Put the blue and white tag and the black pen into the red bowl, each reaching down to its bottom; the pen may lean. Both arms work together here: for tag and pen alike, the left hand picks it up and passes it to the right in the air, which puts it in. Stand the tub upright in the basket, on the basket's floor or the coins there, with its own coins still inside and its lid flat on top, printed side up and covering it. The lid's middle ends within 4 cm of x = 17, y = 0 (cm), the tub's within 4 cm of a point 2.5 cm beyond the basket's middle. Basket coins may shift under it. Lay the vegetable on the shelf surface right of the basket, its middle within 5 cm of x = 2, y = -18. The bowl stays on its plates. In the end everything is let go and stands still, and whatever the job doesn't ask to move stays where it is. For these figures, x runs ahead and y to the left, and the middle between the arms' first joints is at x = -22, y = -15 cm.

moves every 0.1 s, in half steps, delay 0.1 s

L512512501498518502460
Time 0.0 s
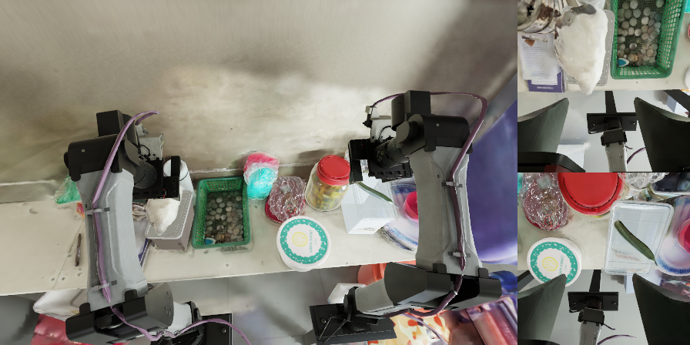C550 R571625346496588548600501507087 L435627334498589545600499506087

L522526502496534504460
L542544506493564505465
L557552508493588505486
L567556509493604507493
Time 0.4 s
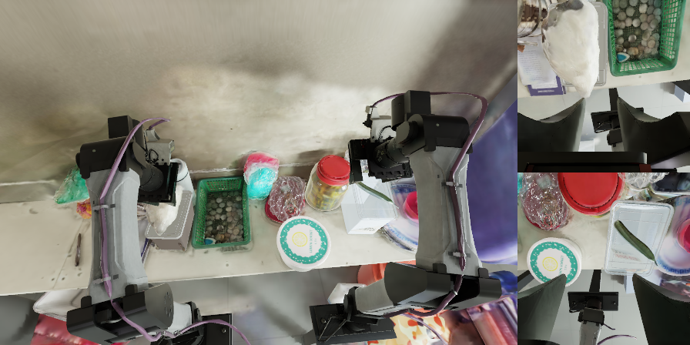C550 R571625346496588548600501507087 L438633333504592539600500490038

L569558511495610508500
L569560513495614506500
L567564513493614505500
L567570515493614505500
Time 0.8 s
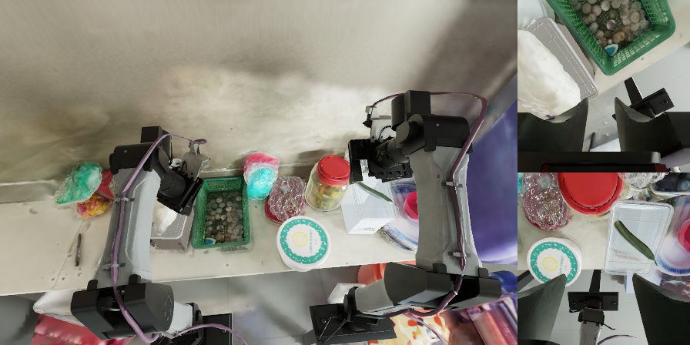C550 R571625346496588548600501507087 L448643333518595526582500442035

L567574517494614503500
L563590514494610503500
L561606514494604501500
L547616509494584499500
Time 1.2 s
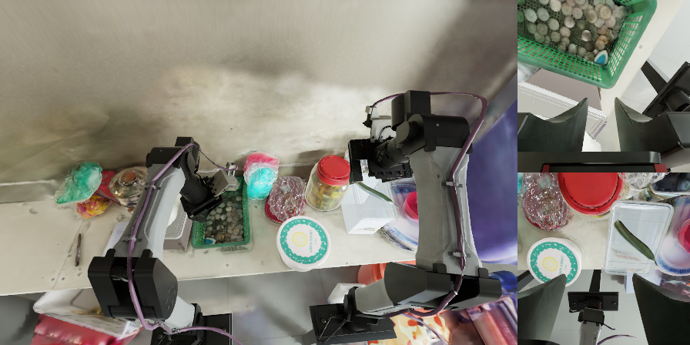C550 R571625346496588548600501507087 L457656335524597507540497408035

L536618506496564498500
L522618500498540498500
L517618496498526496500
L511600491496516496500
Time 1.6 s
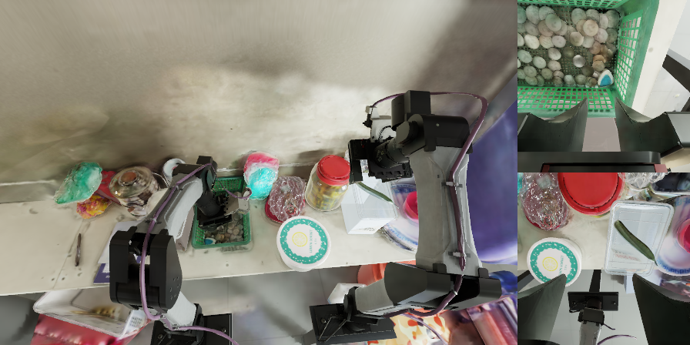C550 R571625346496588548600501507087 L461677336524597499513496401035

L509582489496512498500
L511548495498510496500
L511522495498508496500
L512508499498508496500
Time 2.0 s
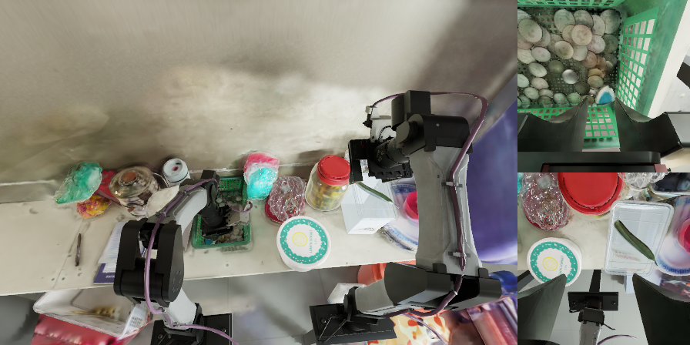C550 R571625346496588548600501507087 L461689335524597497510495401035

L512504501500506496500
L512504501500506496500
L512504501500506496500
L512504501500506496500
L508504499
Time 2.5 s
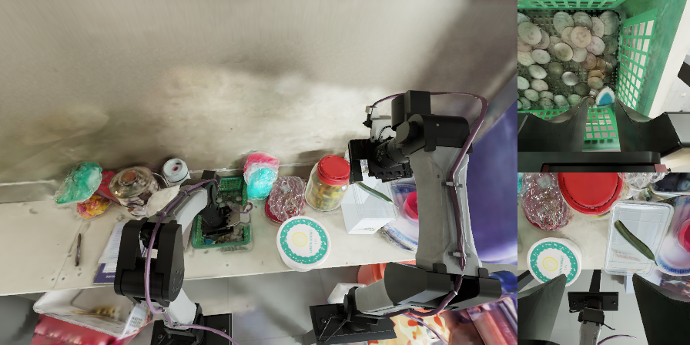C550 R571625346496588548600501507087 L461689335524597497508495400035

L506504499
hold
hold
hold
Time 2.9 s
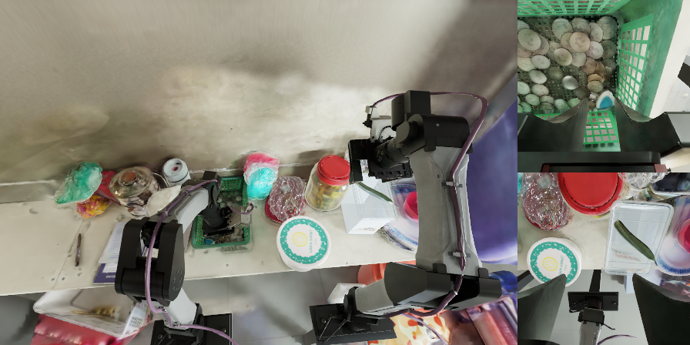C550 R571625346496588548600501507087 L462690335526597497506495400035

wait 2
L496512498
L494526495
L491534491
L489536489
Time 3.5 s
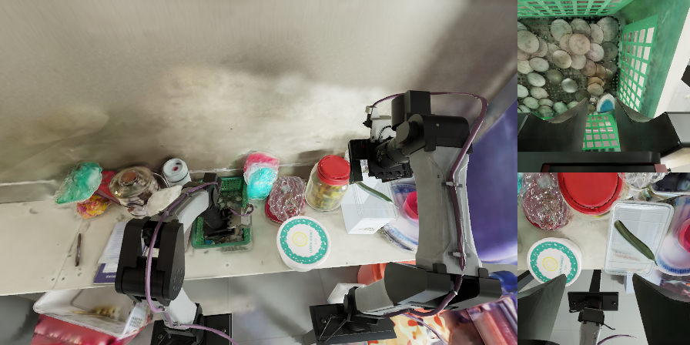C550 R571625346496588548600501507087 L462692335526597497506495400035

L487530491
L484524494
L482512498
L480506500
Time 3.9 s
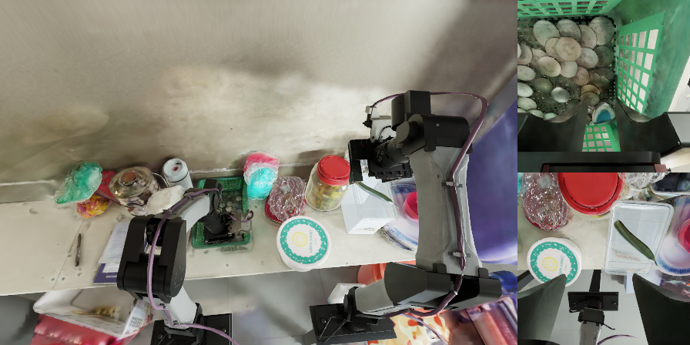C550 R571625346496588548600501507087 L462697334526597497505495400035

L478506498
L476506496
L478506496
L482506496
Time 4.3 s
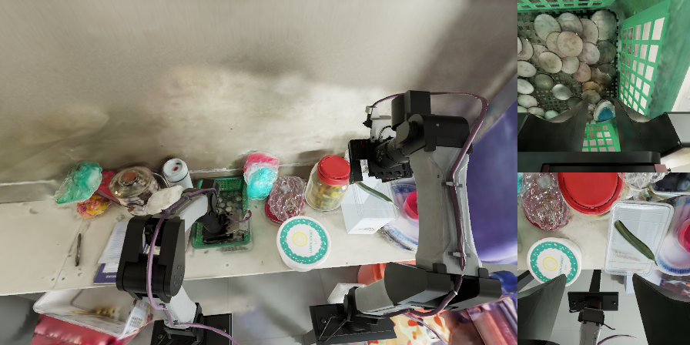C550 R571625346496588548600501507087 L461697334527596497504496400035

L482506494496496504500
L484506494496496504500
L484506494498494504500
L484506494498494504500
L484506494496496504500
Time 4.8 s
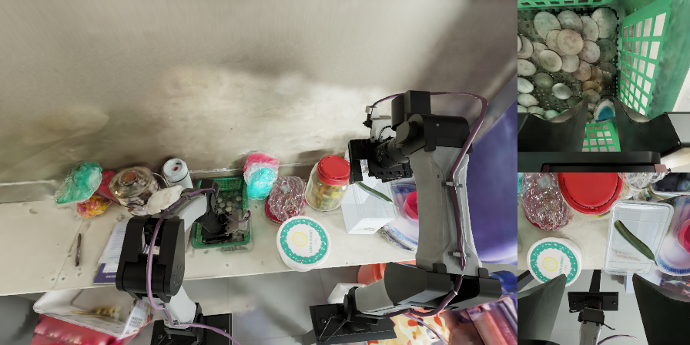C550 R571625346496588548600501507087 L460697334527596497504496400035

L488506495
L492506495
L494504497
L494504497
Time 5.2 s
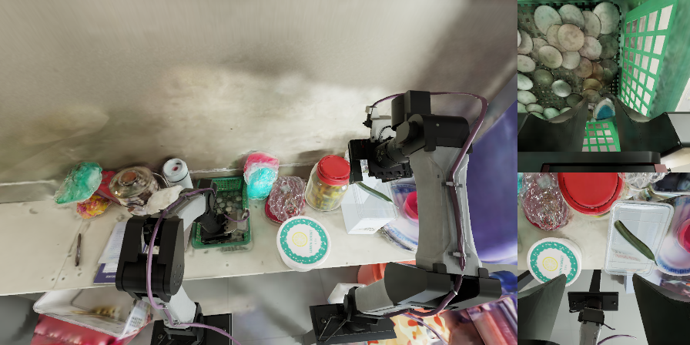C550 R571625346496588548600501507087 L459698334527596497505496400035

L494504497
L494504497
L494504497
L494504497
L494504497
L494504497
L494504497
L494504497
L494504497498498502466
L494504497498498502466
L497504494498498502476
L497504492496500502476
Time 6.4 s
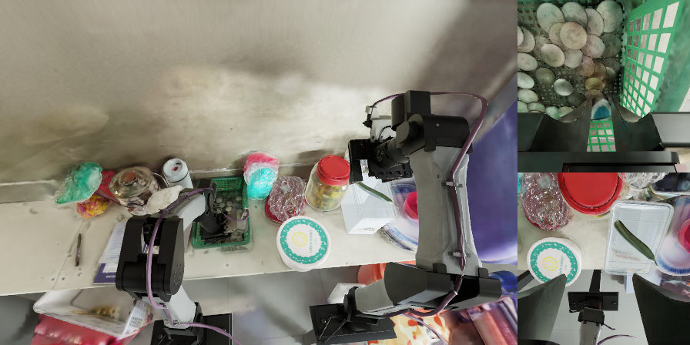C550 R571625346496588548600501507087 L459698335527596498506497400025

L497504492496500502476
L497504494
L497504494
L497504494
L497504494
L497504494
L497504494
L497504494
L497504494
L497504494
L497504494
L497504494
L497504494
L497504494
R486502497502500504460 L502482500
R473504493501502508460 L505462509
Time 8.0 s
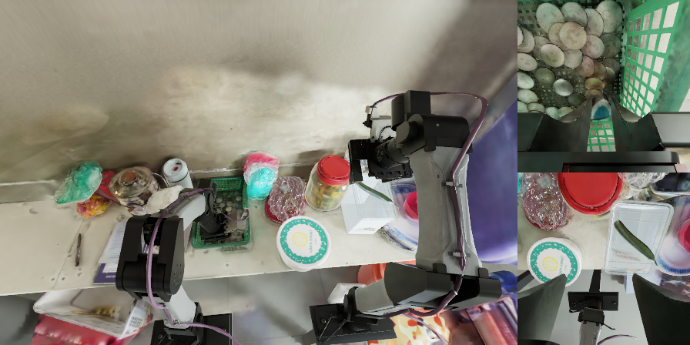C550 R571625346496588548600501507078 L459698334527596498506496400025

R451508487504504517460 L510434517
R433504483508504523479 L518408540510498501490
R418500474511506529488 L529368551516496498490
R410500473511508531500 L541340554519494494490
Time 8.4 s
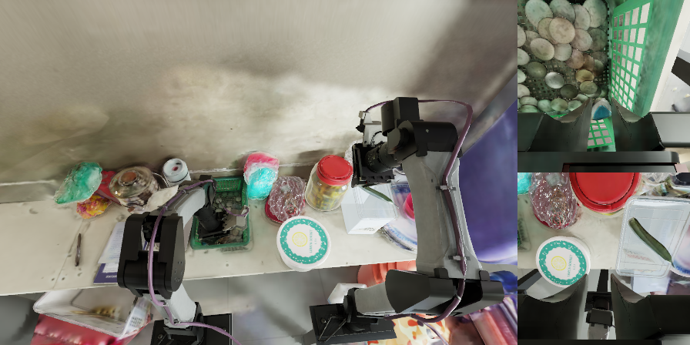C550 R564628345490588547600508506028 L458691332524596488507486401025

R407502470508508535500 L563328555509474487490
R406504472506510535500 L579330554502454480490
R406506472506510537500 L596368548489430471490
R407506470506512537500 L605406537476416463490
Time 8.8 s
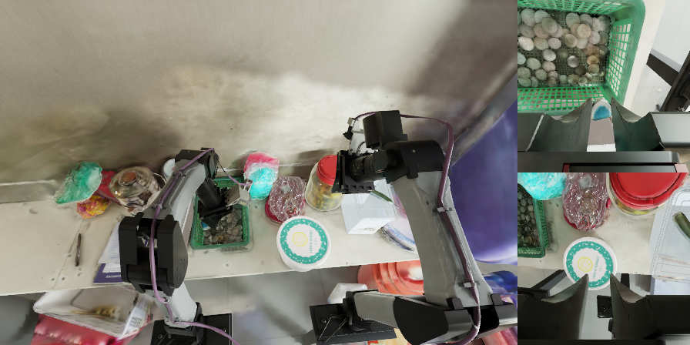C550 R550630341479583552597522506028 L463667337527595488520482404025

R409506469504512537500 L610428525466406460490
R411506469504512537500 L612430522464402458490
R414508471502512536500 L615426518462400458490
R416508471503514534500 L615420518460400456490
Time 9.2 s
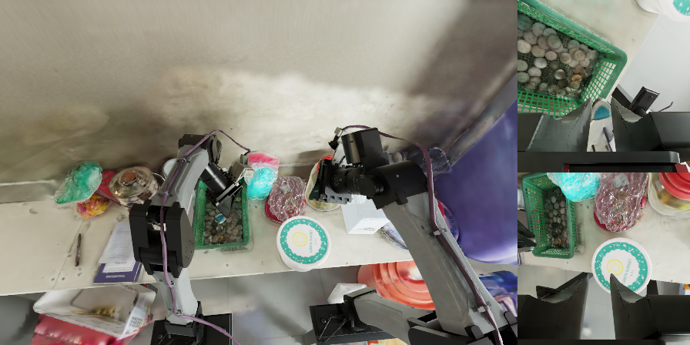C550 R534633337466576555592538506028 L475661341545588486557460428025

R418508472501514534500 L613418520460398456490
R422508474501516532500 L613416518457400453490
R434508479501516528500 L608414503453402453490
R444506482501516526500 L605406493453406453490
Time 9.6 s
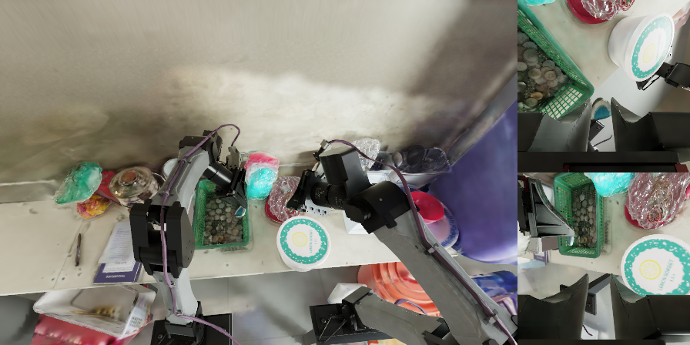C550 R519635332454568557585552506028 L488658347562578499575440473025

R461502490502516520500 L590402485460422460490
R473500493502514516500 L574408481463438464490
R488496499503512510500 L552426483477462473490
R498494500501510506500 L536438484486482480490
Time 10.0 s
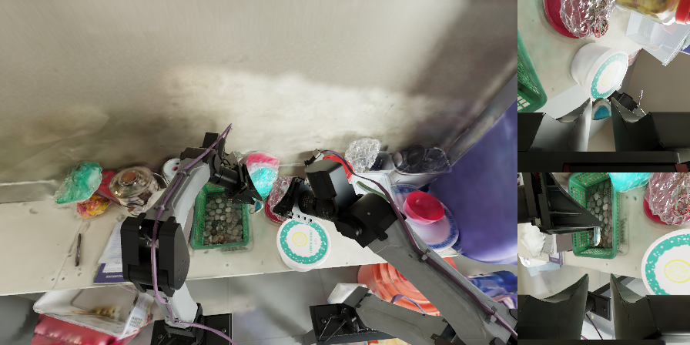C550 R511637330450564558580560502028 L498652348571570513568428516025

R502490502504508504500 L528444485497494486490
R502490502504506504500 L526446487507500487490
R502490500504504502500 L524448486509504489490
R502490500506504503500 L524448484511506489490
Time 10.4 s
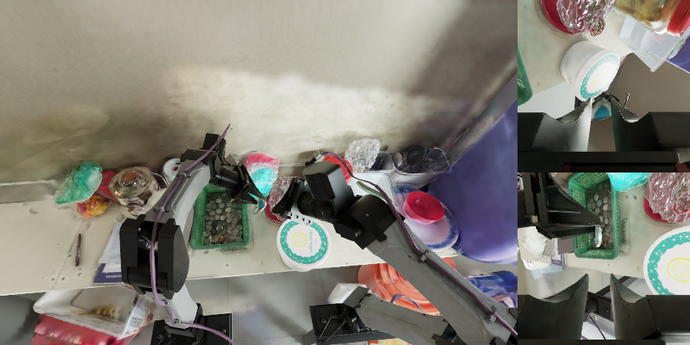C550 R511638330451564559579561500028 L500651348571569513564428527025

R502492500 L519452488511506489490
R502494502 L511464495511504493490
L506480501506502497490
L504490504
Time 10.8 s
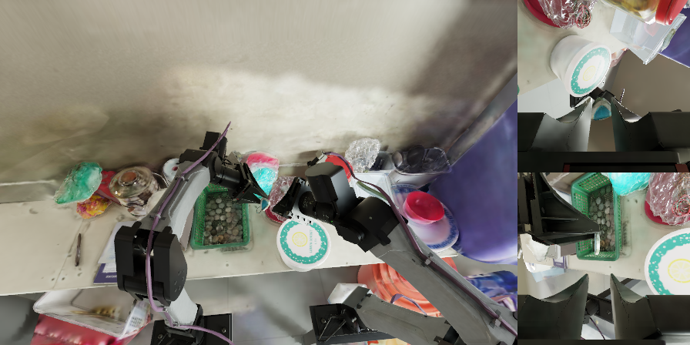C550 R511636330451562562578562500028 L502646345574565514562425523025

L501492506
L499494506
L500498504
hold
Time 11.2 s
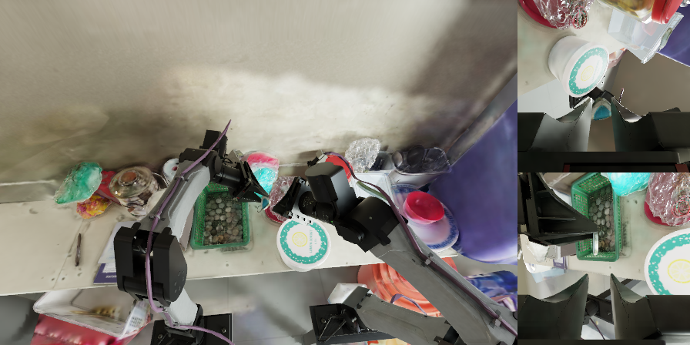C550 R511636330451562562578562500028 L502645346575565514561424522025

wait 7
R484514514
R469526529
R462538536
R466542537
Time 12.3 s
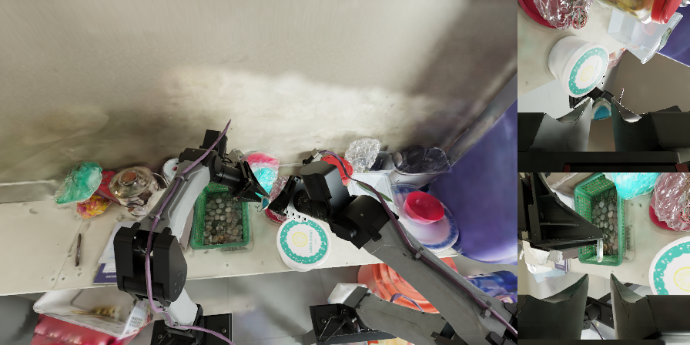C550 R508638334450561562578563501028 L502645346575565514561424522025

R473534531
R479530528
R490518515
R497510508
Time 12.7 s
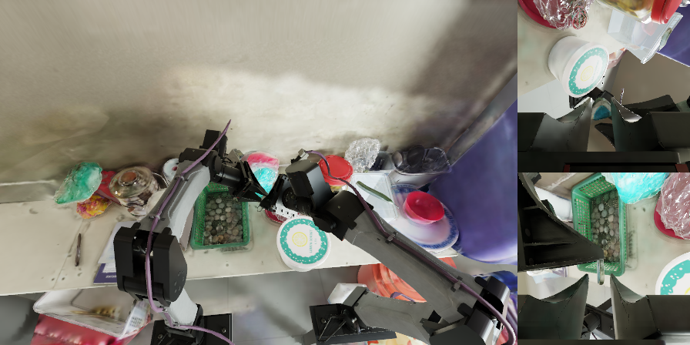C550 R502644339451562561578562501028 L502645346575565514561424522025

R502502502498500500472
R502500502500500500472
R502500502500500500489
L500502498500500500478
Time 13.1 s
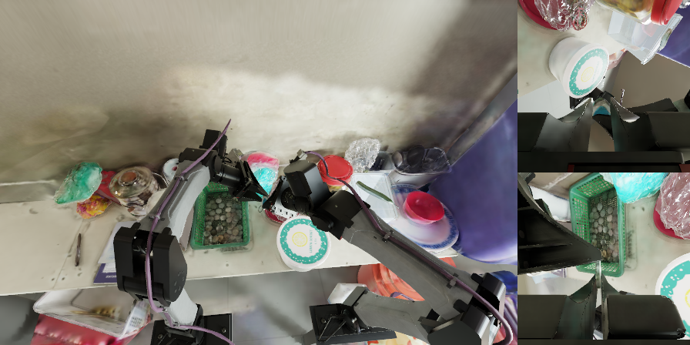C550 R502645339451562561579562500004 L502645346575565515562424521023

L500502500500500500478
L500502498500500500478
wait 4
L500502498498500500523
L500502498498500500523
L500502498498500500520
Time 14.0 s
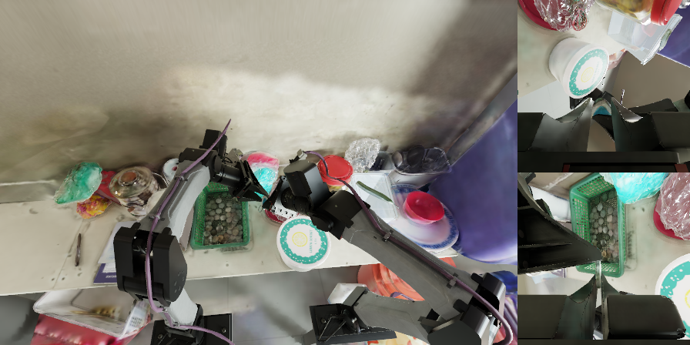C550 R502645339451562561578562501004 L502645346575565515562424521034

hold
hold
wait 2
R518480480 L475482493
R536460459 L451462487
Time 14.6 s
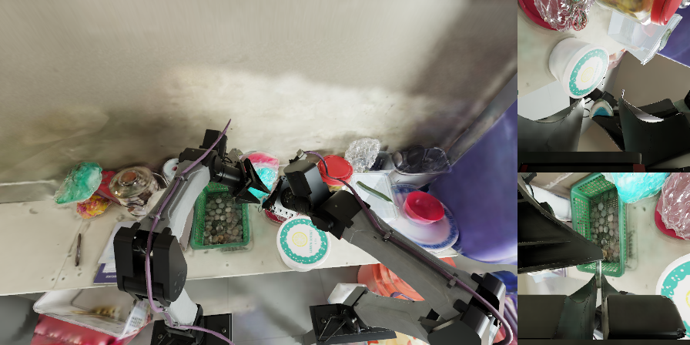C550 R502645339451562561579562500004 L502645345574565514562425522045

R582438448497506494496 L405446484510494517500
R614416451499512490496 L370436491527490533500
R643422478500518482496 L347452482538484558500
R655442496499518474496 L335464479545482575500
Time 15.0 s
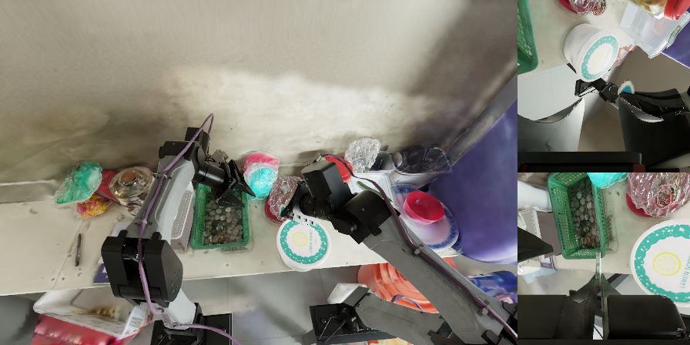C550 R518641330460572557584554490004 L488640340567573515568432528045

R664464505495518467496 L322480474540478584500
R662472507494512463496 L308490474533476588500
R662476510494510463496 L297496475524474585500
R664480513494506463496 L296500469516474580500
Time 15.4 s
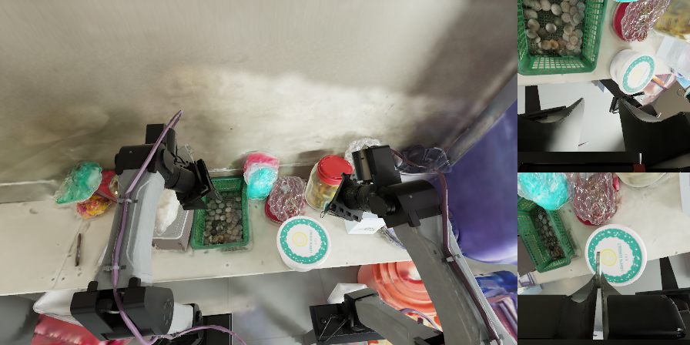C550 R548637331484582555588537470004 L463636336534587537586456526045

R668484513494506463496 L296504467507476571500
R667484515494504463496 L298508465500480562500
R667484517494504465496 L302512468493484552500
R667486519492504465496 L308516468488486541500
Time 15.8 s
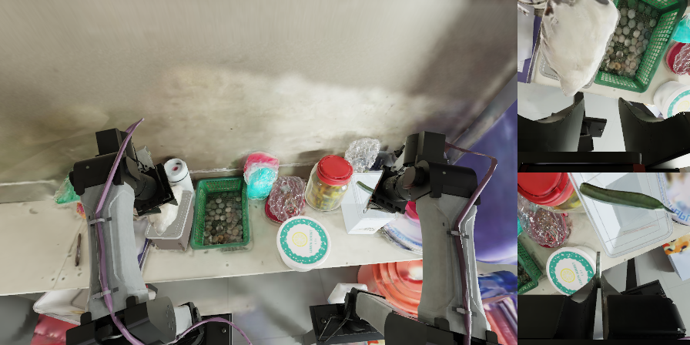C550 R577636334506586550588519457004 L432635332498589546591483538045

R667492523493506467496 L312518475483488532500
R670496529495506467496 L311512481481490526500
R667512533495508471496 L313506485485492525500
R663526537496508476496 L313508483488492523500
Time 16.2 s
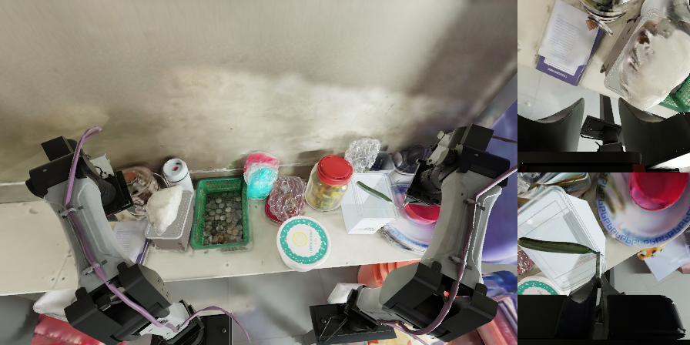C550 R605638339521586546586506450004 L403639329482591537588498548045

R649544541498508482496 L319524482494494519500
R636554544499506488496 L323540482498494518500
R618566548503504494496 L343564482507498513500
R605574553506502499496 L361580486513502507500
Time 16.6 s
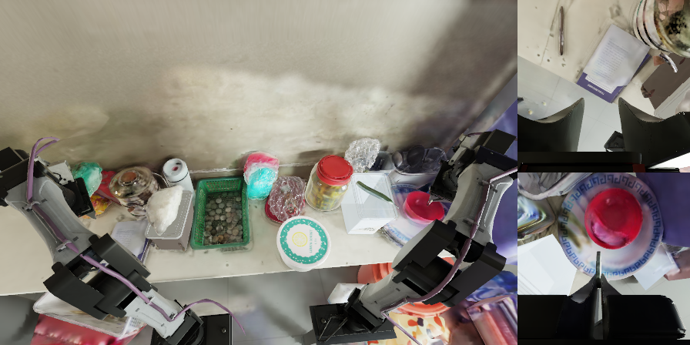C550 R631649346530585543583498445004 L373645328470589535584507554045

R578564546506500501496 L393606487522508498500
R554554540506498505496 L417634489527514491500
R527522527506498503496 L444654494534518485500
R514498518506498501496 L462656498540522484500
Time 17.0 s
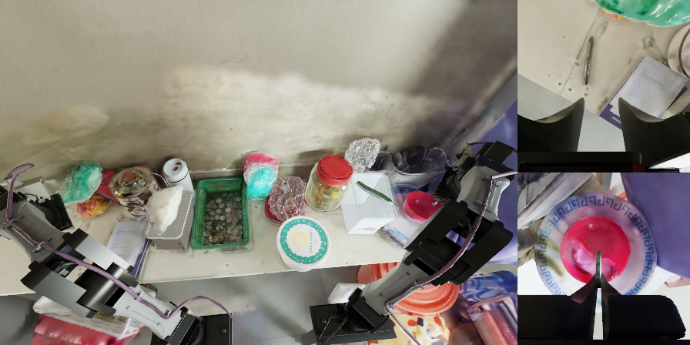C550 R643662352530585543583499444004 L352660327465581547584505554045

R509482513508498497496 L486632501536522484500
R509480511508500497496 L500606502532520483500
R509480509506500497496 L508560505522514486500
R505482507 L508530501515510491500
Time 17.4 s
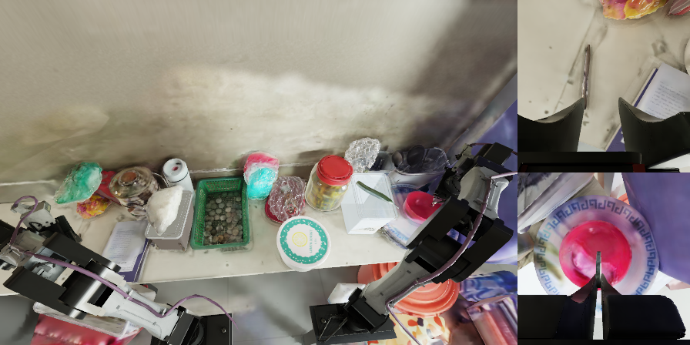C550 R644663354529585545583500444004 L347680327473573563588493547045

R505482507 L506514499509506495500
R504488504 L503512494505502494500
R502492502 L501512490
R502494500 L499514488
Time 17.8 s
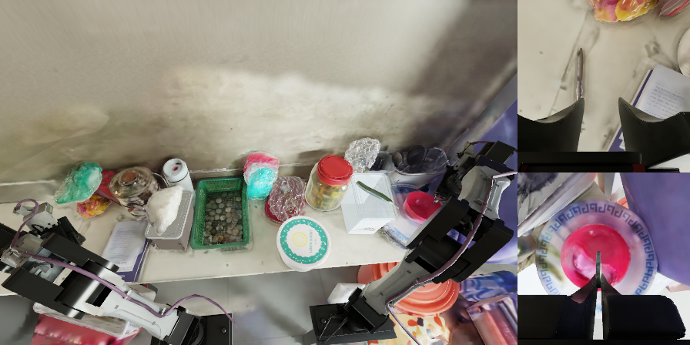C550 R645662354530584546583501445004 L348681328476571567589489544045

R502496500 L499514490
L503514494
L504510496
L502506498
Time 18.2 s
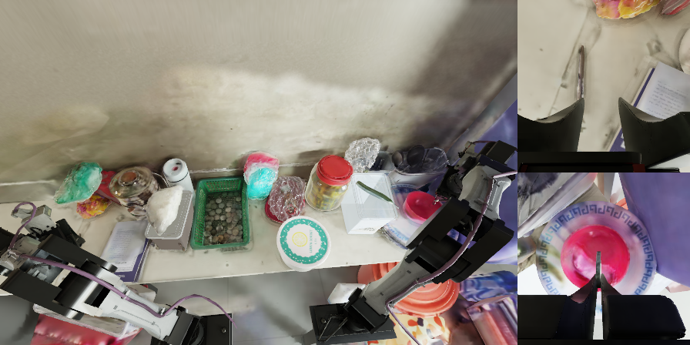C550 R645661354530583546583501444004 L347682327477570567589488544045

hold
hold
hold
hold
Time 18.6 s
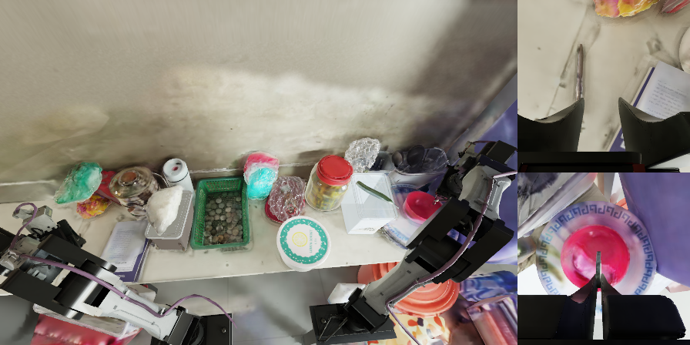C550 R645661354530583546583501444004 L348682327477571567589487544045

hold
R498524504 L473506511493508491500
R495550510 L445514523488514481500
R487582507 L418526536489518487487
R476608498491500509496 L414532539492520495487
R474604495491500509496 L441530528498514504493
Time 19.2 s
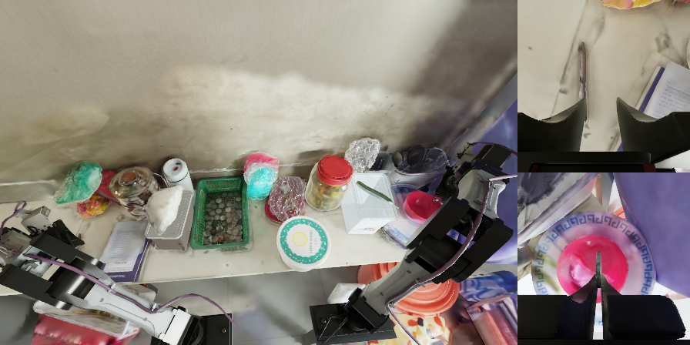C550 R647665357534580550583499444004 L342689329494579561588475541036

R474600495491500509496 L462530522501510510500
R475598493489500511496 L480516516503506510500
R475598491489502511496 L482508514503504510500
R477578492489500511496 L489510511503502506500
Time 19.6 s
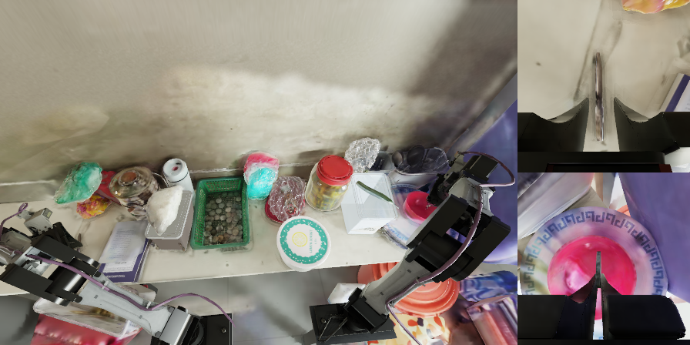C550 R647675357534580550583500444004 L337696330496579561590476537032

R475560489489500509496 L497518510
R477546490491500507496 L503520506
R477542490491500507496 L505514507
R477540490491500507496 L503508508
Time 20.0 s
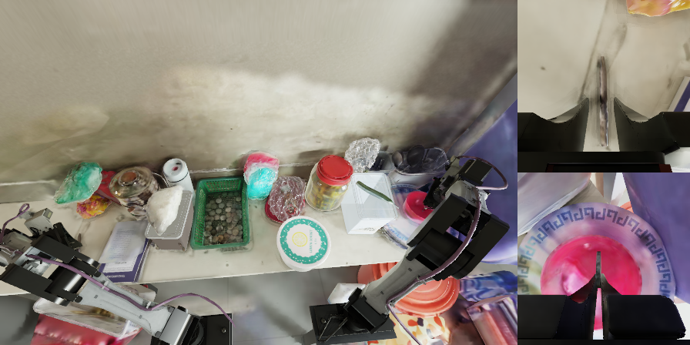C550 R647679357533580549583500444004 L336697331494579561590478537032

R479538490491500507496 L503508508
R483532492493500505496 L503506508
R490522495496502504496 L503508506
R496514498 L502508504
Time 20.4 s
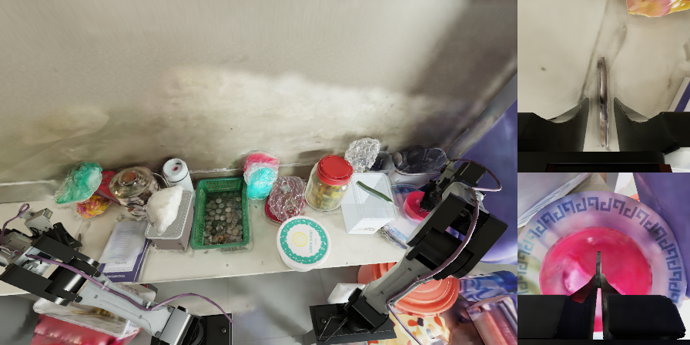C550 R644682356530582548583501445004 L336697331494579562590478537032

R500506498 L502506502
L504506502
L502506502
L502506502
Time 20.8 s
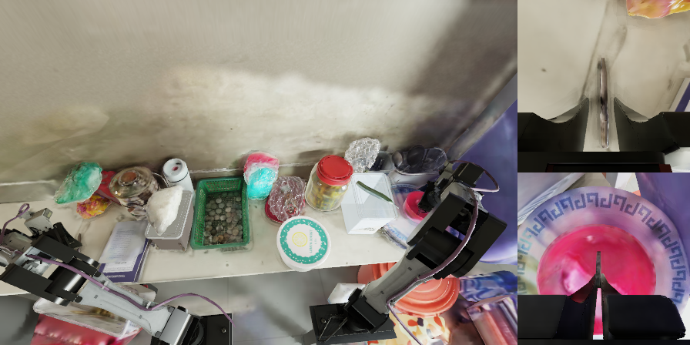C550 R644683356530583547583501444004 L335697331494578562591478536032

L502506502
L502506502
L502506500
L502506502
L502506500
L502506500
R500500500500498500517 L502504500
R500500500500498500517 L502500500
R500500500500500500514 L502500500498500500468
L502500502498500500468
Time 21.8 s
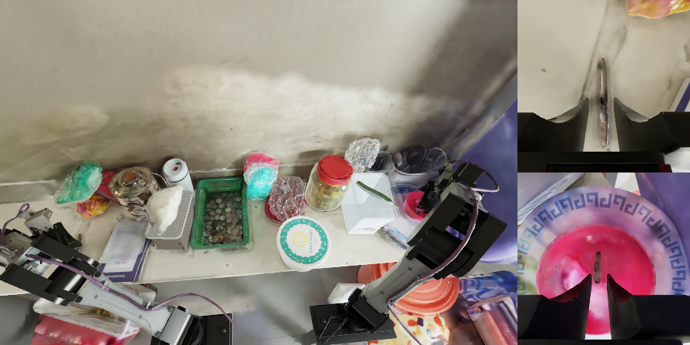C550 R644683356530583547583501444020 L335697331494578562591478536023

L502498500498500500486
L502496500498500500494
L502496500498500500494
L502496500498500500494
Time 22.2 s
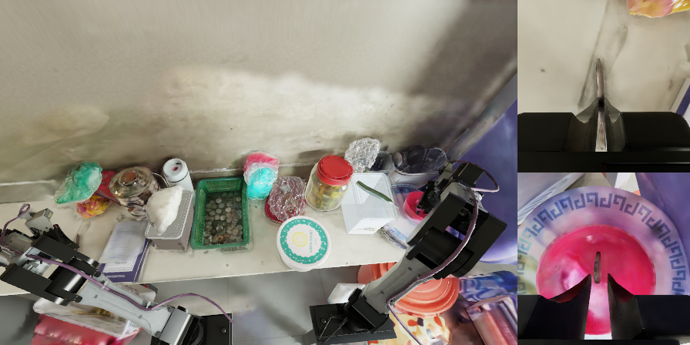C550 R644683356530583547583501444021 L336698331494578562590478536007

L500496500
L500494502
L498494502
L498496500
L496496500
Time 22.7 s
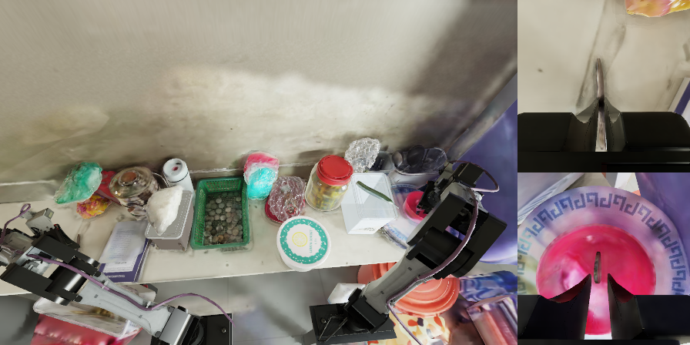C550 R644683356530583547583501444021 L336698331495579561590477536007

L496496500
L496496500
L496496498
L496496500
L496496498
L496496500
L496496498
L496496498
R500472502 L502468496504500504494
R502442502 L509438493505500509494
R505402507 L534398479506498521494
R520360520509500491500 L555356469510498535494
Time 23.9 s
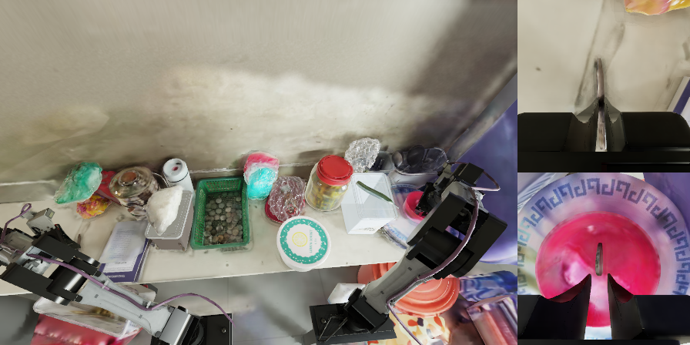C550 R642682354527586543583502444021 L338698331495579560590477537007

R518344520509500489500 L557306476496492540494
R511340513509498489500 L550278487480488538494
R485346490507498487500 L559292496467486529494
R461352470506498484500 L561310498461482526494
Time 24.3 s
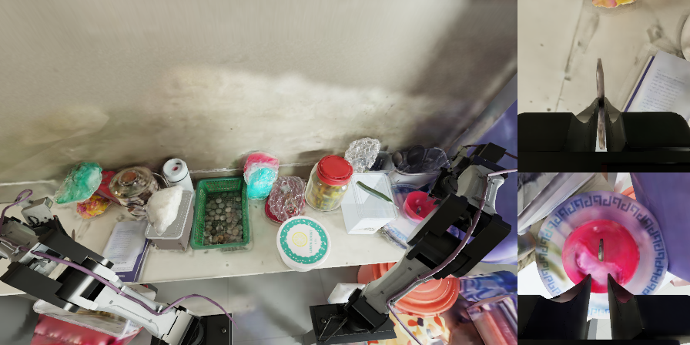C550 R642664355526587542583502444021 L349674327484583553592493539007

R425360446504496484500 L575326496467482525494
R408356440506496481500 L589334493475482526494
R388372438508494485515 L615354494488486519494
R374402437507492493515 L631372497498490516494
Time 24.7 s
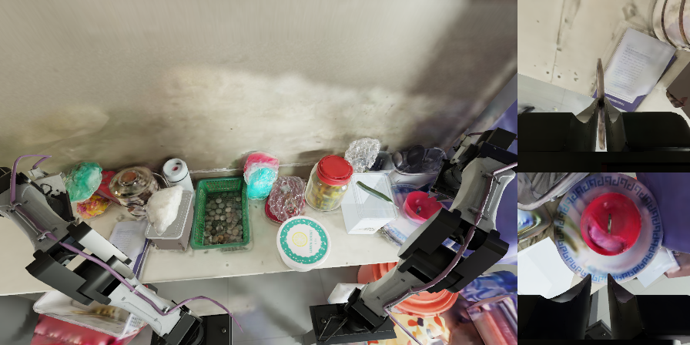C550 R629647347527587541585499447024 L366654328480593532591506541007

R361438442506490505508 L649402499509494507494
R354458449505490511500 L663430501516498500494
R347470460508488517500 L673458498517502492494
R345476466512488521500 L677470500519502488494
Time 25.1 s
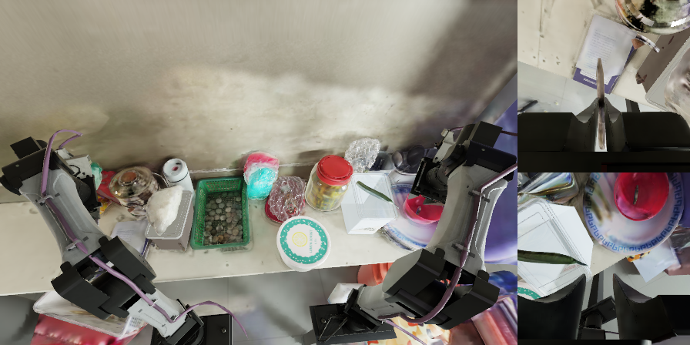C550 R606637338522587544589501454035 L390640329477592532592509538007

R342482470512488523500 L679476500520502484494
R338486471511488527500 L679478500520500480494
R336488471511490531500 L679484504519500472494
R336488471511494533500 L678492508516498465494
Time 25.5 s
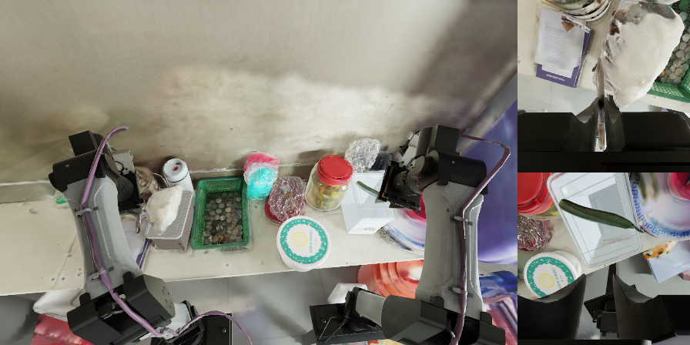C550 R580636335508587549593511466035 L419638332486591540595501531007

R340488472509498533500 L674500512510496457494
R348488474507502533500 L673506516507494448494
R359488480507508531500 L671510521504492440494
R367488486507512529500 L672512524503492434494
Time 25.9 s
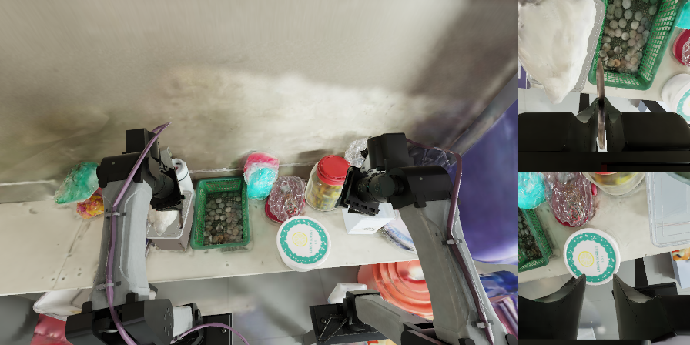C550 R551635331488585551594527478035 L446640336504591542595483527007

R370486489505516529500 L672516526496492425494
R374486491505518529500 L672524526488494420494
R374488497503518528500 L670528527484496416494
R373492499501518528500 L669526521480500416494
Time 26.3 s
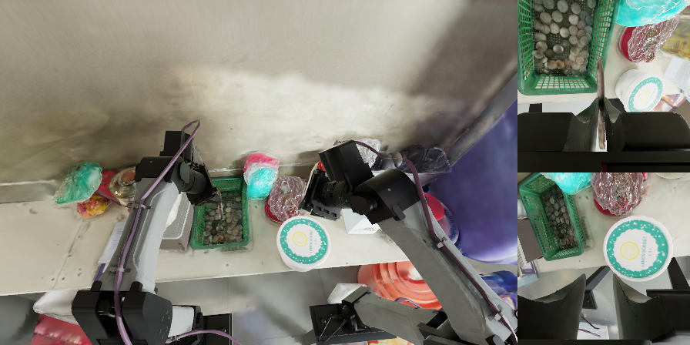C550 R526634329474580553590541482035 L472645344532584544585454527007

R387500509502518524500 L640514506479500426494
R400504514502518522500 L613504495480502438494
R429516525501516514500 L568492487484500458494
R451528529499514510500 L538484482489500473494
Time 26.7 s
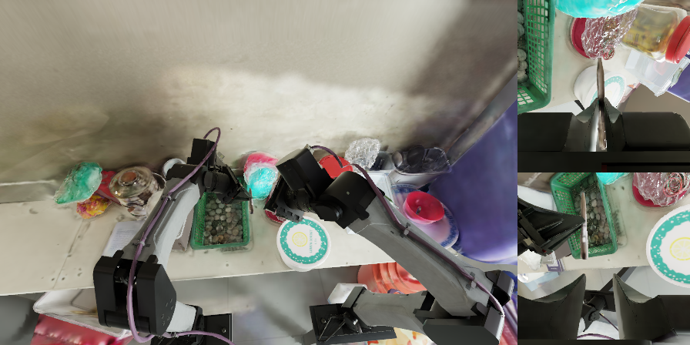C550 R505635330465576555583552481035 L492650350557573539567432530007

R470538535500512504500 L518484482494500483494
R478542534502508502500 L512486485497502486494
R484540535 L510486485499502488494
R491540533 L510486485499504490494
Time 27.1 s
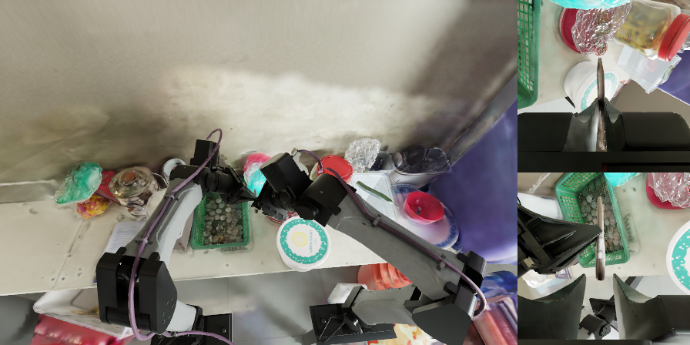C550 R497642335465575556580555477035 L495650349560571537563429533007

R498524522 L505486488501502492494
R507510513 L503484492503502494494
R509496509502502498464 L501488494
R507492509502502500464 L498488498
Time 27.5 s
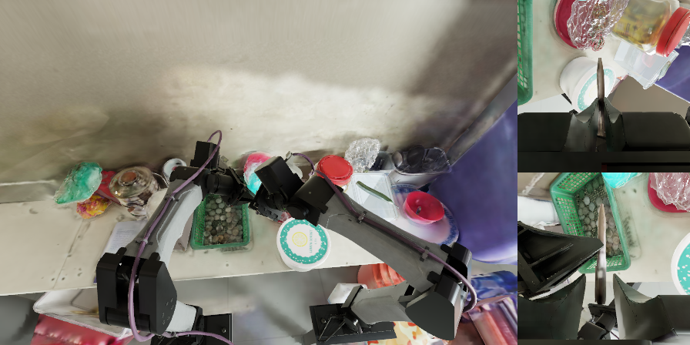C550 R496647338465576556581554477025 L496649348564569535560428533007

R507492509502502500485 L496494500
R505492509502502500489 L498496498
R505492509502502500489 L498496498
R505492507504502500489 L498496498
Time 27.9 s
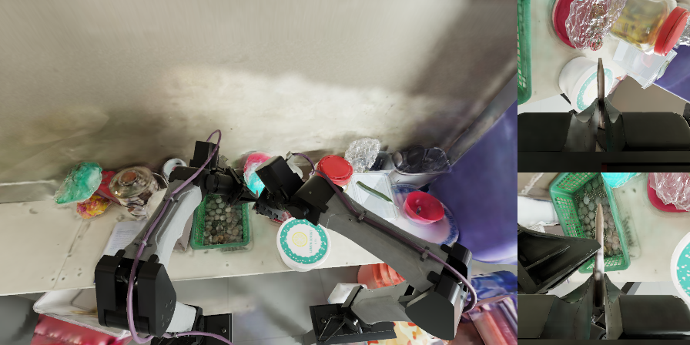C550 R496647338465576555581554476011 L496649348563569536560427533007

R505492507
R505492507 L500496498
R505492507 L502496496
R505492507 L502496498
R505492507 L500496498
R505494507
R505494507
R505494507
R505494507
R505496507
R505496507
R505496507
R503496506
R503496506
R503496506
R503496506
R503496506
R503496506
R503496506
R503496506 L502502498500502500528
R503498506 L502502498500502500528
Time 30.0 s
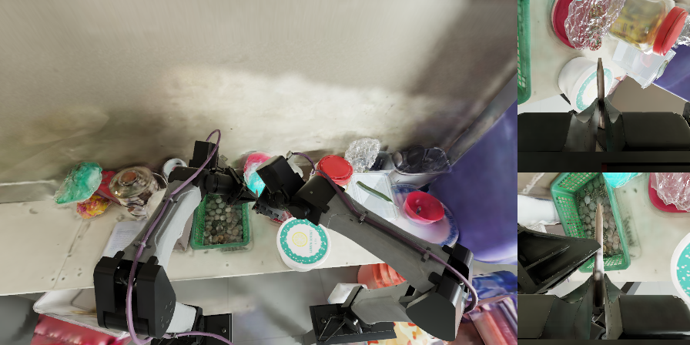C550 R496646338465575556581554477011 L496648347564568536560427532010

L498504502500498502521
R478500476494490503490 L493510511501494506500
R475500473491488505490 L493512511499494506500
R477500473491488505490 L493512511499494506500
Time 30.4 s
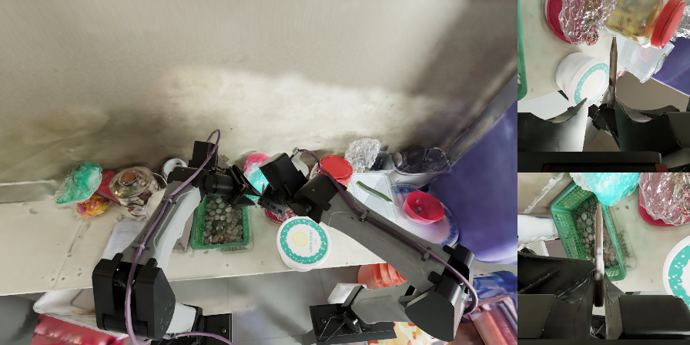C550 R500646342471574561581553474011 L497647346566566534559425530034

R480502478491490505490 L493512511499494506500
R486504482494492503490 L478492500499496506500
R491506489494496501490 L465474486
R506484477 L466462474515514512500
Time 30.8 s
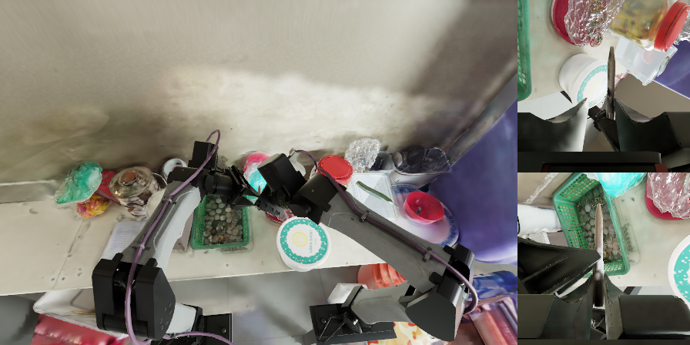C550 R497645339466575557580555477011 L495648345564569534560428533035

R525460468 L471454471536528518500
R555428457504506498490 L489464467555550530500
R574404447508504499490 L504478464564562539500
R612416467509506493490 L512490461570572545500
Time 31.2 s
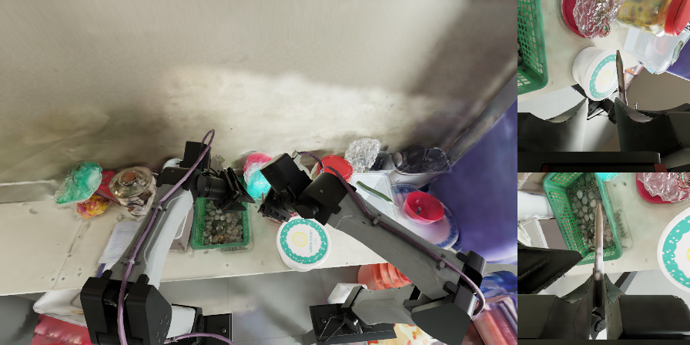C550 R502640331468579553583550475011 L491645339562571534571431516035

R638446490508506485490 L517500455571576550500
R658482508504504476490 L513508455569576551500
R658498510501498470490 L511520455567574553500
R656502508499494470490 L508522459569572553500
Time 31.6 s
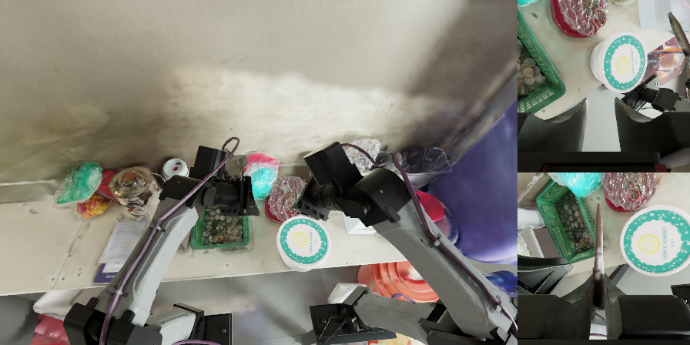C550 R526631329478580556584545469011 L495644331559572536580452465035

R656502508497490468490 L506522458569570553500
R656502510497490468490 L506520458571570551500
R654502510497488468490 L506520460571568551500
R654504512495488469490 L506520460571566551500
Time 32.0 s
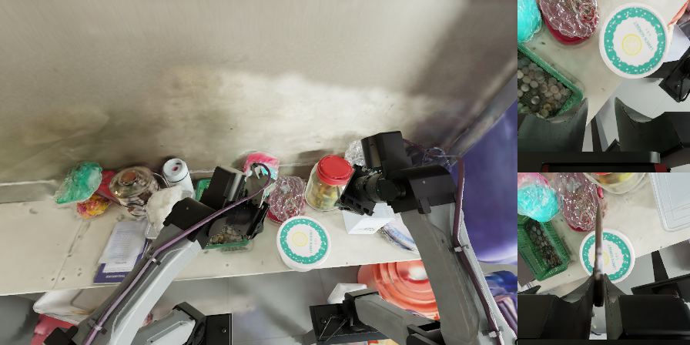C550 R554631331494584554587531461011 L498647322556572541566491425035

R655508516491490469490 L506520462573564552500
R655510520489494469490 L506518464575562552500
R657510520487496469490 L504518464577560550500
R659512522487500471490 L503516466578558548500
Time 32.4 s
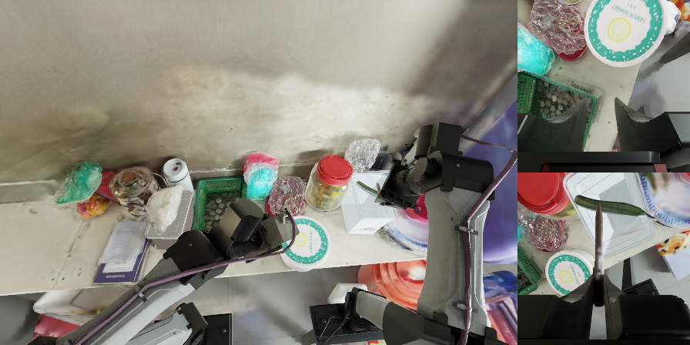C550 R581631334510586550588517455011 L502650313558568546531534411035

R664514527487502473490 L503516468580556548500
R662530529482500478490 L505514468580556546500
R660544530480498484490 L505516468582556547500
R648568531473492493490 L512530479576552544500
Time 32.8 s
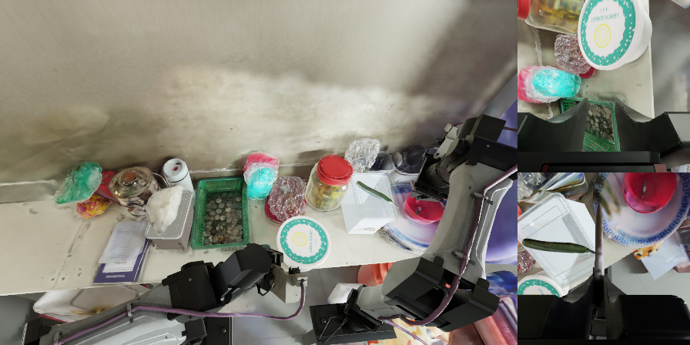C550 R607633338521587544587504450011 L505653305563559550491570429035

R635582532470488499490 L521544490572546542500
R615598532467482509490 L527564509553532534500
R600606528466478515490 L530580521535520528500
R572596519470478517490 L527580527520510522500
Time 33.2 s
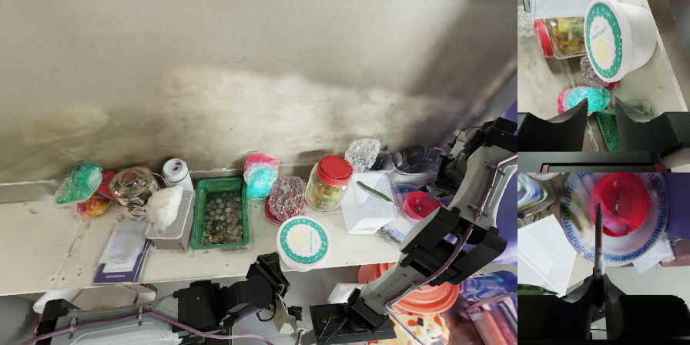C550 R628646345517594531589499454011 L510659303568549554469586460035

R553580515476480516490 L522580524510506519500
R529546507487486509490 L511554515503504512500
R518522502496490504490 L502532504499504510500
R511510495 L500514498500504504500
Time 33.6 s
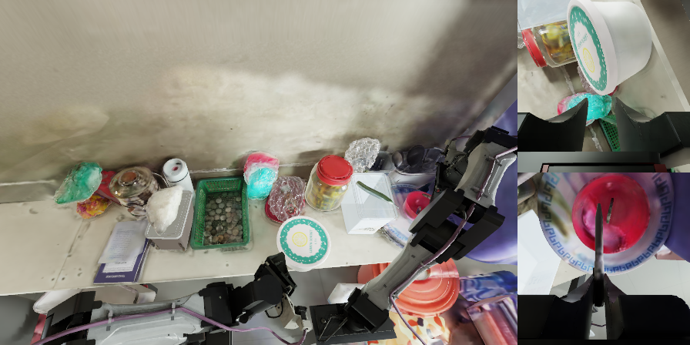C550 R635657348508598520592500461011 L514670307565551556461586467035

R509508495 L502510498
R507512495 L502510498
R505514494 L500510498
R504514496 L500510498
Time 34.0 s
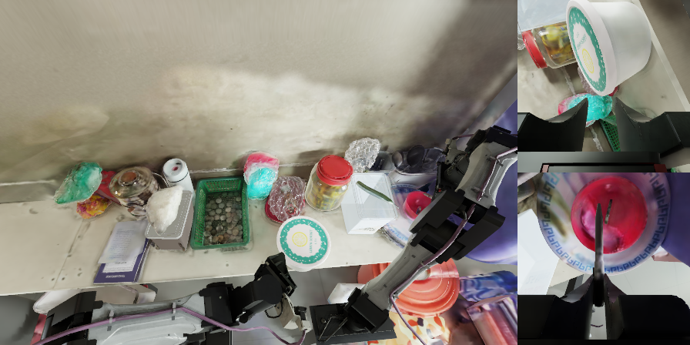C550 R636657348508598520593500463011 L514670307566551556461586468035

R500512498 L500508498
R500508498 L500504500
R498502500
hold
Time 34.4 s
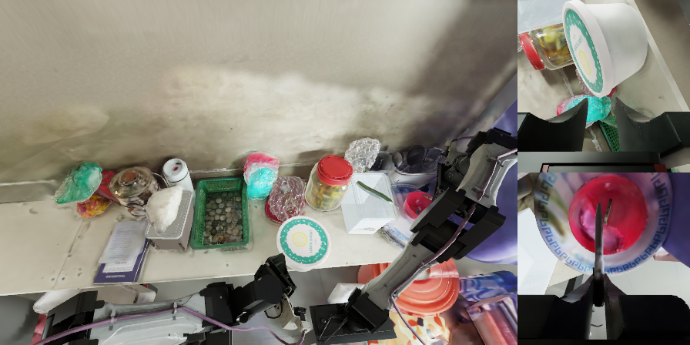C550 R637658348507598520593501463011 L514671307565552555459585467035

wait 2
R498524500 L507508509
R498548500 L514518518
R496560498 L516524518
R491548493 L513528513497502506500
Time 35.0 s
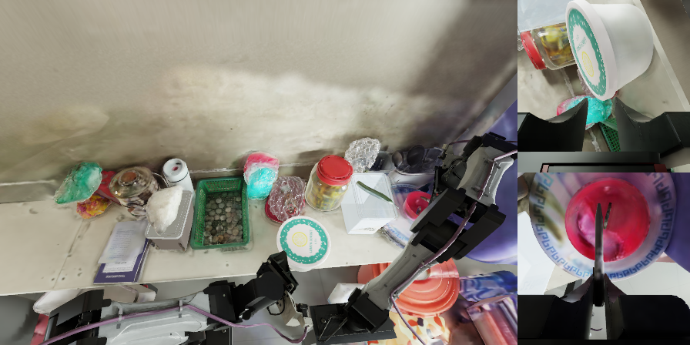C550 R637664348506598519593502463011 L516672309566551556461586467035

R492532495 L515520512
R492524495 L517516512
R494504495505502494490 L512510505
R494486495505502494490 L508504501
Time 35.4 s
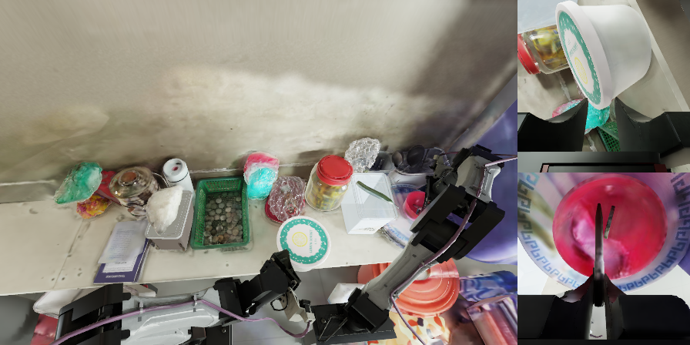C550 R637675348504599517593503463011 L518676312565553555460585466035

R496474498507502493490 L506496501
R498472500507500493490 L504496500
R496474498505500492490 L504496500
R496476498505502494490 L504496500
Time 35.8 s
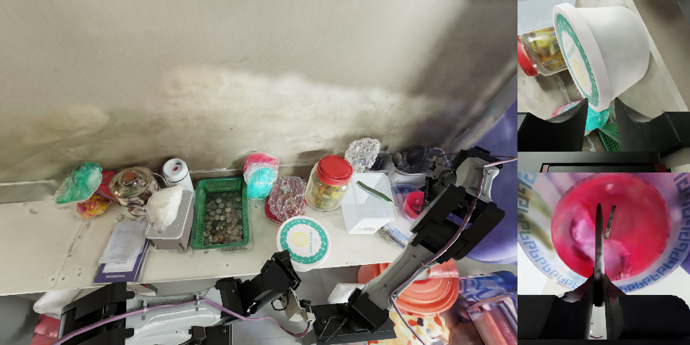C550 R636675347504598517593503463011 L518676312565553554459585466035

R498480500505502494490 L504496500
R500488500 L502496500
L504494500
R498504498 L504494500
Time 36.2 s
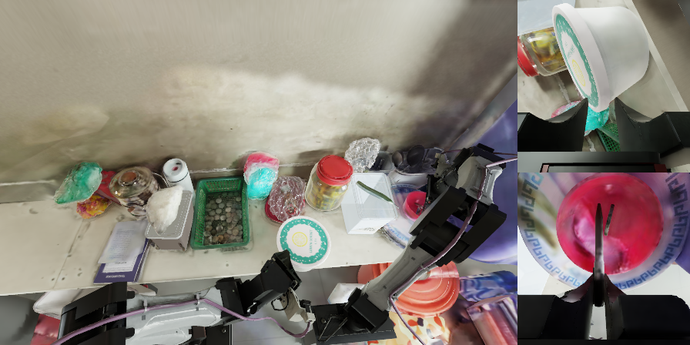C550 R636672347507598520593501463011 L518676312565553554459585466035

L502494500
L502494500
L504494500
L502494500
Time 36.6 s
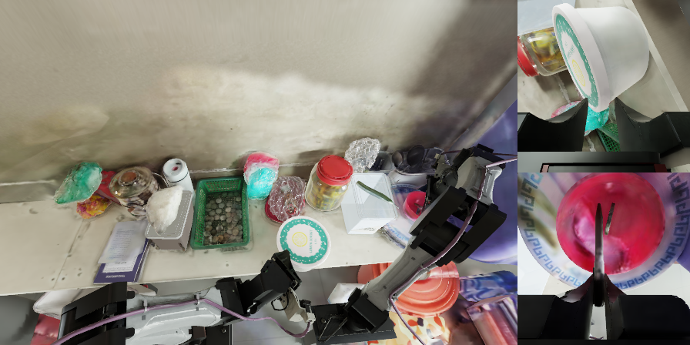C550 R636672347506598519593502462011 L518676312565553554459585466035

R500502500500500500514 L502494500500500498465
R500502500500500500514 L502494500500500498465
R500500500500500500512 L502494500500500498485
hold
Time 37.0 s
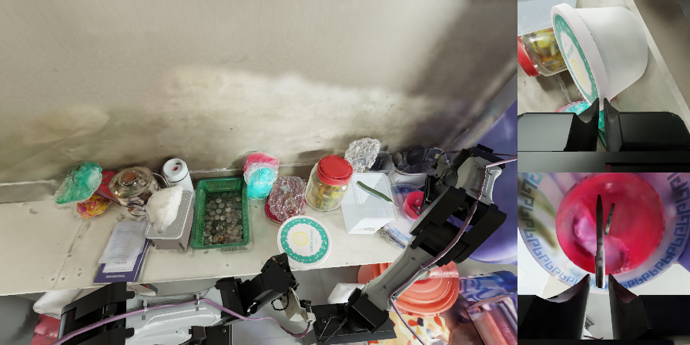C550 R636672347506598519593502462024 L518676312565553554459585467005

hold
hold
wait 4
R500474500 L504482502
R500450500 L506464503
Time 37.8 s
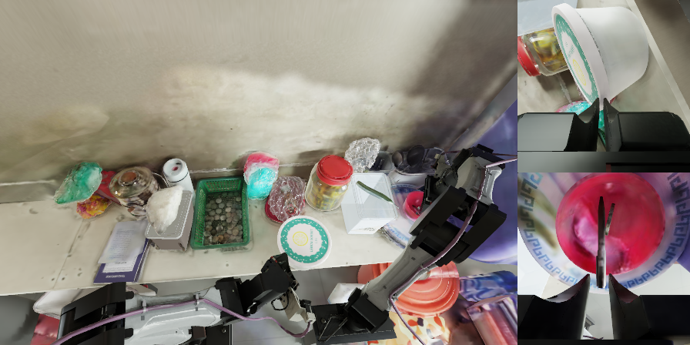C550 R636672347506598519593502462024 L518676312565553554459585467005

R502418502502498496500 L502440500
R507402507507496491500 L498426498
R493402493508490481500 L489404493503498494496
R478402480511482471500 L479390490503496494496
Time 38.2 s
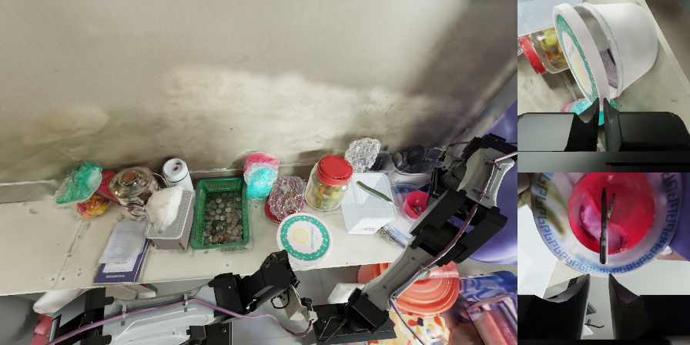C550 R635660346507598520593501462024 L517667311564555554457583466005

R444400456514468459500 L464382496505490492496
R422400442517456449500 L455382503505486490496
R398422437511444453510 L429398527505474492496
R387444440504438458510 L409410547507462493496
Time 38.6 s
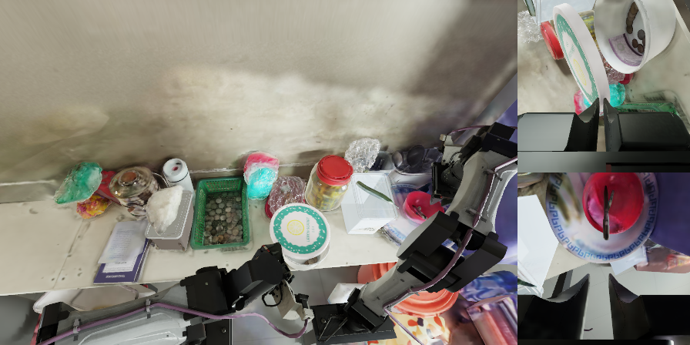C550 R625643339524591533595484475026 L511649310563555555458584465005

R380476452495430467505 L388432569507452493496
R377492461492426475500 L379448578507446495496
R373506469490424483500 L369464577506444497496
R369514468485426488500 L370468569506446499496
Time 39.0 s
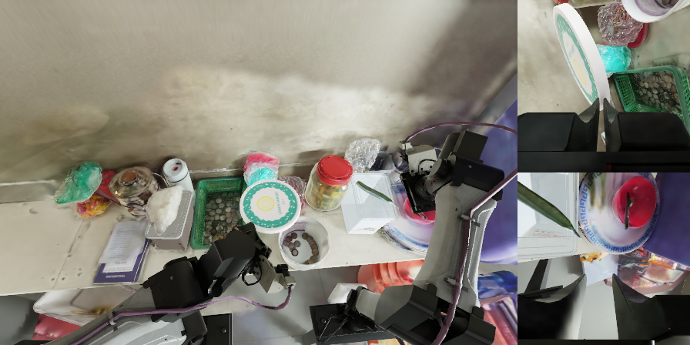C550 R603636331525585546594467509034 L491637320548550572473587458005

R369526468484428494500 L368474557506446501496
R371532469486430497500 L366476549504448502496
R381538468488438501500 L362480532504446502496
R393540469489446505500 L361482522502444502496
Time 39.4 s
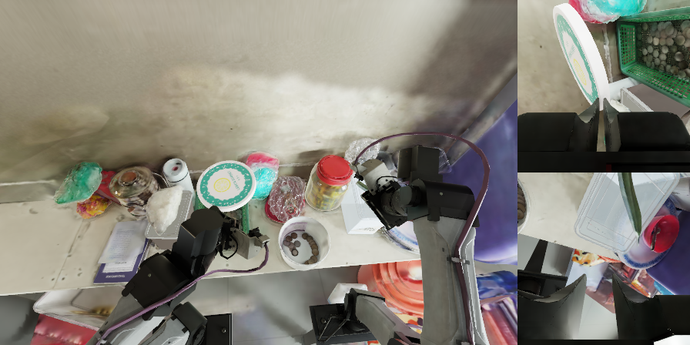C550 R579638325508586550581465548034 L467633330520548586491588453005

R402544472489454507500 L361488502502442504496
R403548470487458511500 L359490488500440504496
R405552470486462515500 L359494467500438504496
R406554472488464517500 L360492456502434502496
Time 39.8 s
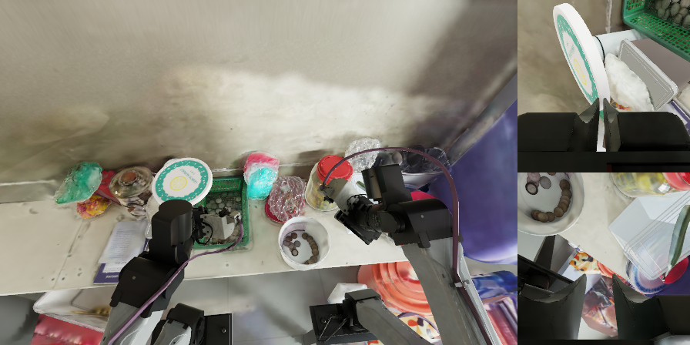C550 R563644320491588547563468571034 L443632330489548587507588453004

R404558472488466521500 L367492440502432502496
R403560468488466523500 L368494430500428504497
R403562466485466525500 L371494421500426502497
R403564462483466524500 L374494413502426502497
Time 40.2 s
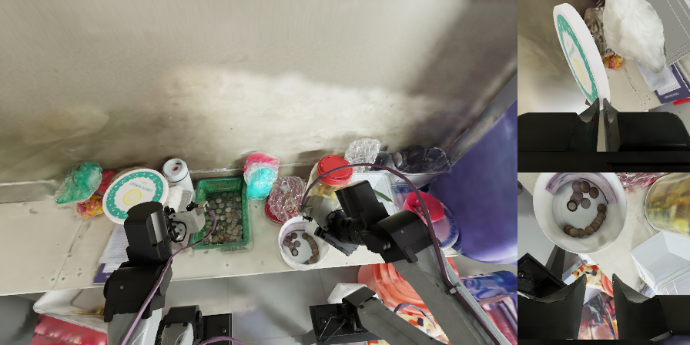C550 R548653316473587542550475583034 L421631320458548577524588458004

R406564460484466522500 L381496407502426502497
R406564458482464522500 L387498406500428502497
R421554462482470518500 L409498422500442502497
R437546465484474514500 L428500440498454500497
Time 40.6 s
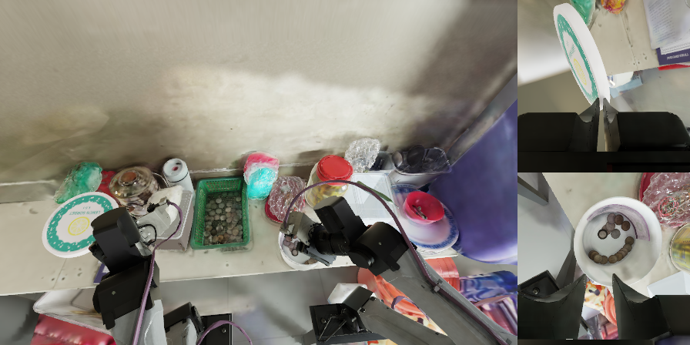C550 R533662312455583532535483592034 L401630304430547554538588472004

R460530474487484509500 L459500468500472500497
R480520482488492503500 L477498488500486502497
R489512489490496501500 L488498497500494502497
R491510491492496501500 L490500497500494502497
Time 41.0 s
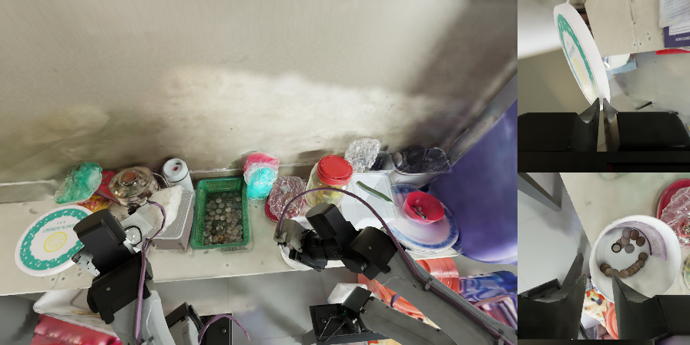C550 R527666310449582527529487595034 L395630299424548543542588477004

R491508493494496501500 L492500497
R493510493494496499500 L492502499
R495508493 L492504497
R496508496 L494504497
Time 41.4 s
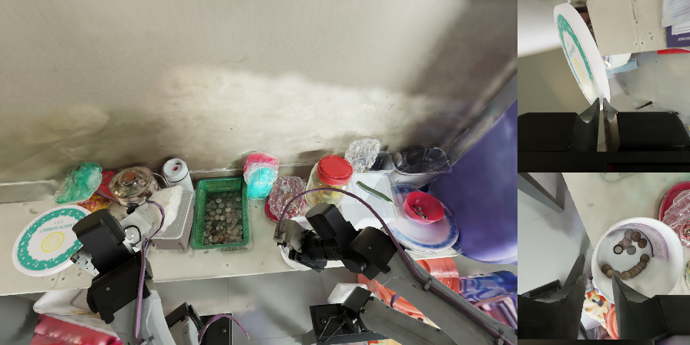C550 R527666309448582525528489595034 L395630299423547543541588478004

R498506498 L498504498
L498504498
hold
hold
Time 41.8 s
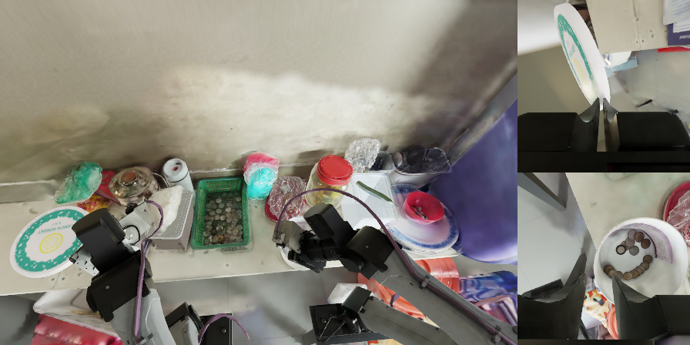C550 R526667309448582523527490596034 L394630299422547542541588478004

L500504502
L502504502
L502504502
L502504500
L500504500
L500504500
R498520502 L502504502
R496540502 L502504502
R500552498
R504552498
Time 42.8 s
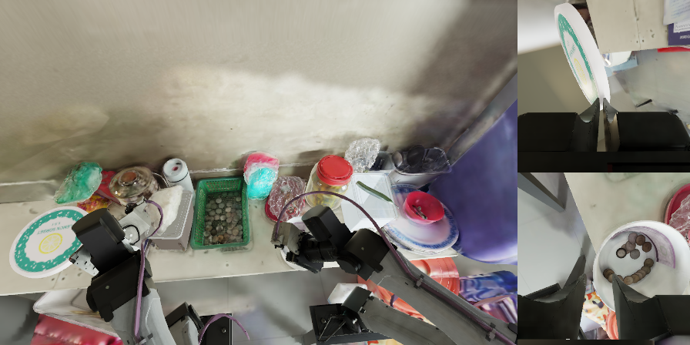C550 R525671309448582523527490596034 L394630299422547541541588478004

R504546498
R504542498
R504526500
R504510500
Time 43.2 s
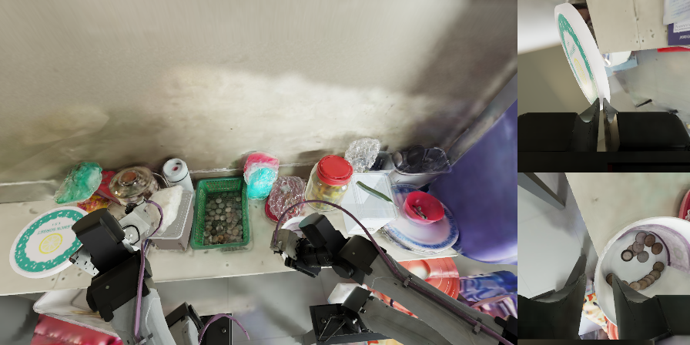C550 R526679309448583522527491596034 L394630299422547541541588478004

R502500502500502500466
R502498502502502500466
R502498502502502500486
hold
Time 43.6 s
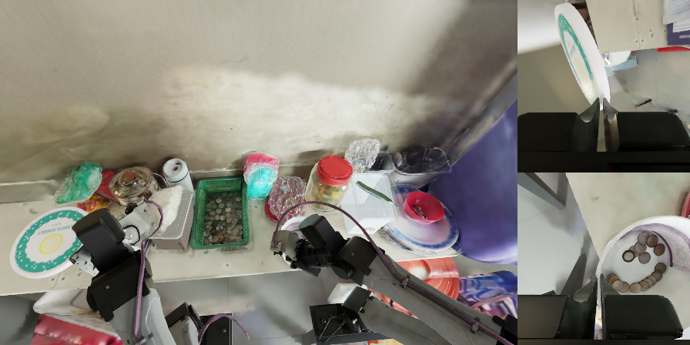C550 R526680309448583522527491596003 L394630298422547541542588478004

hold
hold
hold
hold
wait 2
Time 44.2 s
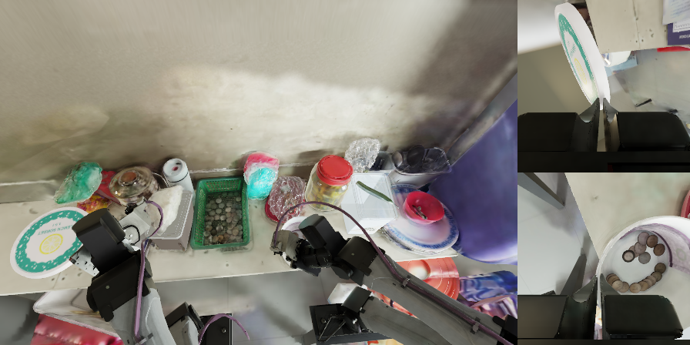C550 R526680309449583523527490596003 L394630298422547541542588478004

hold
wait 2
R501468494
R501436486
R496392483
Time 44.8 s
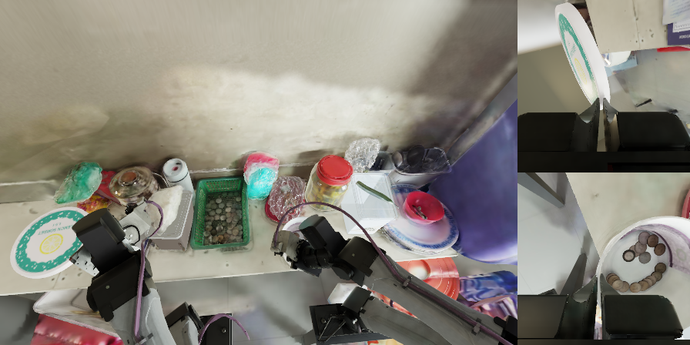C550 R527680307451584521527492596003 L394630298422547541542588478004

R485356492507500509498
R454344513513492513498
R433354525513486511498
R397402548509476507498
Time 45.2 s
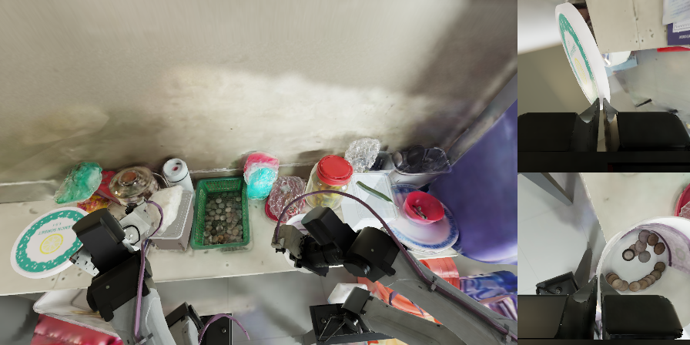C550 R525661303449584519525493597003 L394630299422547541542588478004

R375442562506468505498
R358468574506460505498
R350474575507454507498
R347466579509448511498
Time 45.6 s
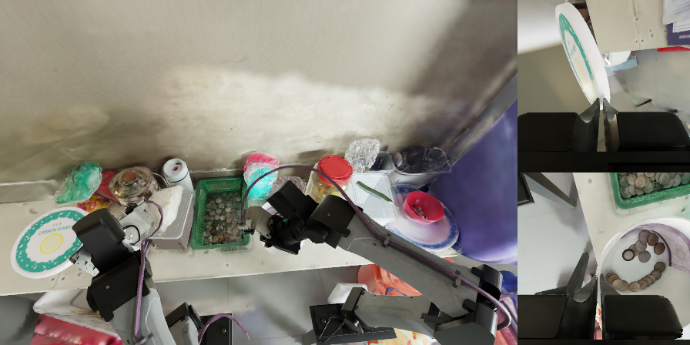C550 R506656314450586511513495599003 L394630299422547541542588478004

R347464583511446513498
R358468590511446515498
R372474591509448513498
R390484597507452513498
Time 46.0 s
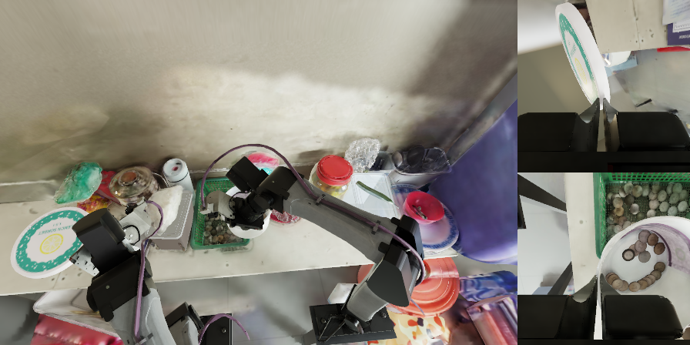C550 R484656327448586499490496599003 L394630299422547541542588478004

R400492608509454515498
R431524589509464515498
R451550563509472515498
R472564537507480513498
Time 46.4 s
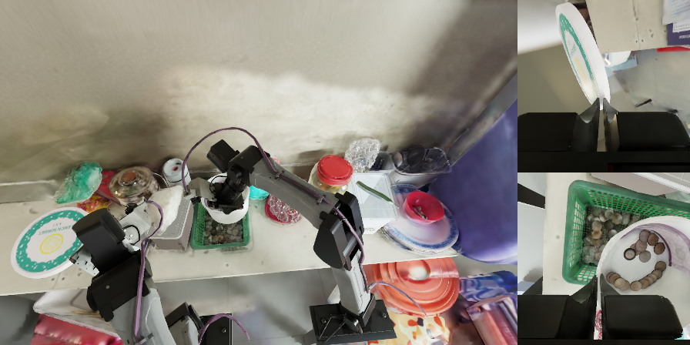C550 R470661341448585490474496596003 L394630299422547541542588478004

R485578525503486510498
R497580512500490504498
R499564508498492502498
R499546508500494502498
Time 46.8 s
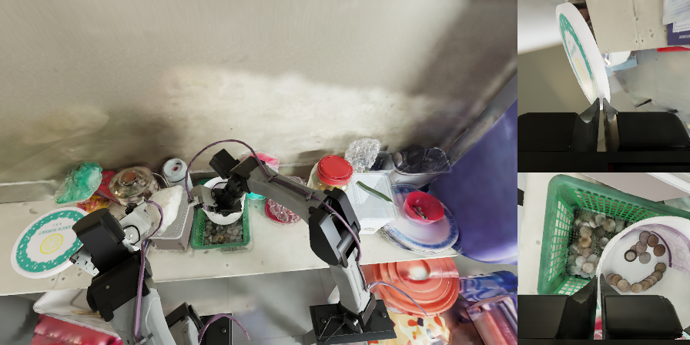C550 R468672345445583489469492595003 L394630299422547541542588478004

R499544508
R501534508
R503522506
R503514508
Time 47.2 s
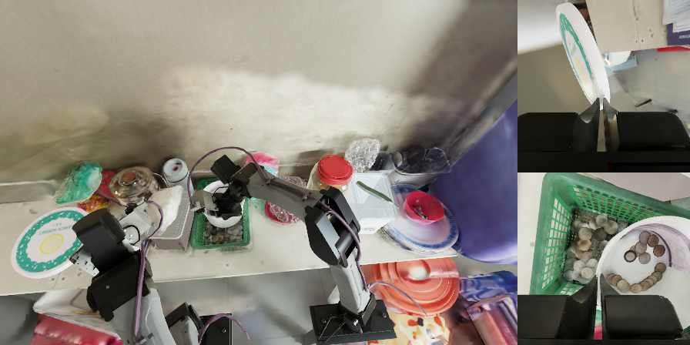C550 R467677344445583489468491594003 L394630299422547541542588478004

R503512508
R503512508
R503512508
R503512508
R501510508
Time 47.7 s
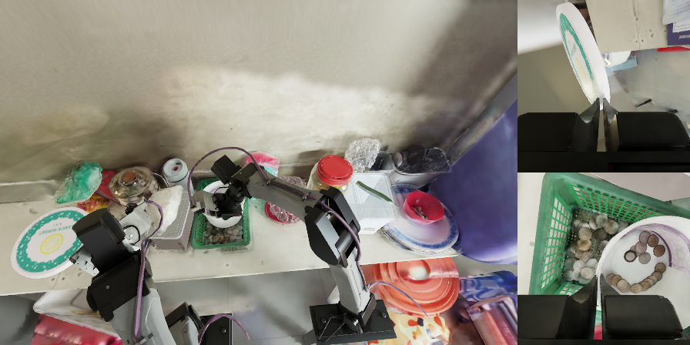C550 R467677345445583489468491594003 L394630299422547541542588478004

R501510506
R500510504
R500510504
R500508504
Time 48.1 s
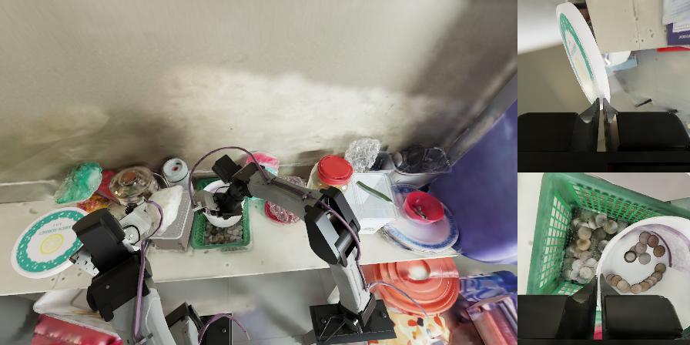C550 R467678345444582488467491594003 L394630299422547541542588478004

R502508504
R504506504
R504506504
R504506502
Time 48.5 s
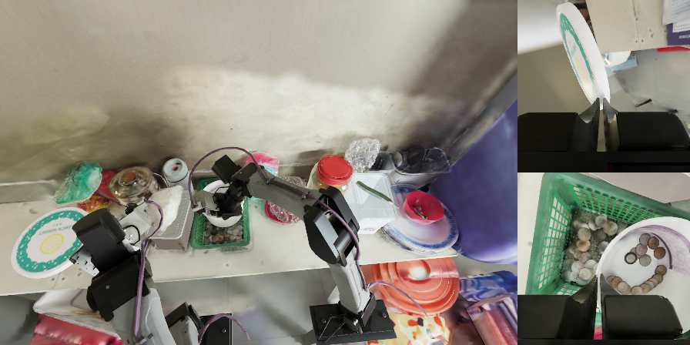C550 R467678345444582488466491594003 L394630299422547541542588478004

R504504502
R504504500
R502504500
R502504500
R502504500
hold
R502504500
R502502500
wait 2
R502502500
R502502500498500500526
R502502500498500500526
R502496498500500500518
R491472489501498506500
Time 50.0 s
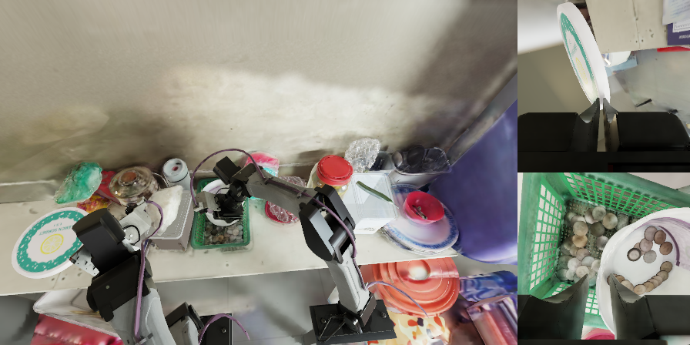C550 R469683347447584488468494595027 L394630299422547541542588478004

R487464487501496508500
R489466489501496508500
R491436489503496508500
R493408489503498510500
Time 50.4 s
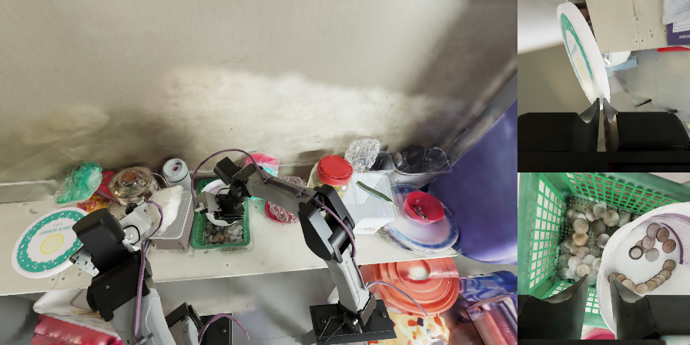C550 R470683346448585487468495595027 L394630299422547541542588478004

R499380492507504511522
R505368492509508513522
R546378485509530509513 L522500520500514500497
R580392480512552505500 L544500543500528500497
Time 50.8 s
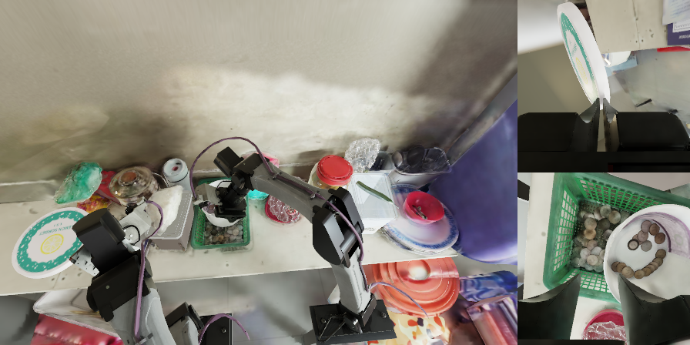C550 R472668344446584489471494596049 L394630299422547542541588478004

R619412472508572497500 L572498568500546500497
R639430474507584495500 L588496579502556500497
R652448485503590490500 L600496587502560500497
R658458492503590490500 L608498587502560500497
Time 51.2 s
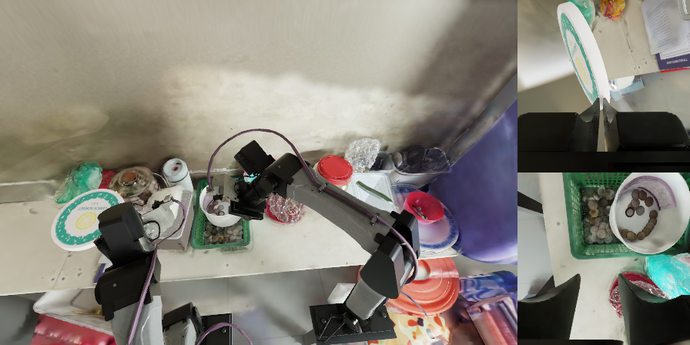C550 R490651337445583511501488599050 L407631312437548561534588466004

R661466500501584490500 L612502582502556500497
R662470505499576490500 L613504576502552502497
R659478514497562490500 L615508570500544502497
R653484520497550490500 L616510564500538502497
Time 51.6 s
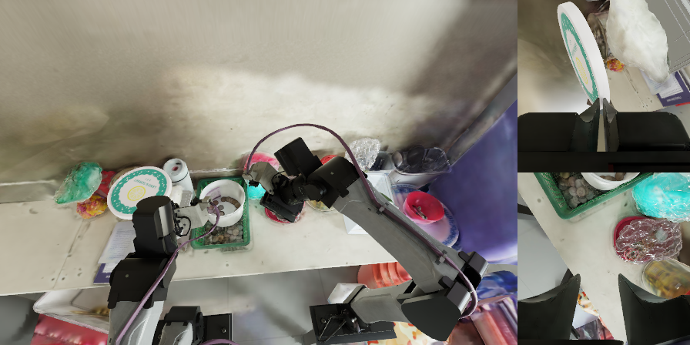C550 R516642335457584532541487590050 L427631327464548580519588456004

R646492527495536489500 L617512556500530502497
R642492531495526491500 L618512550502524502497
R637488538497512494500 L614522544502518504497
R630480543498502496500 L608532541502514502497
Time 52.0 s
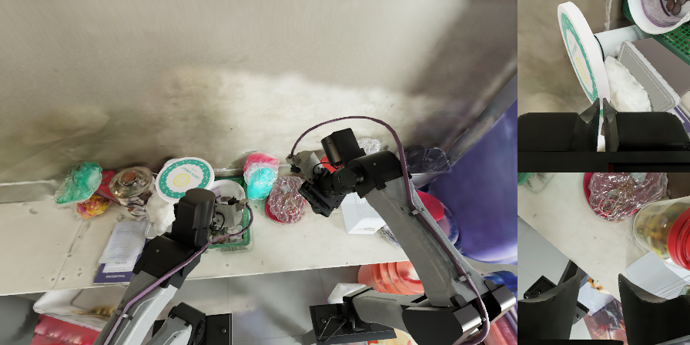C550 R543640337471588537563489577050 L451635338484549586506587451004

R626482549498496498500 L579556532502508502497
R625490553496492498500 L556580526502504502497
R625490553496492498500 L527596515
R625490553498492498500 L513604511
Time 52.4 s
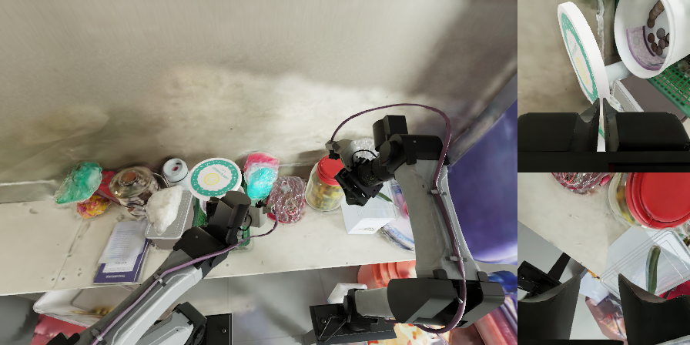C550 R566638342475590534570493571050 L466646344490549587501587451004

R602492547500490496500 L501594506
R580494540502490496500 L498576504
R543496529502488498500 L498540500
R522498520504490500500 L496516500
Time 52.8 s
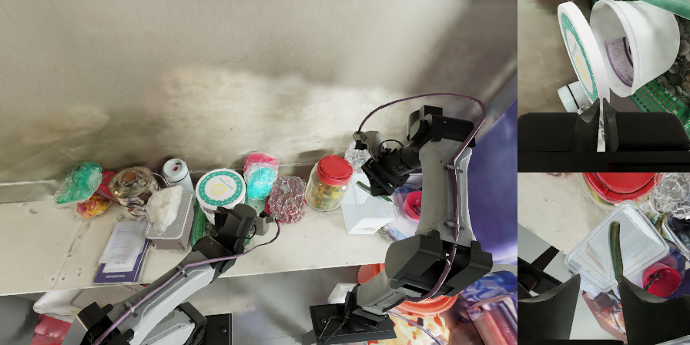C550 R583636347476591533571494570050 L467662346490549586500587450003

R507502515502492500500
R505502513 L498496502
R505504513 L498496500
R505504513 L498496502
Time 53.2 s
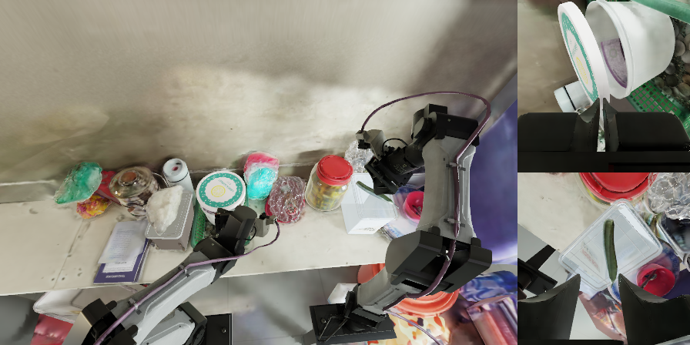C550 R584636348475591533569493572050 L467663346489549586500587450003

R505504509
R503502506
R502500502
hold
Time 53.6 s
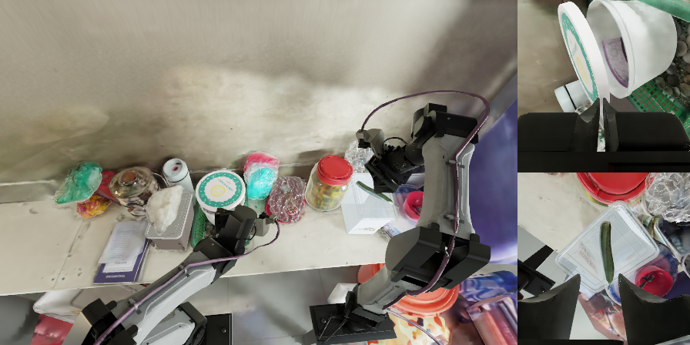C550 R585636350475591533568493573050 L467663346489549587500587451003

hold
hold
R505520511494500501490 L500502504488500499497
R506540521487498505490 L497502508476500496497
R508556525483498504494 L502498516471500491498
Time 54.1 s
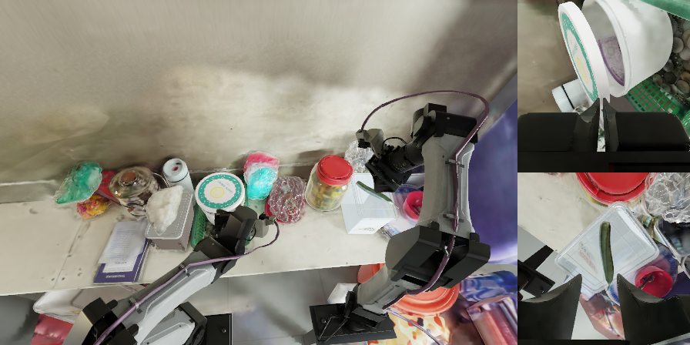C550 R585637350474591531568494573043 L466665344487553584498584446003

R508558525485498505500 L511482527478500484498
R504548517492498501500 L516492524487502485498
R501546508494498501500 L514506516495502485498
R498548500492498501500 L511504509499502490498
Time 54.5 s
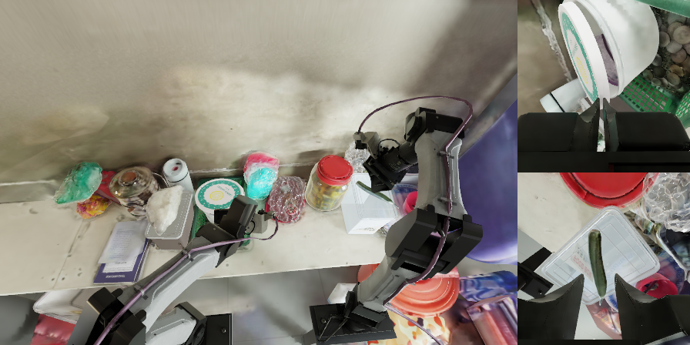C550 R586645354472592526568500574040 L466666346487564576500576435003

R496550496494498501500 L507500507499502492498
R497538494494498501500 L504502498501502494498
R495524491 L505504490502502496498
R497512494 L503514488508502497498
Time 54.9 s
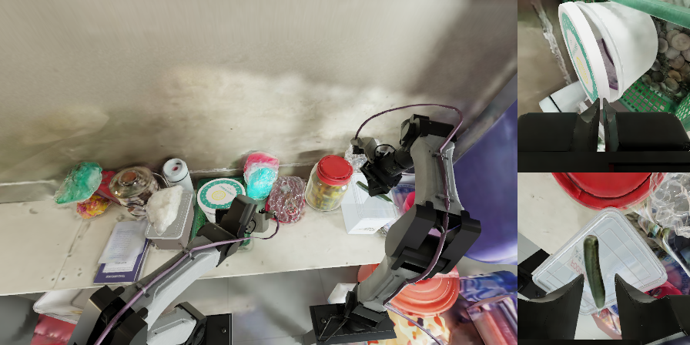C550 R587650355471593524567502574040 L467667347489564576502577436003

R497512494 L499522488514500499498
R497512494 L499526488516500502498
R497512494 L497526488516500504498
R497510494 L495516489508502505498
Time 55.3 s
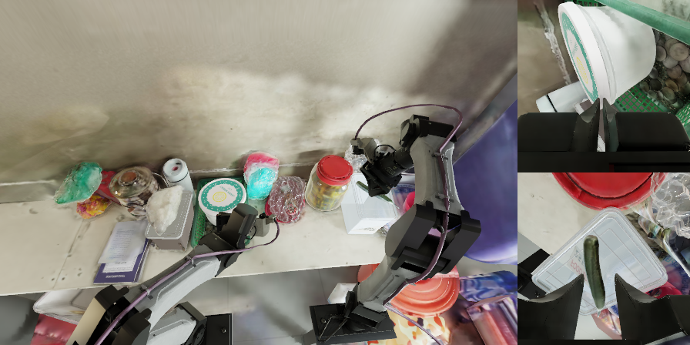C550 R587650355471593524567502574040 L468671346490557582504582443003

R497508494 L495508489
R496508496 L497504494
R496508496 L499502494
R498508496 L499502494
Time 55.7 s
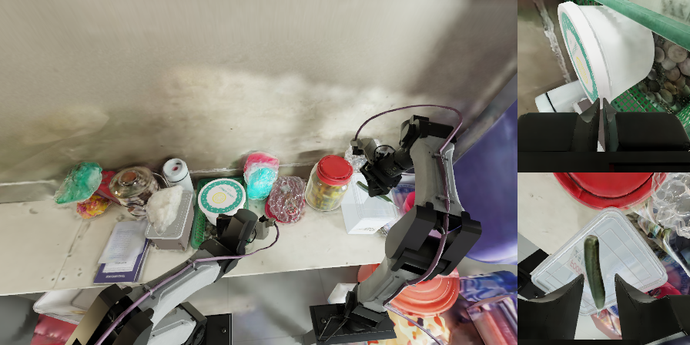C550 R587650355472593524567501575040 L467672345489554583503584446003

R498508496 L499502494
R498508496 L500502496
R498508496
R500506496
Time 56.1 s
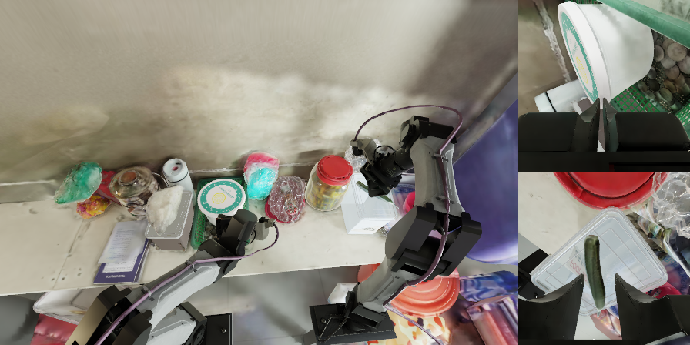C550 R586650355472593525567501575040 L467672345489554583502584446003

R500508496
R498506496
R498508498
R498508496
R498506496
R498506496496502500460 L502502500500500500518
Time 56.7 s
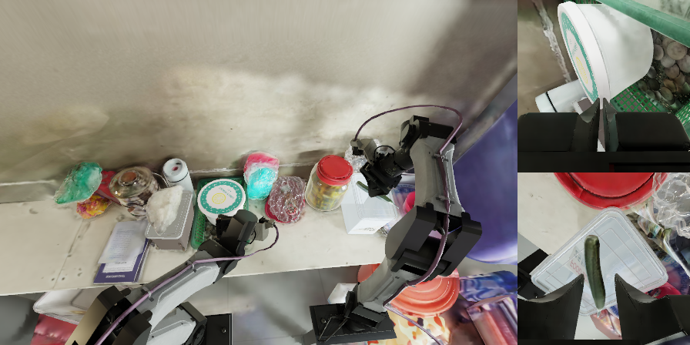C550 R586650354472593525566500575040 L467672345489554583502584445003

R498506496496502500460 L500502500500500500518
R500506498496502500482 L500500500500500498513
R500504498498502500487 L500496502
R500504498498502500487 L500496502
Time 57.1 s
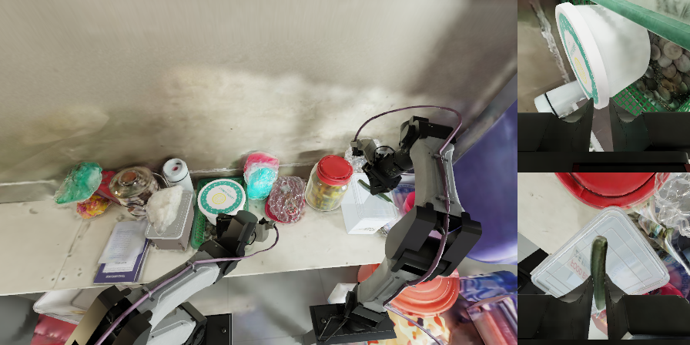C550 R586651354472593524567501575014 L467673344489555583501583445020

R500504498498502500487 L500496504
L500496504
L500496502
L500496502
L500496502
L500496502
L500496502
L500496502
L500496502
L500496502
L500496502
L500496502
L500496502
hold
R504478484502500498490 L503488488
R507454471506500499490 L505480474
R489436455513504495490 L503472466
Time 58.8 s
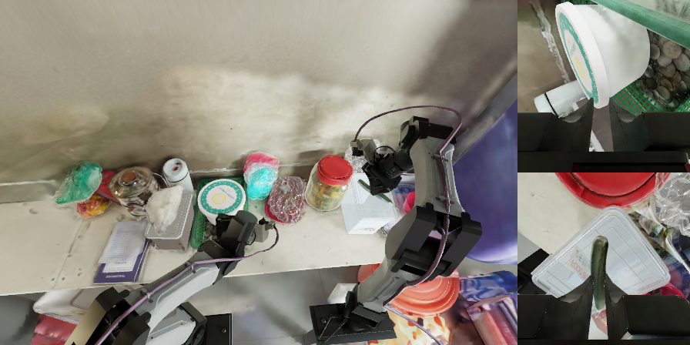C550 R586651353471593522567503574013 L467672343490556582501583444020

R475416453525506489490 L504464464
R429426447532514485490 L497456468504498498500
R391450443530522483490 L493444469504498496500
R371482447521528488490 L481428472503502494500
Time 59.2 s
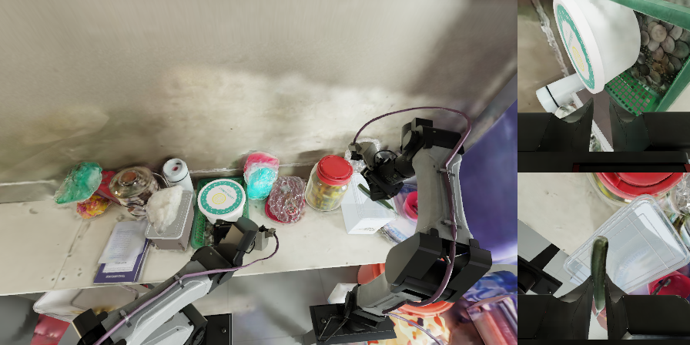C550 R578644344475592529569495573013 L466668336490557581499582442020

R375500449515538491490 L472420475501504492500
R383522460511540495490 L470414477499508490500
R389534469508542497490 L468418479495512493500
R397550481504538500490 L472422477492514495500
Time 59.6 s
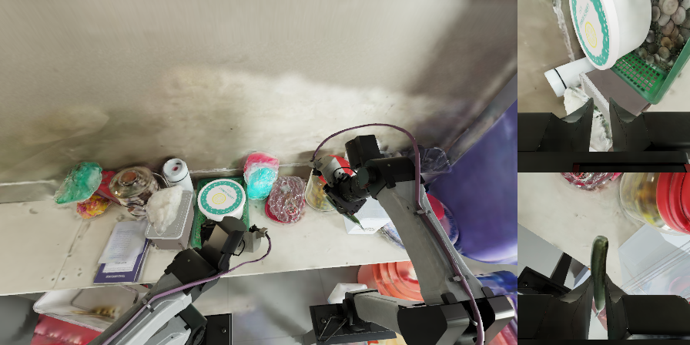C550 R554649336482592535571488569013 L460656330492558581502581442020

R400560492504536502490 L474426477492518495500
R405570502501530506490 L484438484494518495500
R403580508497524508490 L491450489494518497500
R402586510495520510490 L503474494494516499500
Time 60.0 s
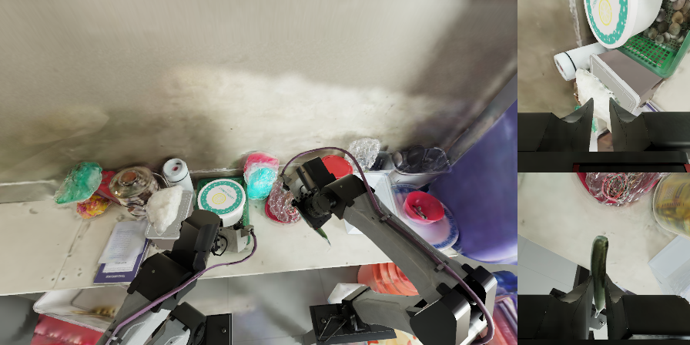C550 R535663332485593534578490562013 L453644326496560580503580440020

R398584510495516512490 L508486499496512502500
R404580510497512512490 L508494501498508502500
R410578511497510512490 L506496501498506502500
R433562509499508510490 L504494500
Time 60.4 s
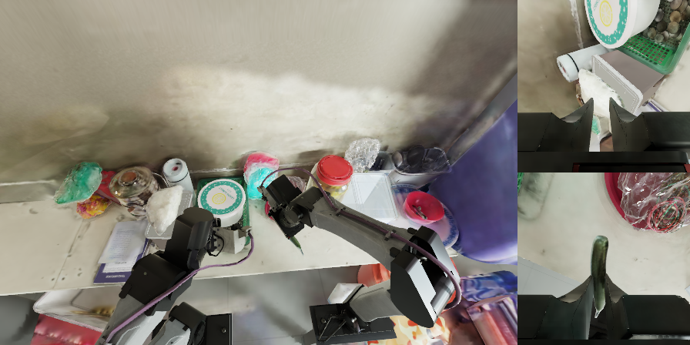C550 R519681333483594529581497559013 L453643325500561579501579439020

R451548507499508508490 L504494500
R465536508503506506490 L504496502
R469534513505502507490
R475534511506502505490
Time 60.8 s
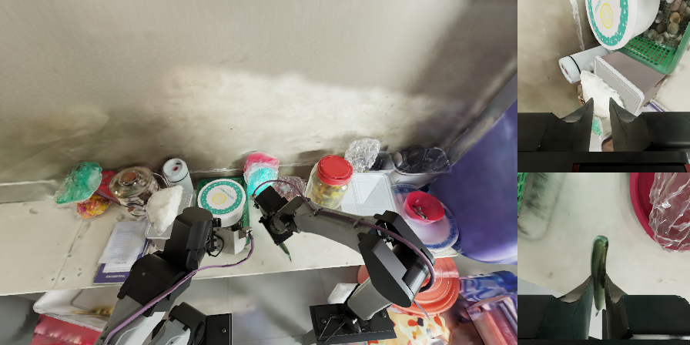C550 R513693332482595527583500556013 L454642325501561579500579439020

R479534512506500505490
R483516512506500505490
R484498514506500505490
R485494513506500505523
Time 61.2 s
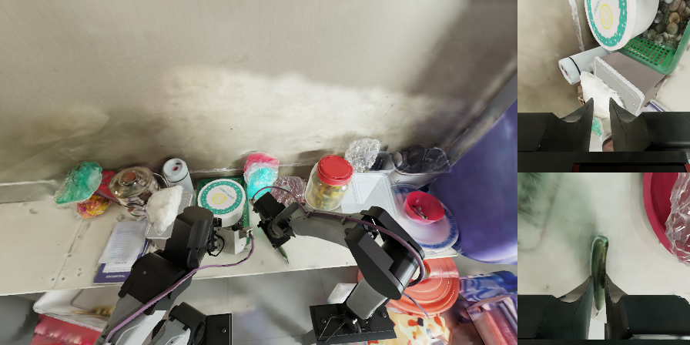C550 R512699332482595527583500556013 L454642326501562579499579438020

R485494513506500505523
R487494513506500503519
R491496511
R493494513
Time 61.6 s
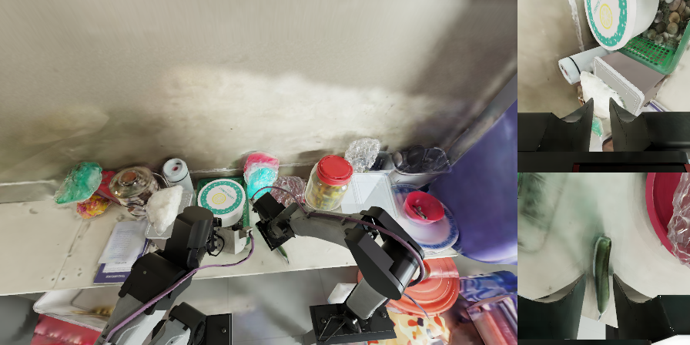C550 R511699332480594527583501556035 L454642326501562579499579438020

R493496511
R493496509
R495496510
R495496508
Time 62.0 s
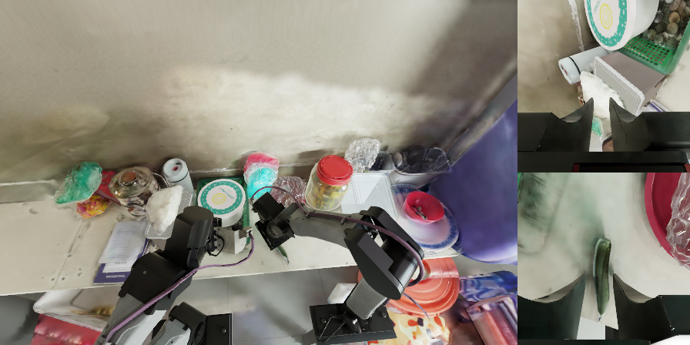C550 R511699333481594528583500556036 L454642326501562579499579438020

R495496508
R495496506
R495496506
R496496504
R496496504
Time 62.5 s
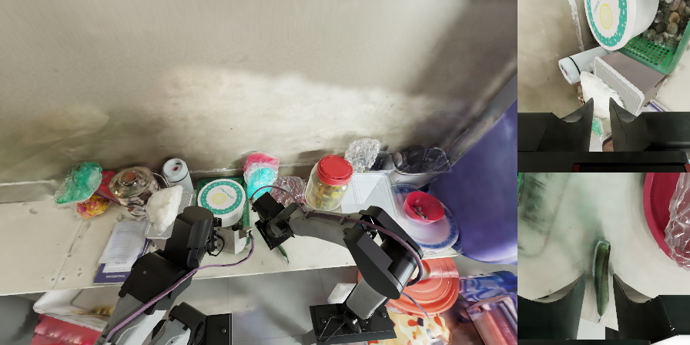C550 R510699333481594529583500556036 L454642326501562579499579438020

R496496504
R498496502
R498496502
R498496500
R498496500
R498496500
R498496500
R498496502
R498496500
R498496502
R500472498
R503448494
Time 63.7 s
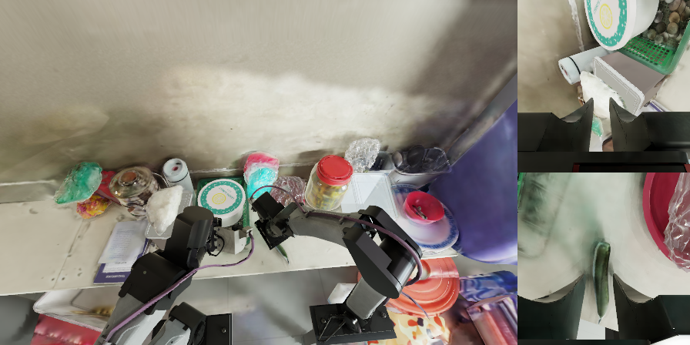C550 R510699333481594529583500556036 L454642326501562579499579438020

R509420493
R508394497507498509500
R516378498509498511500
R525374494507500509500
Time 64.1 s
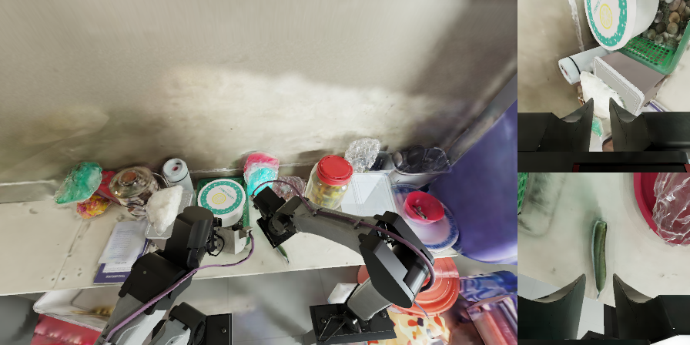C550 R513688330484595526583499556036 L454642326501562579499579438020

R525396494507500509500
R518416502507500509500
R512450503505500507500
R508472503504500504500
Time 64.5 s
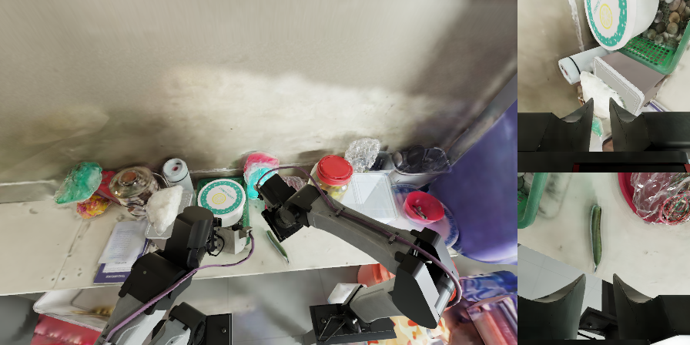C550 R517673329482594528583499556036 L454642326501562579499579438020

R506484503
R506486503
R504486502
R504484502
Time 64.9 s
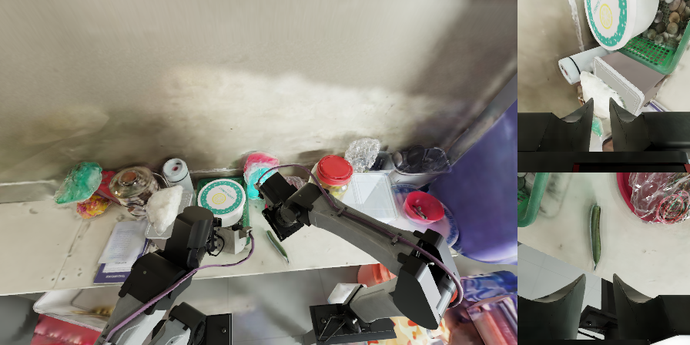C550 R517673329482594528583499556036 L454642326501562579499579438020

R504486502
R502490502
R500496500
hold
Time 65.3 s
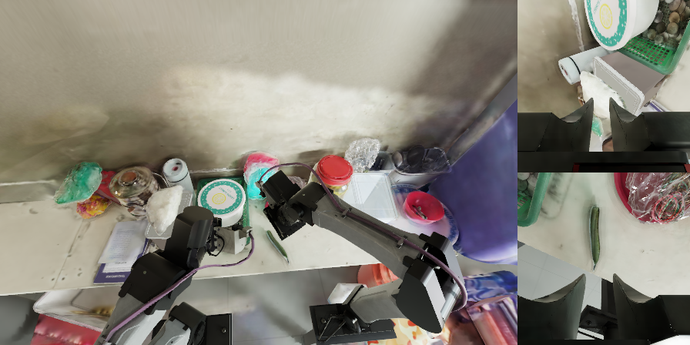C550 R517671329481594529583500556036 L454642326501562579499579438020

hold
hold
hold
hold
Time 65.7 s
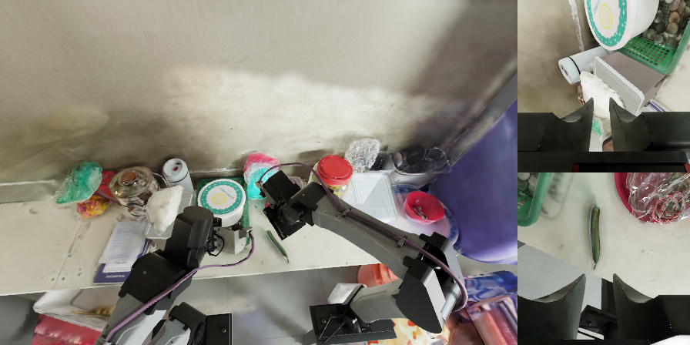C550 R517671329481594529583500556036 L454642326501562579499579438020

hold
hold
hold
hold
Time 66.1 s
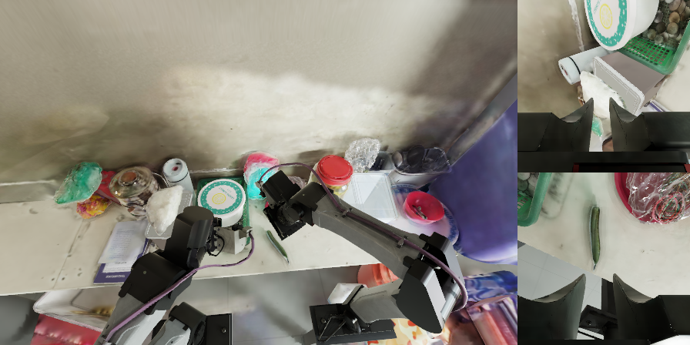C550 R517671329481594529583500556036 L454642326501562579499579438020

hold
hold
hold
hold
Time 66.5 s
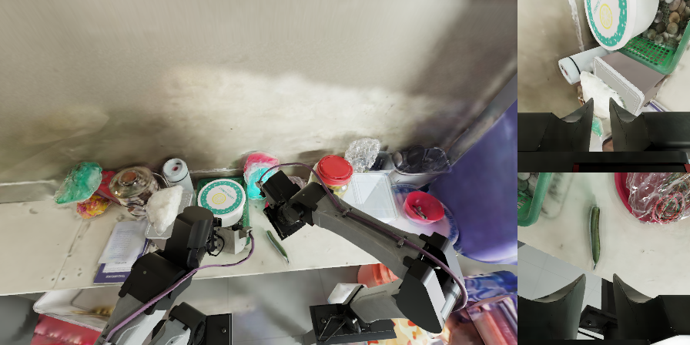C550 R517671329481594529583500556036 L454642326501562579499579438020

done
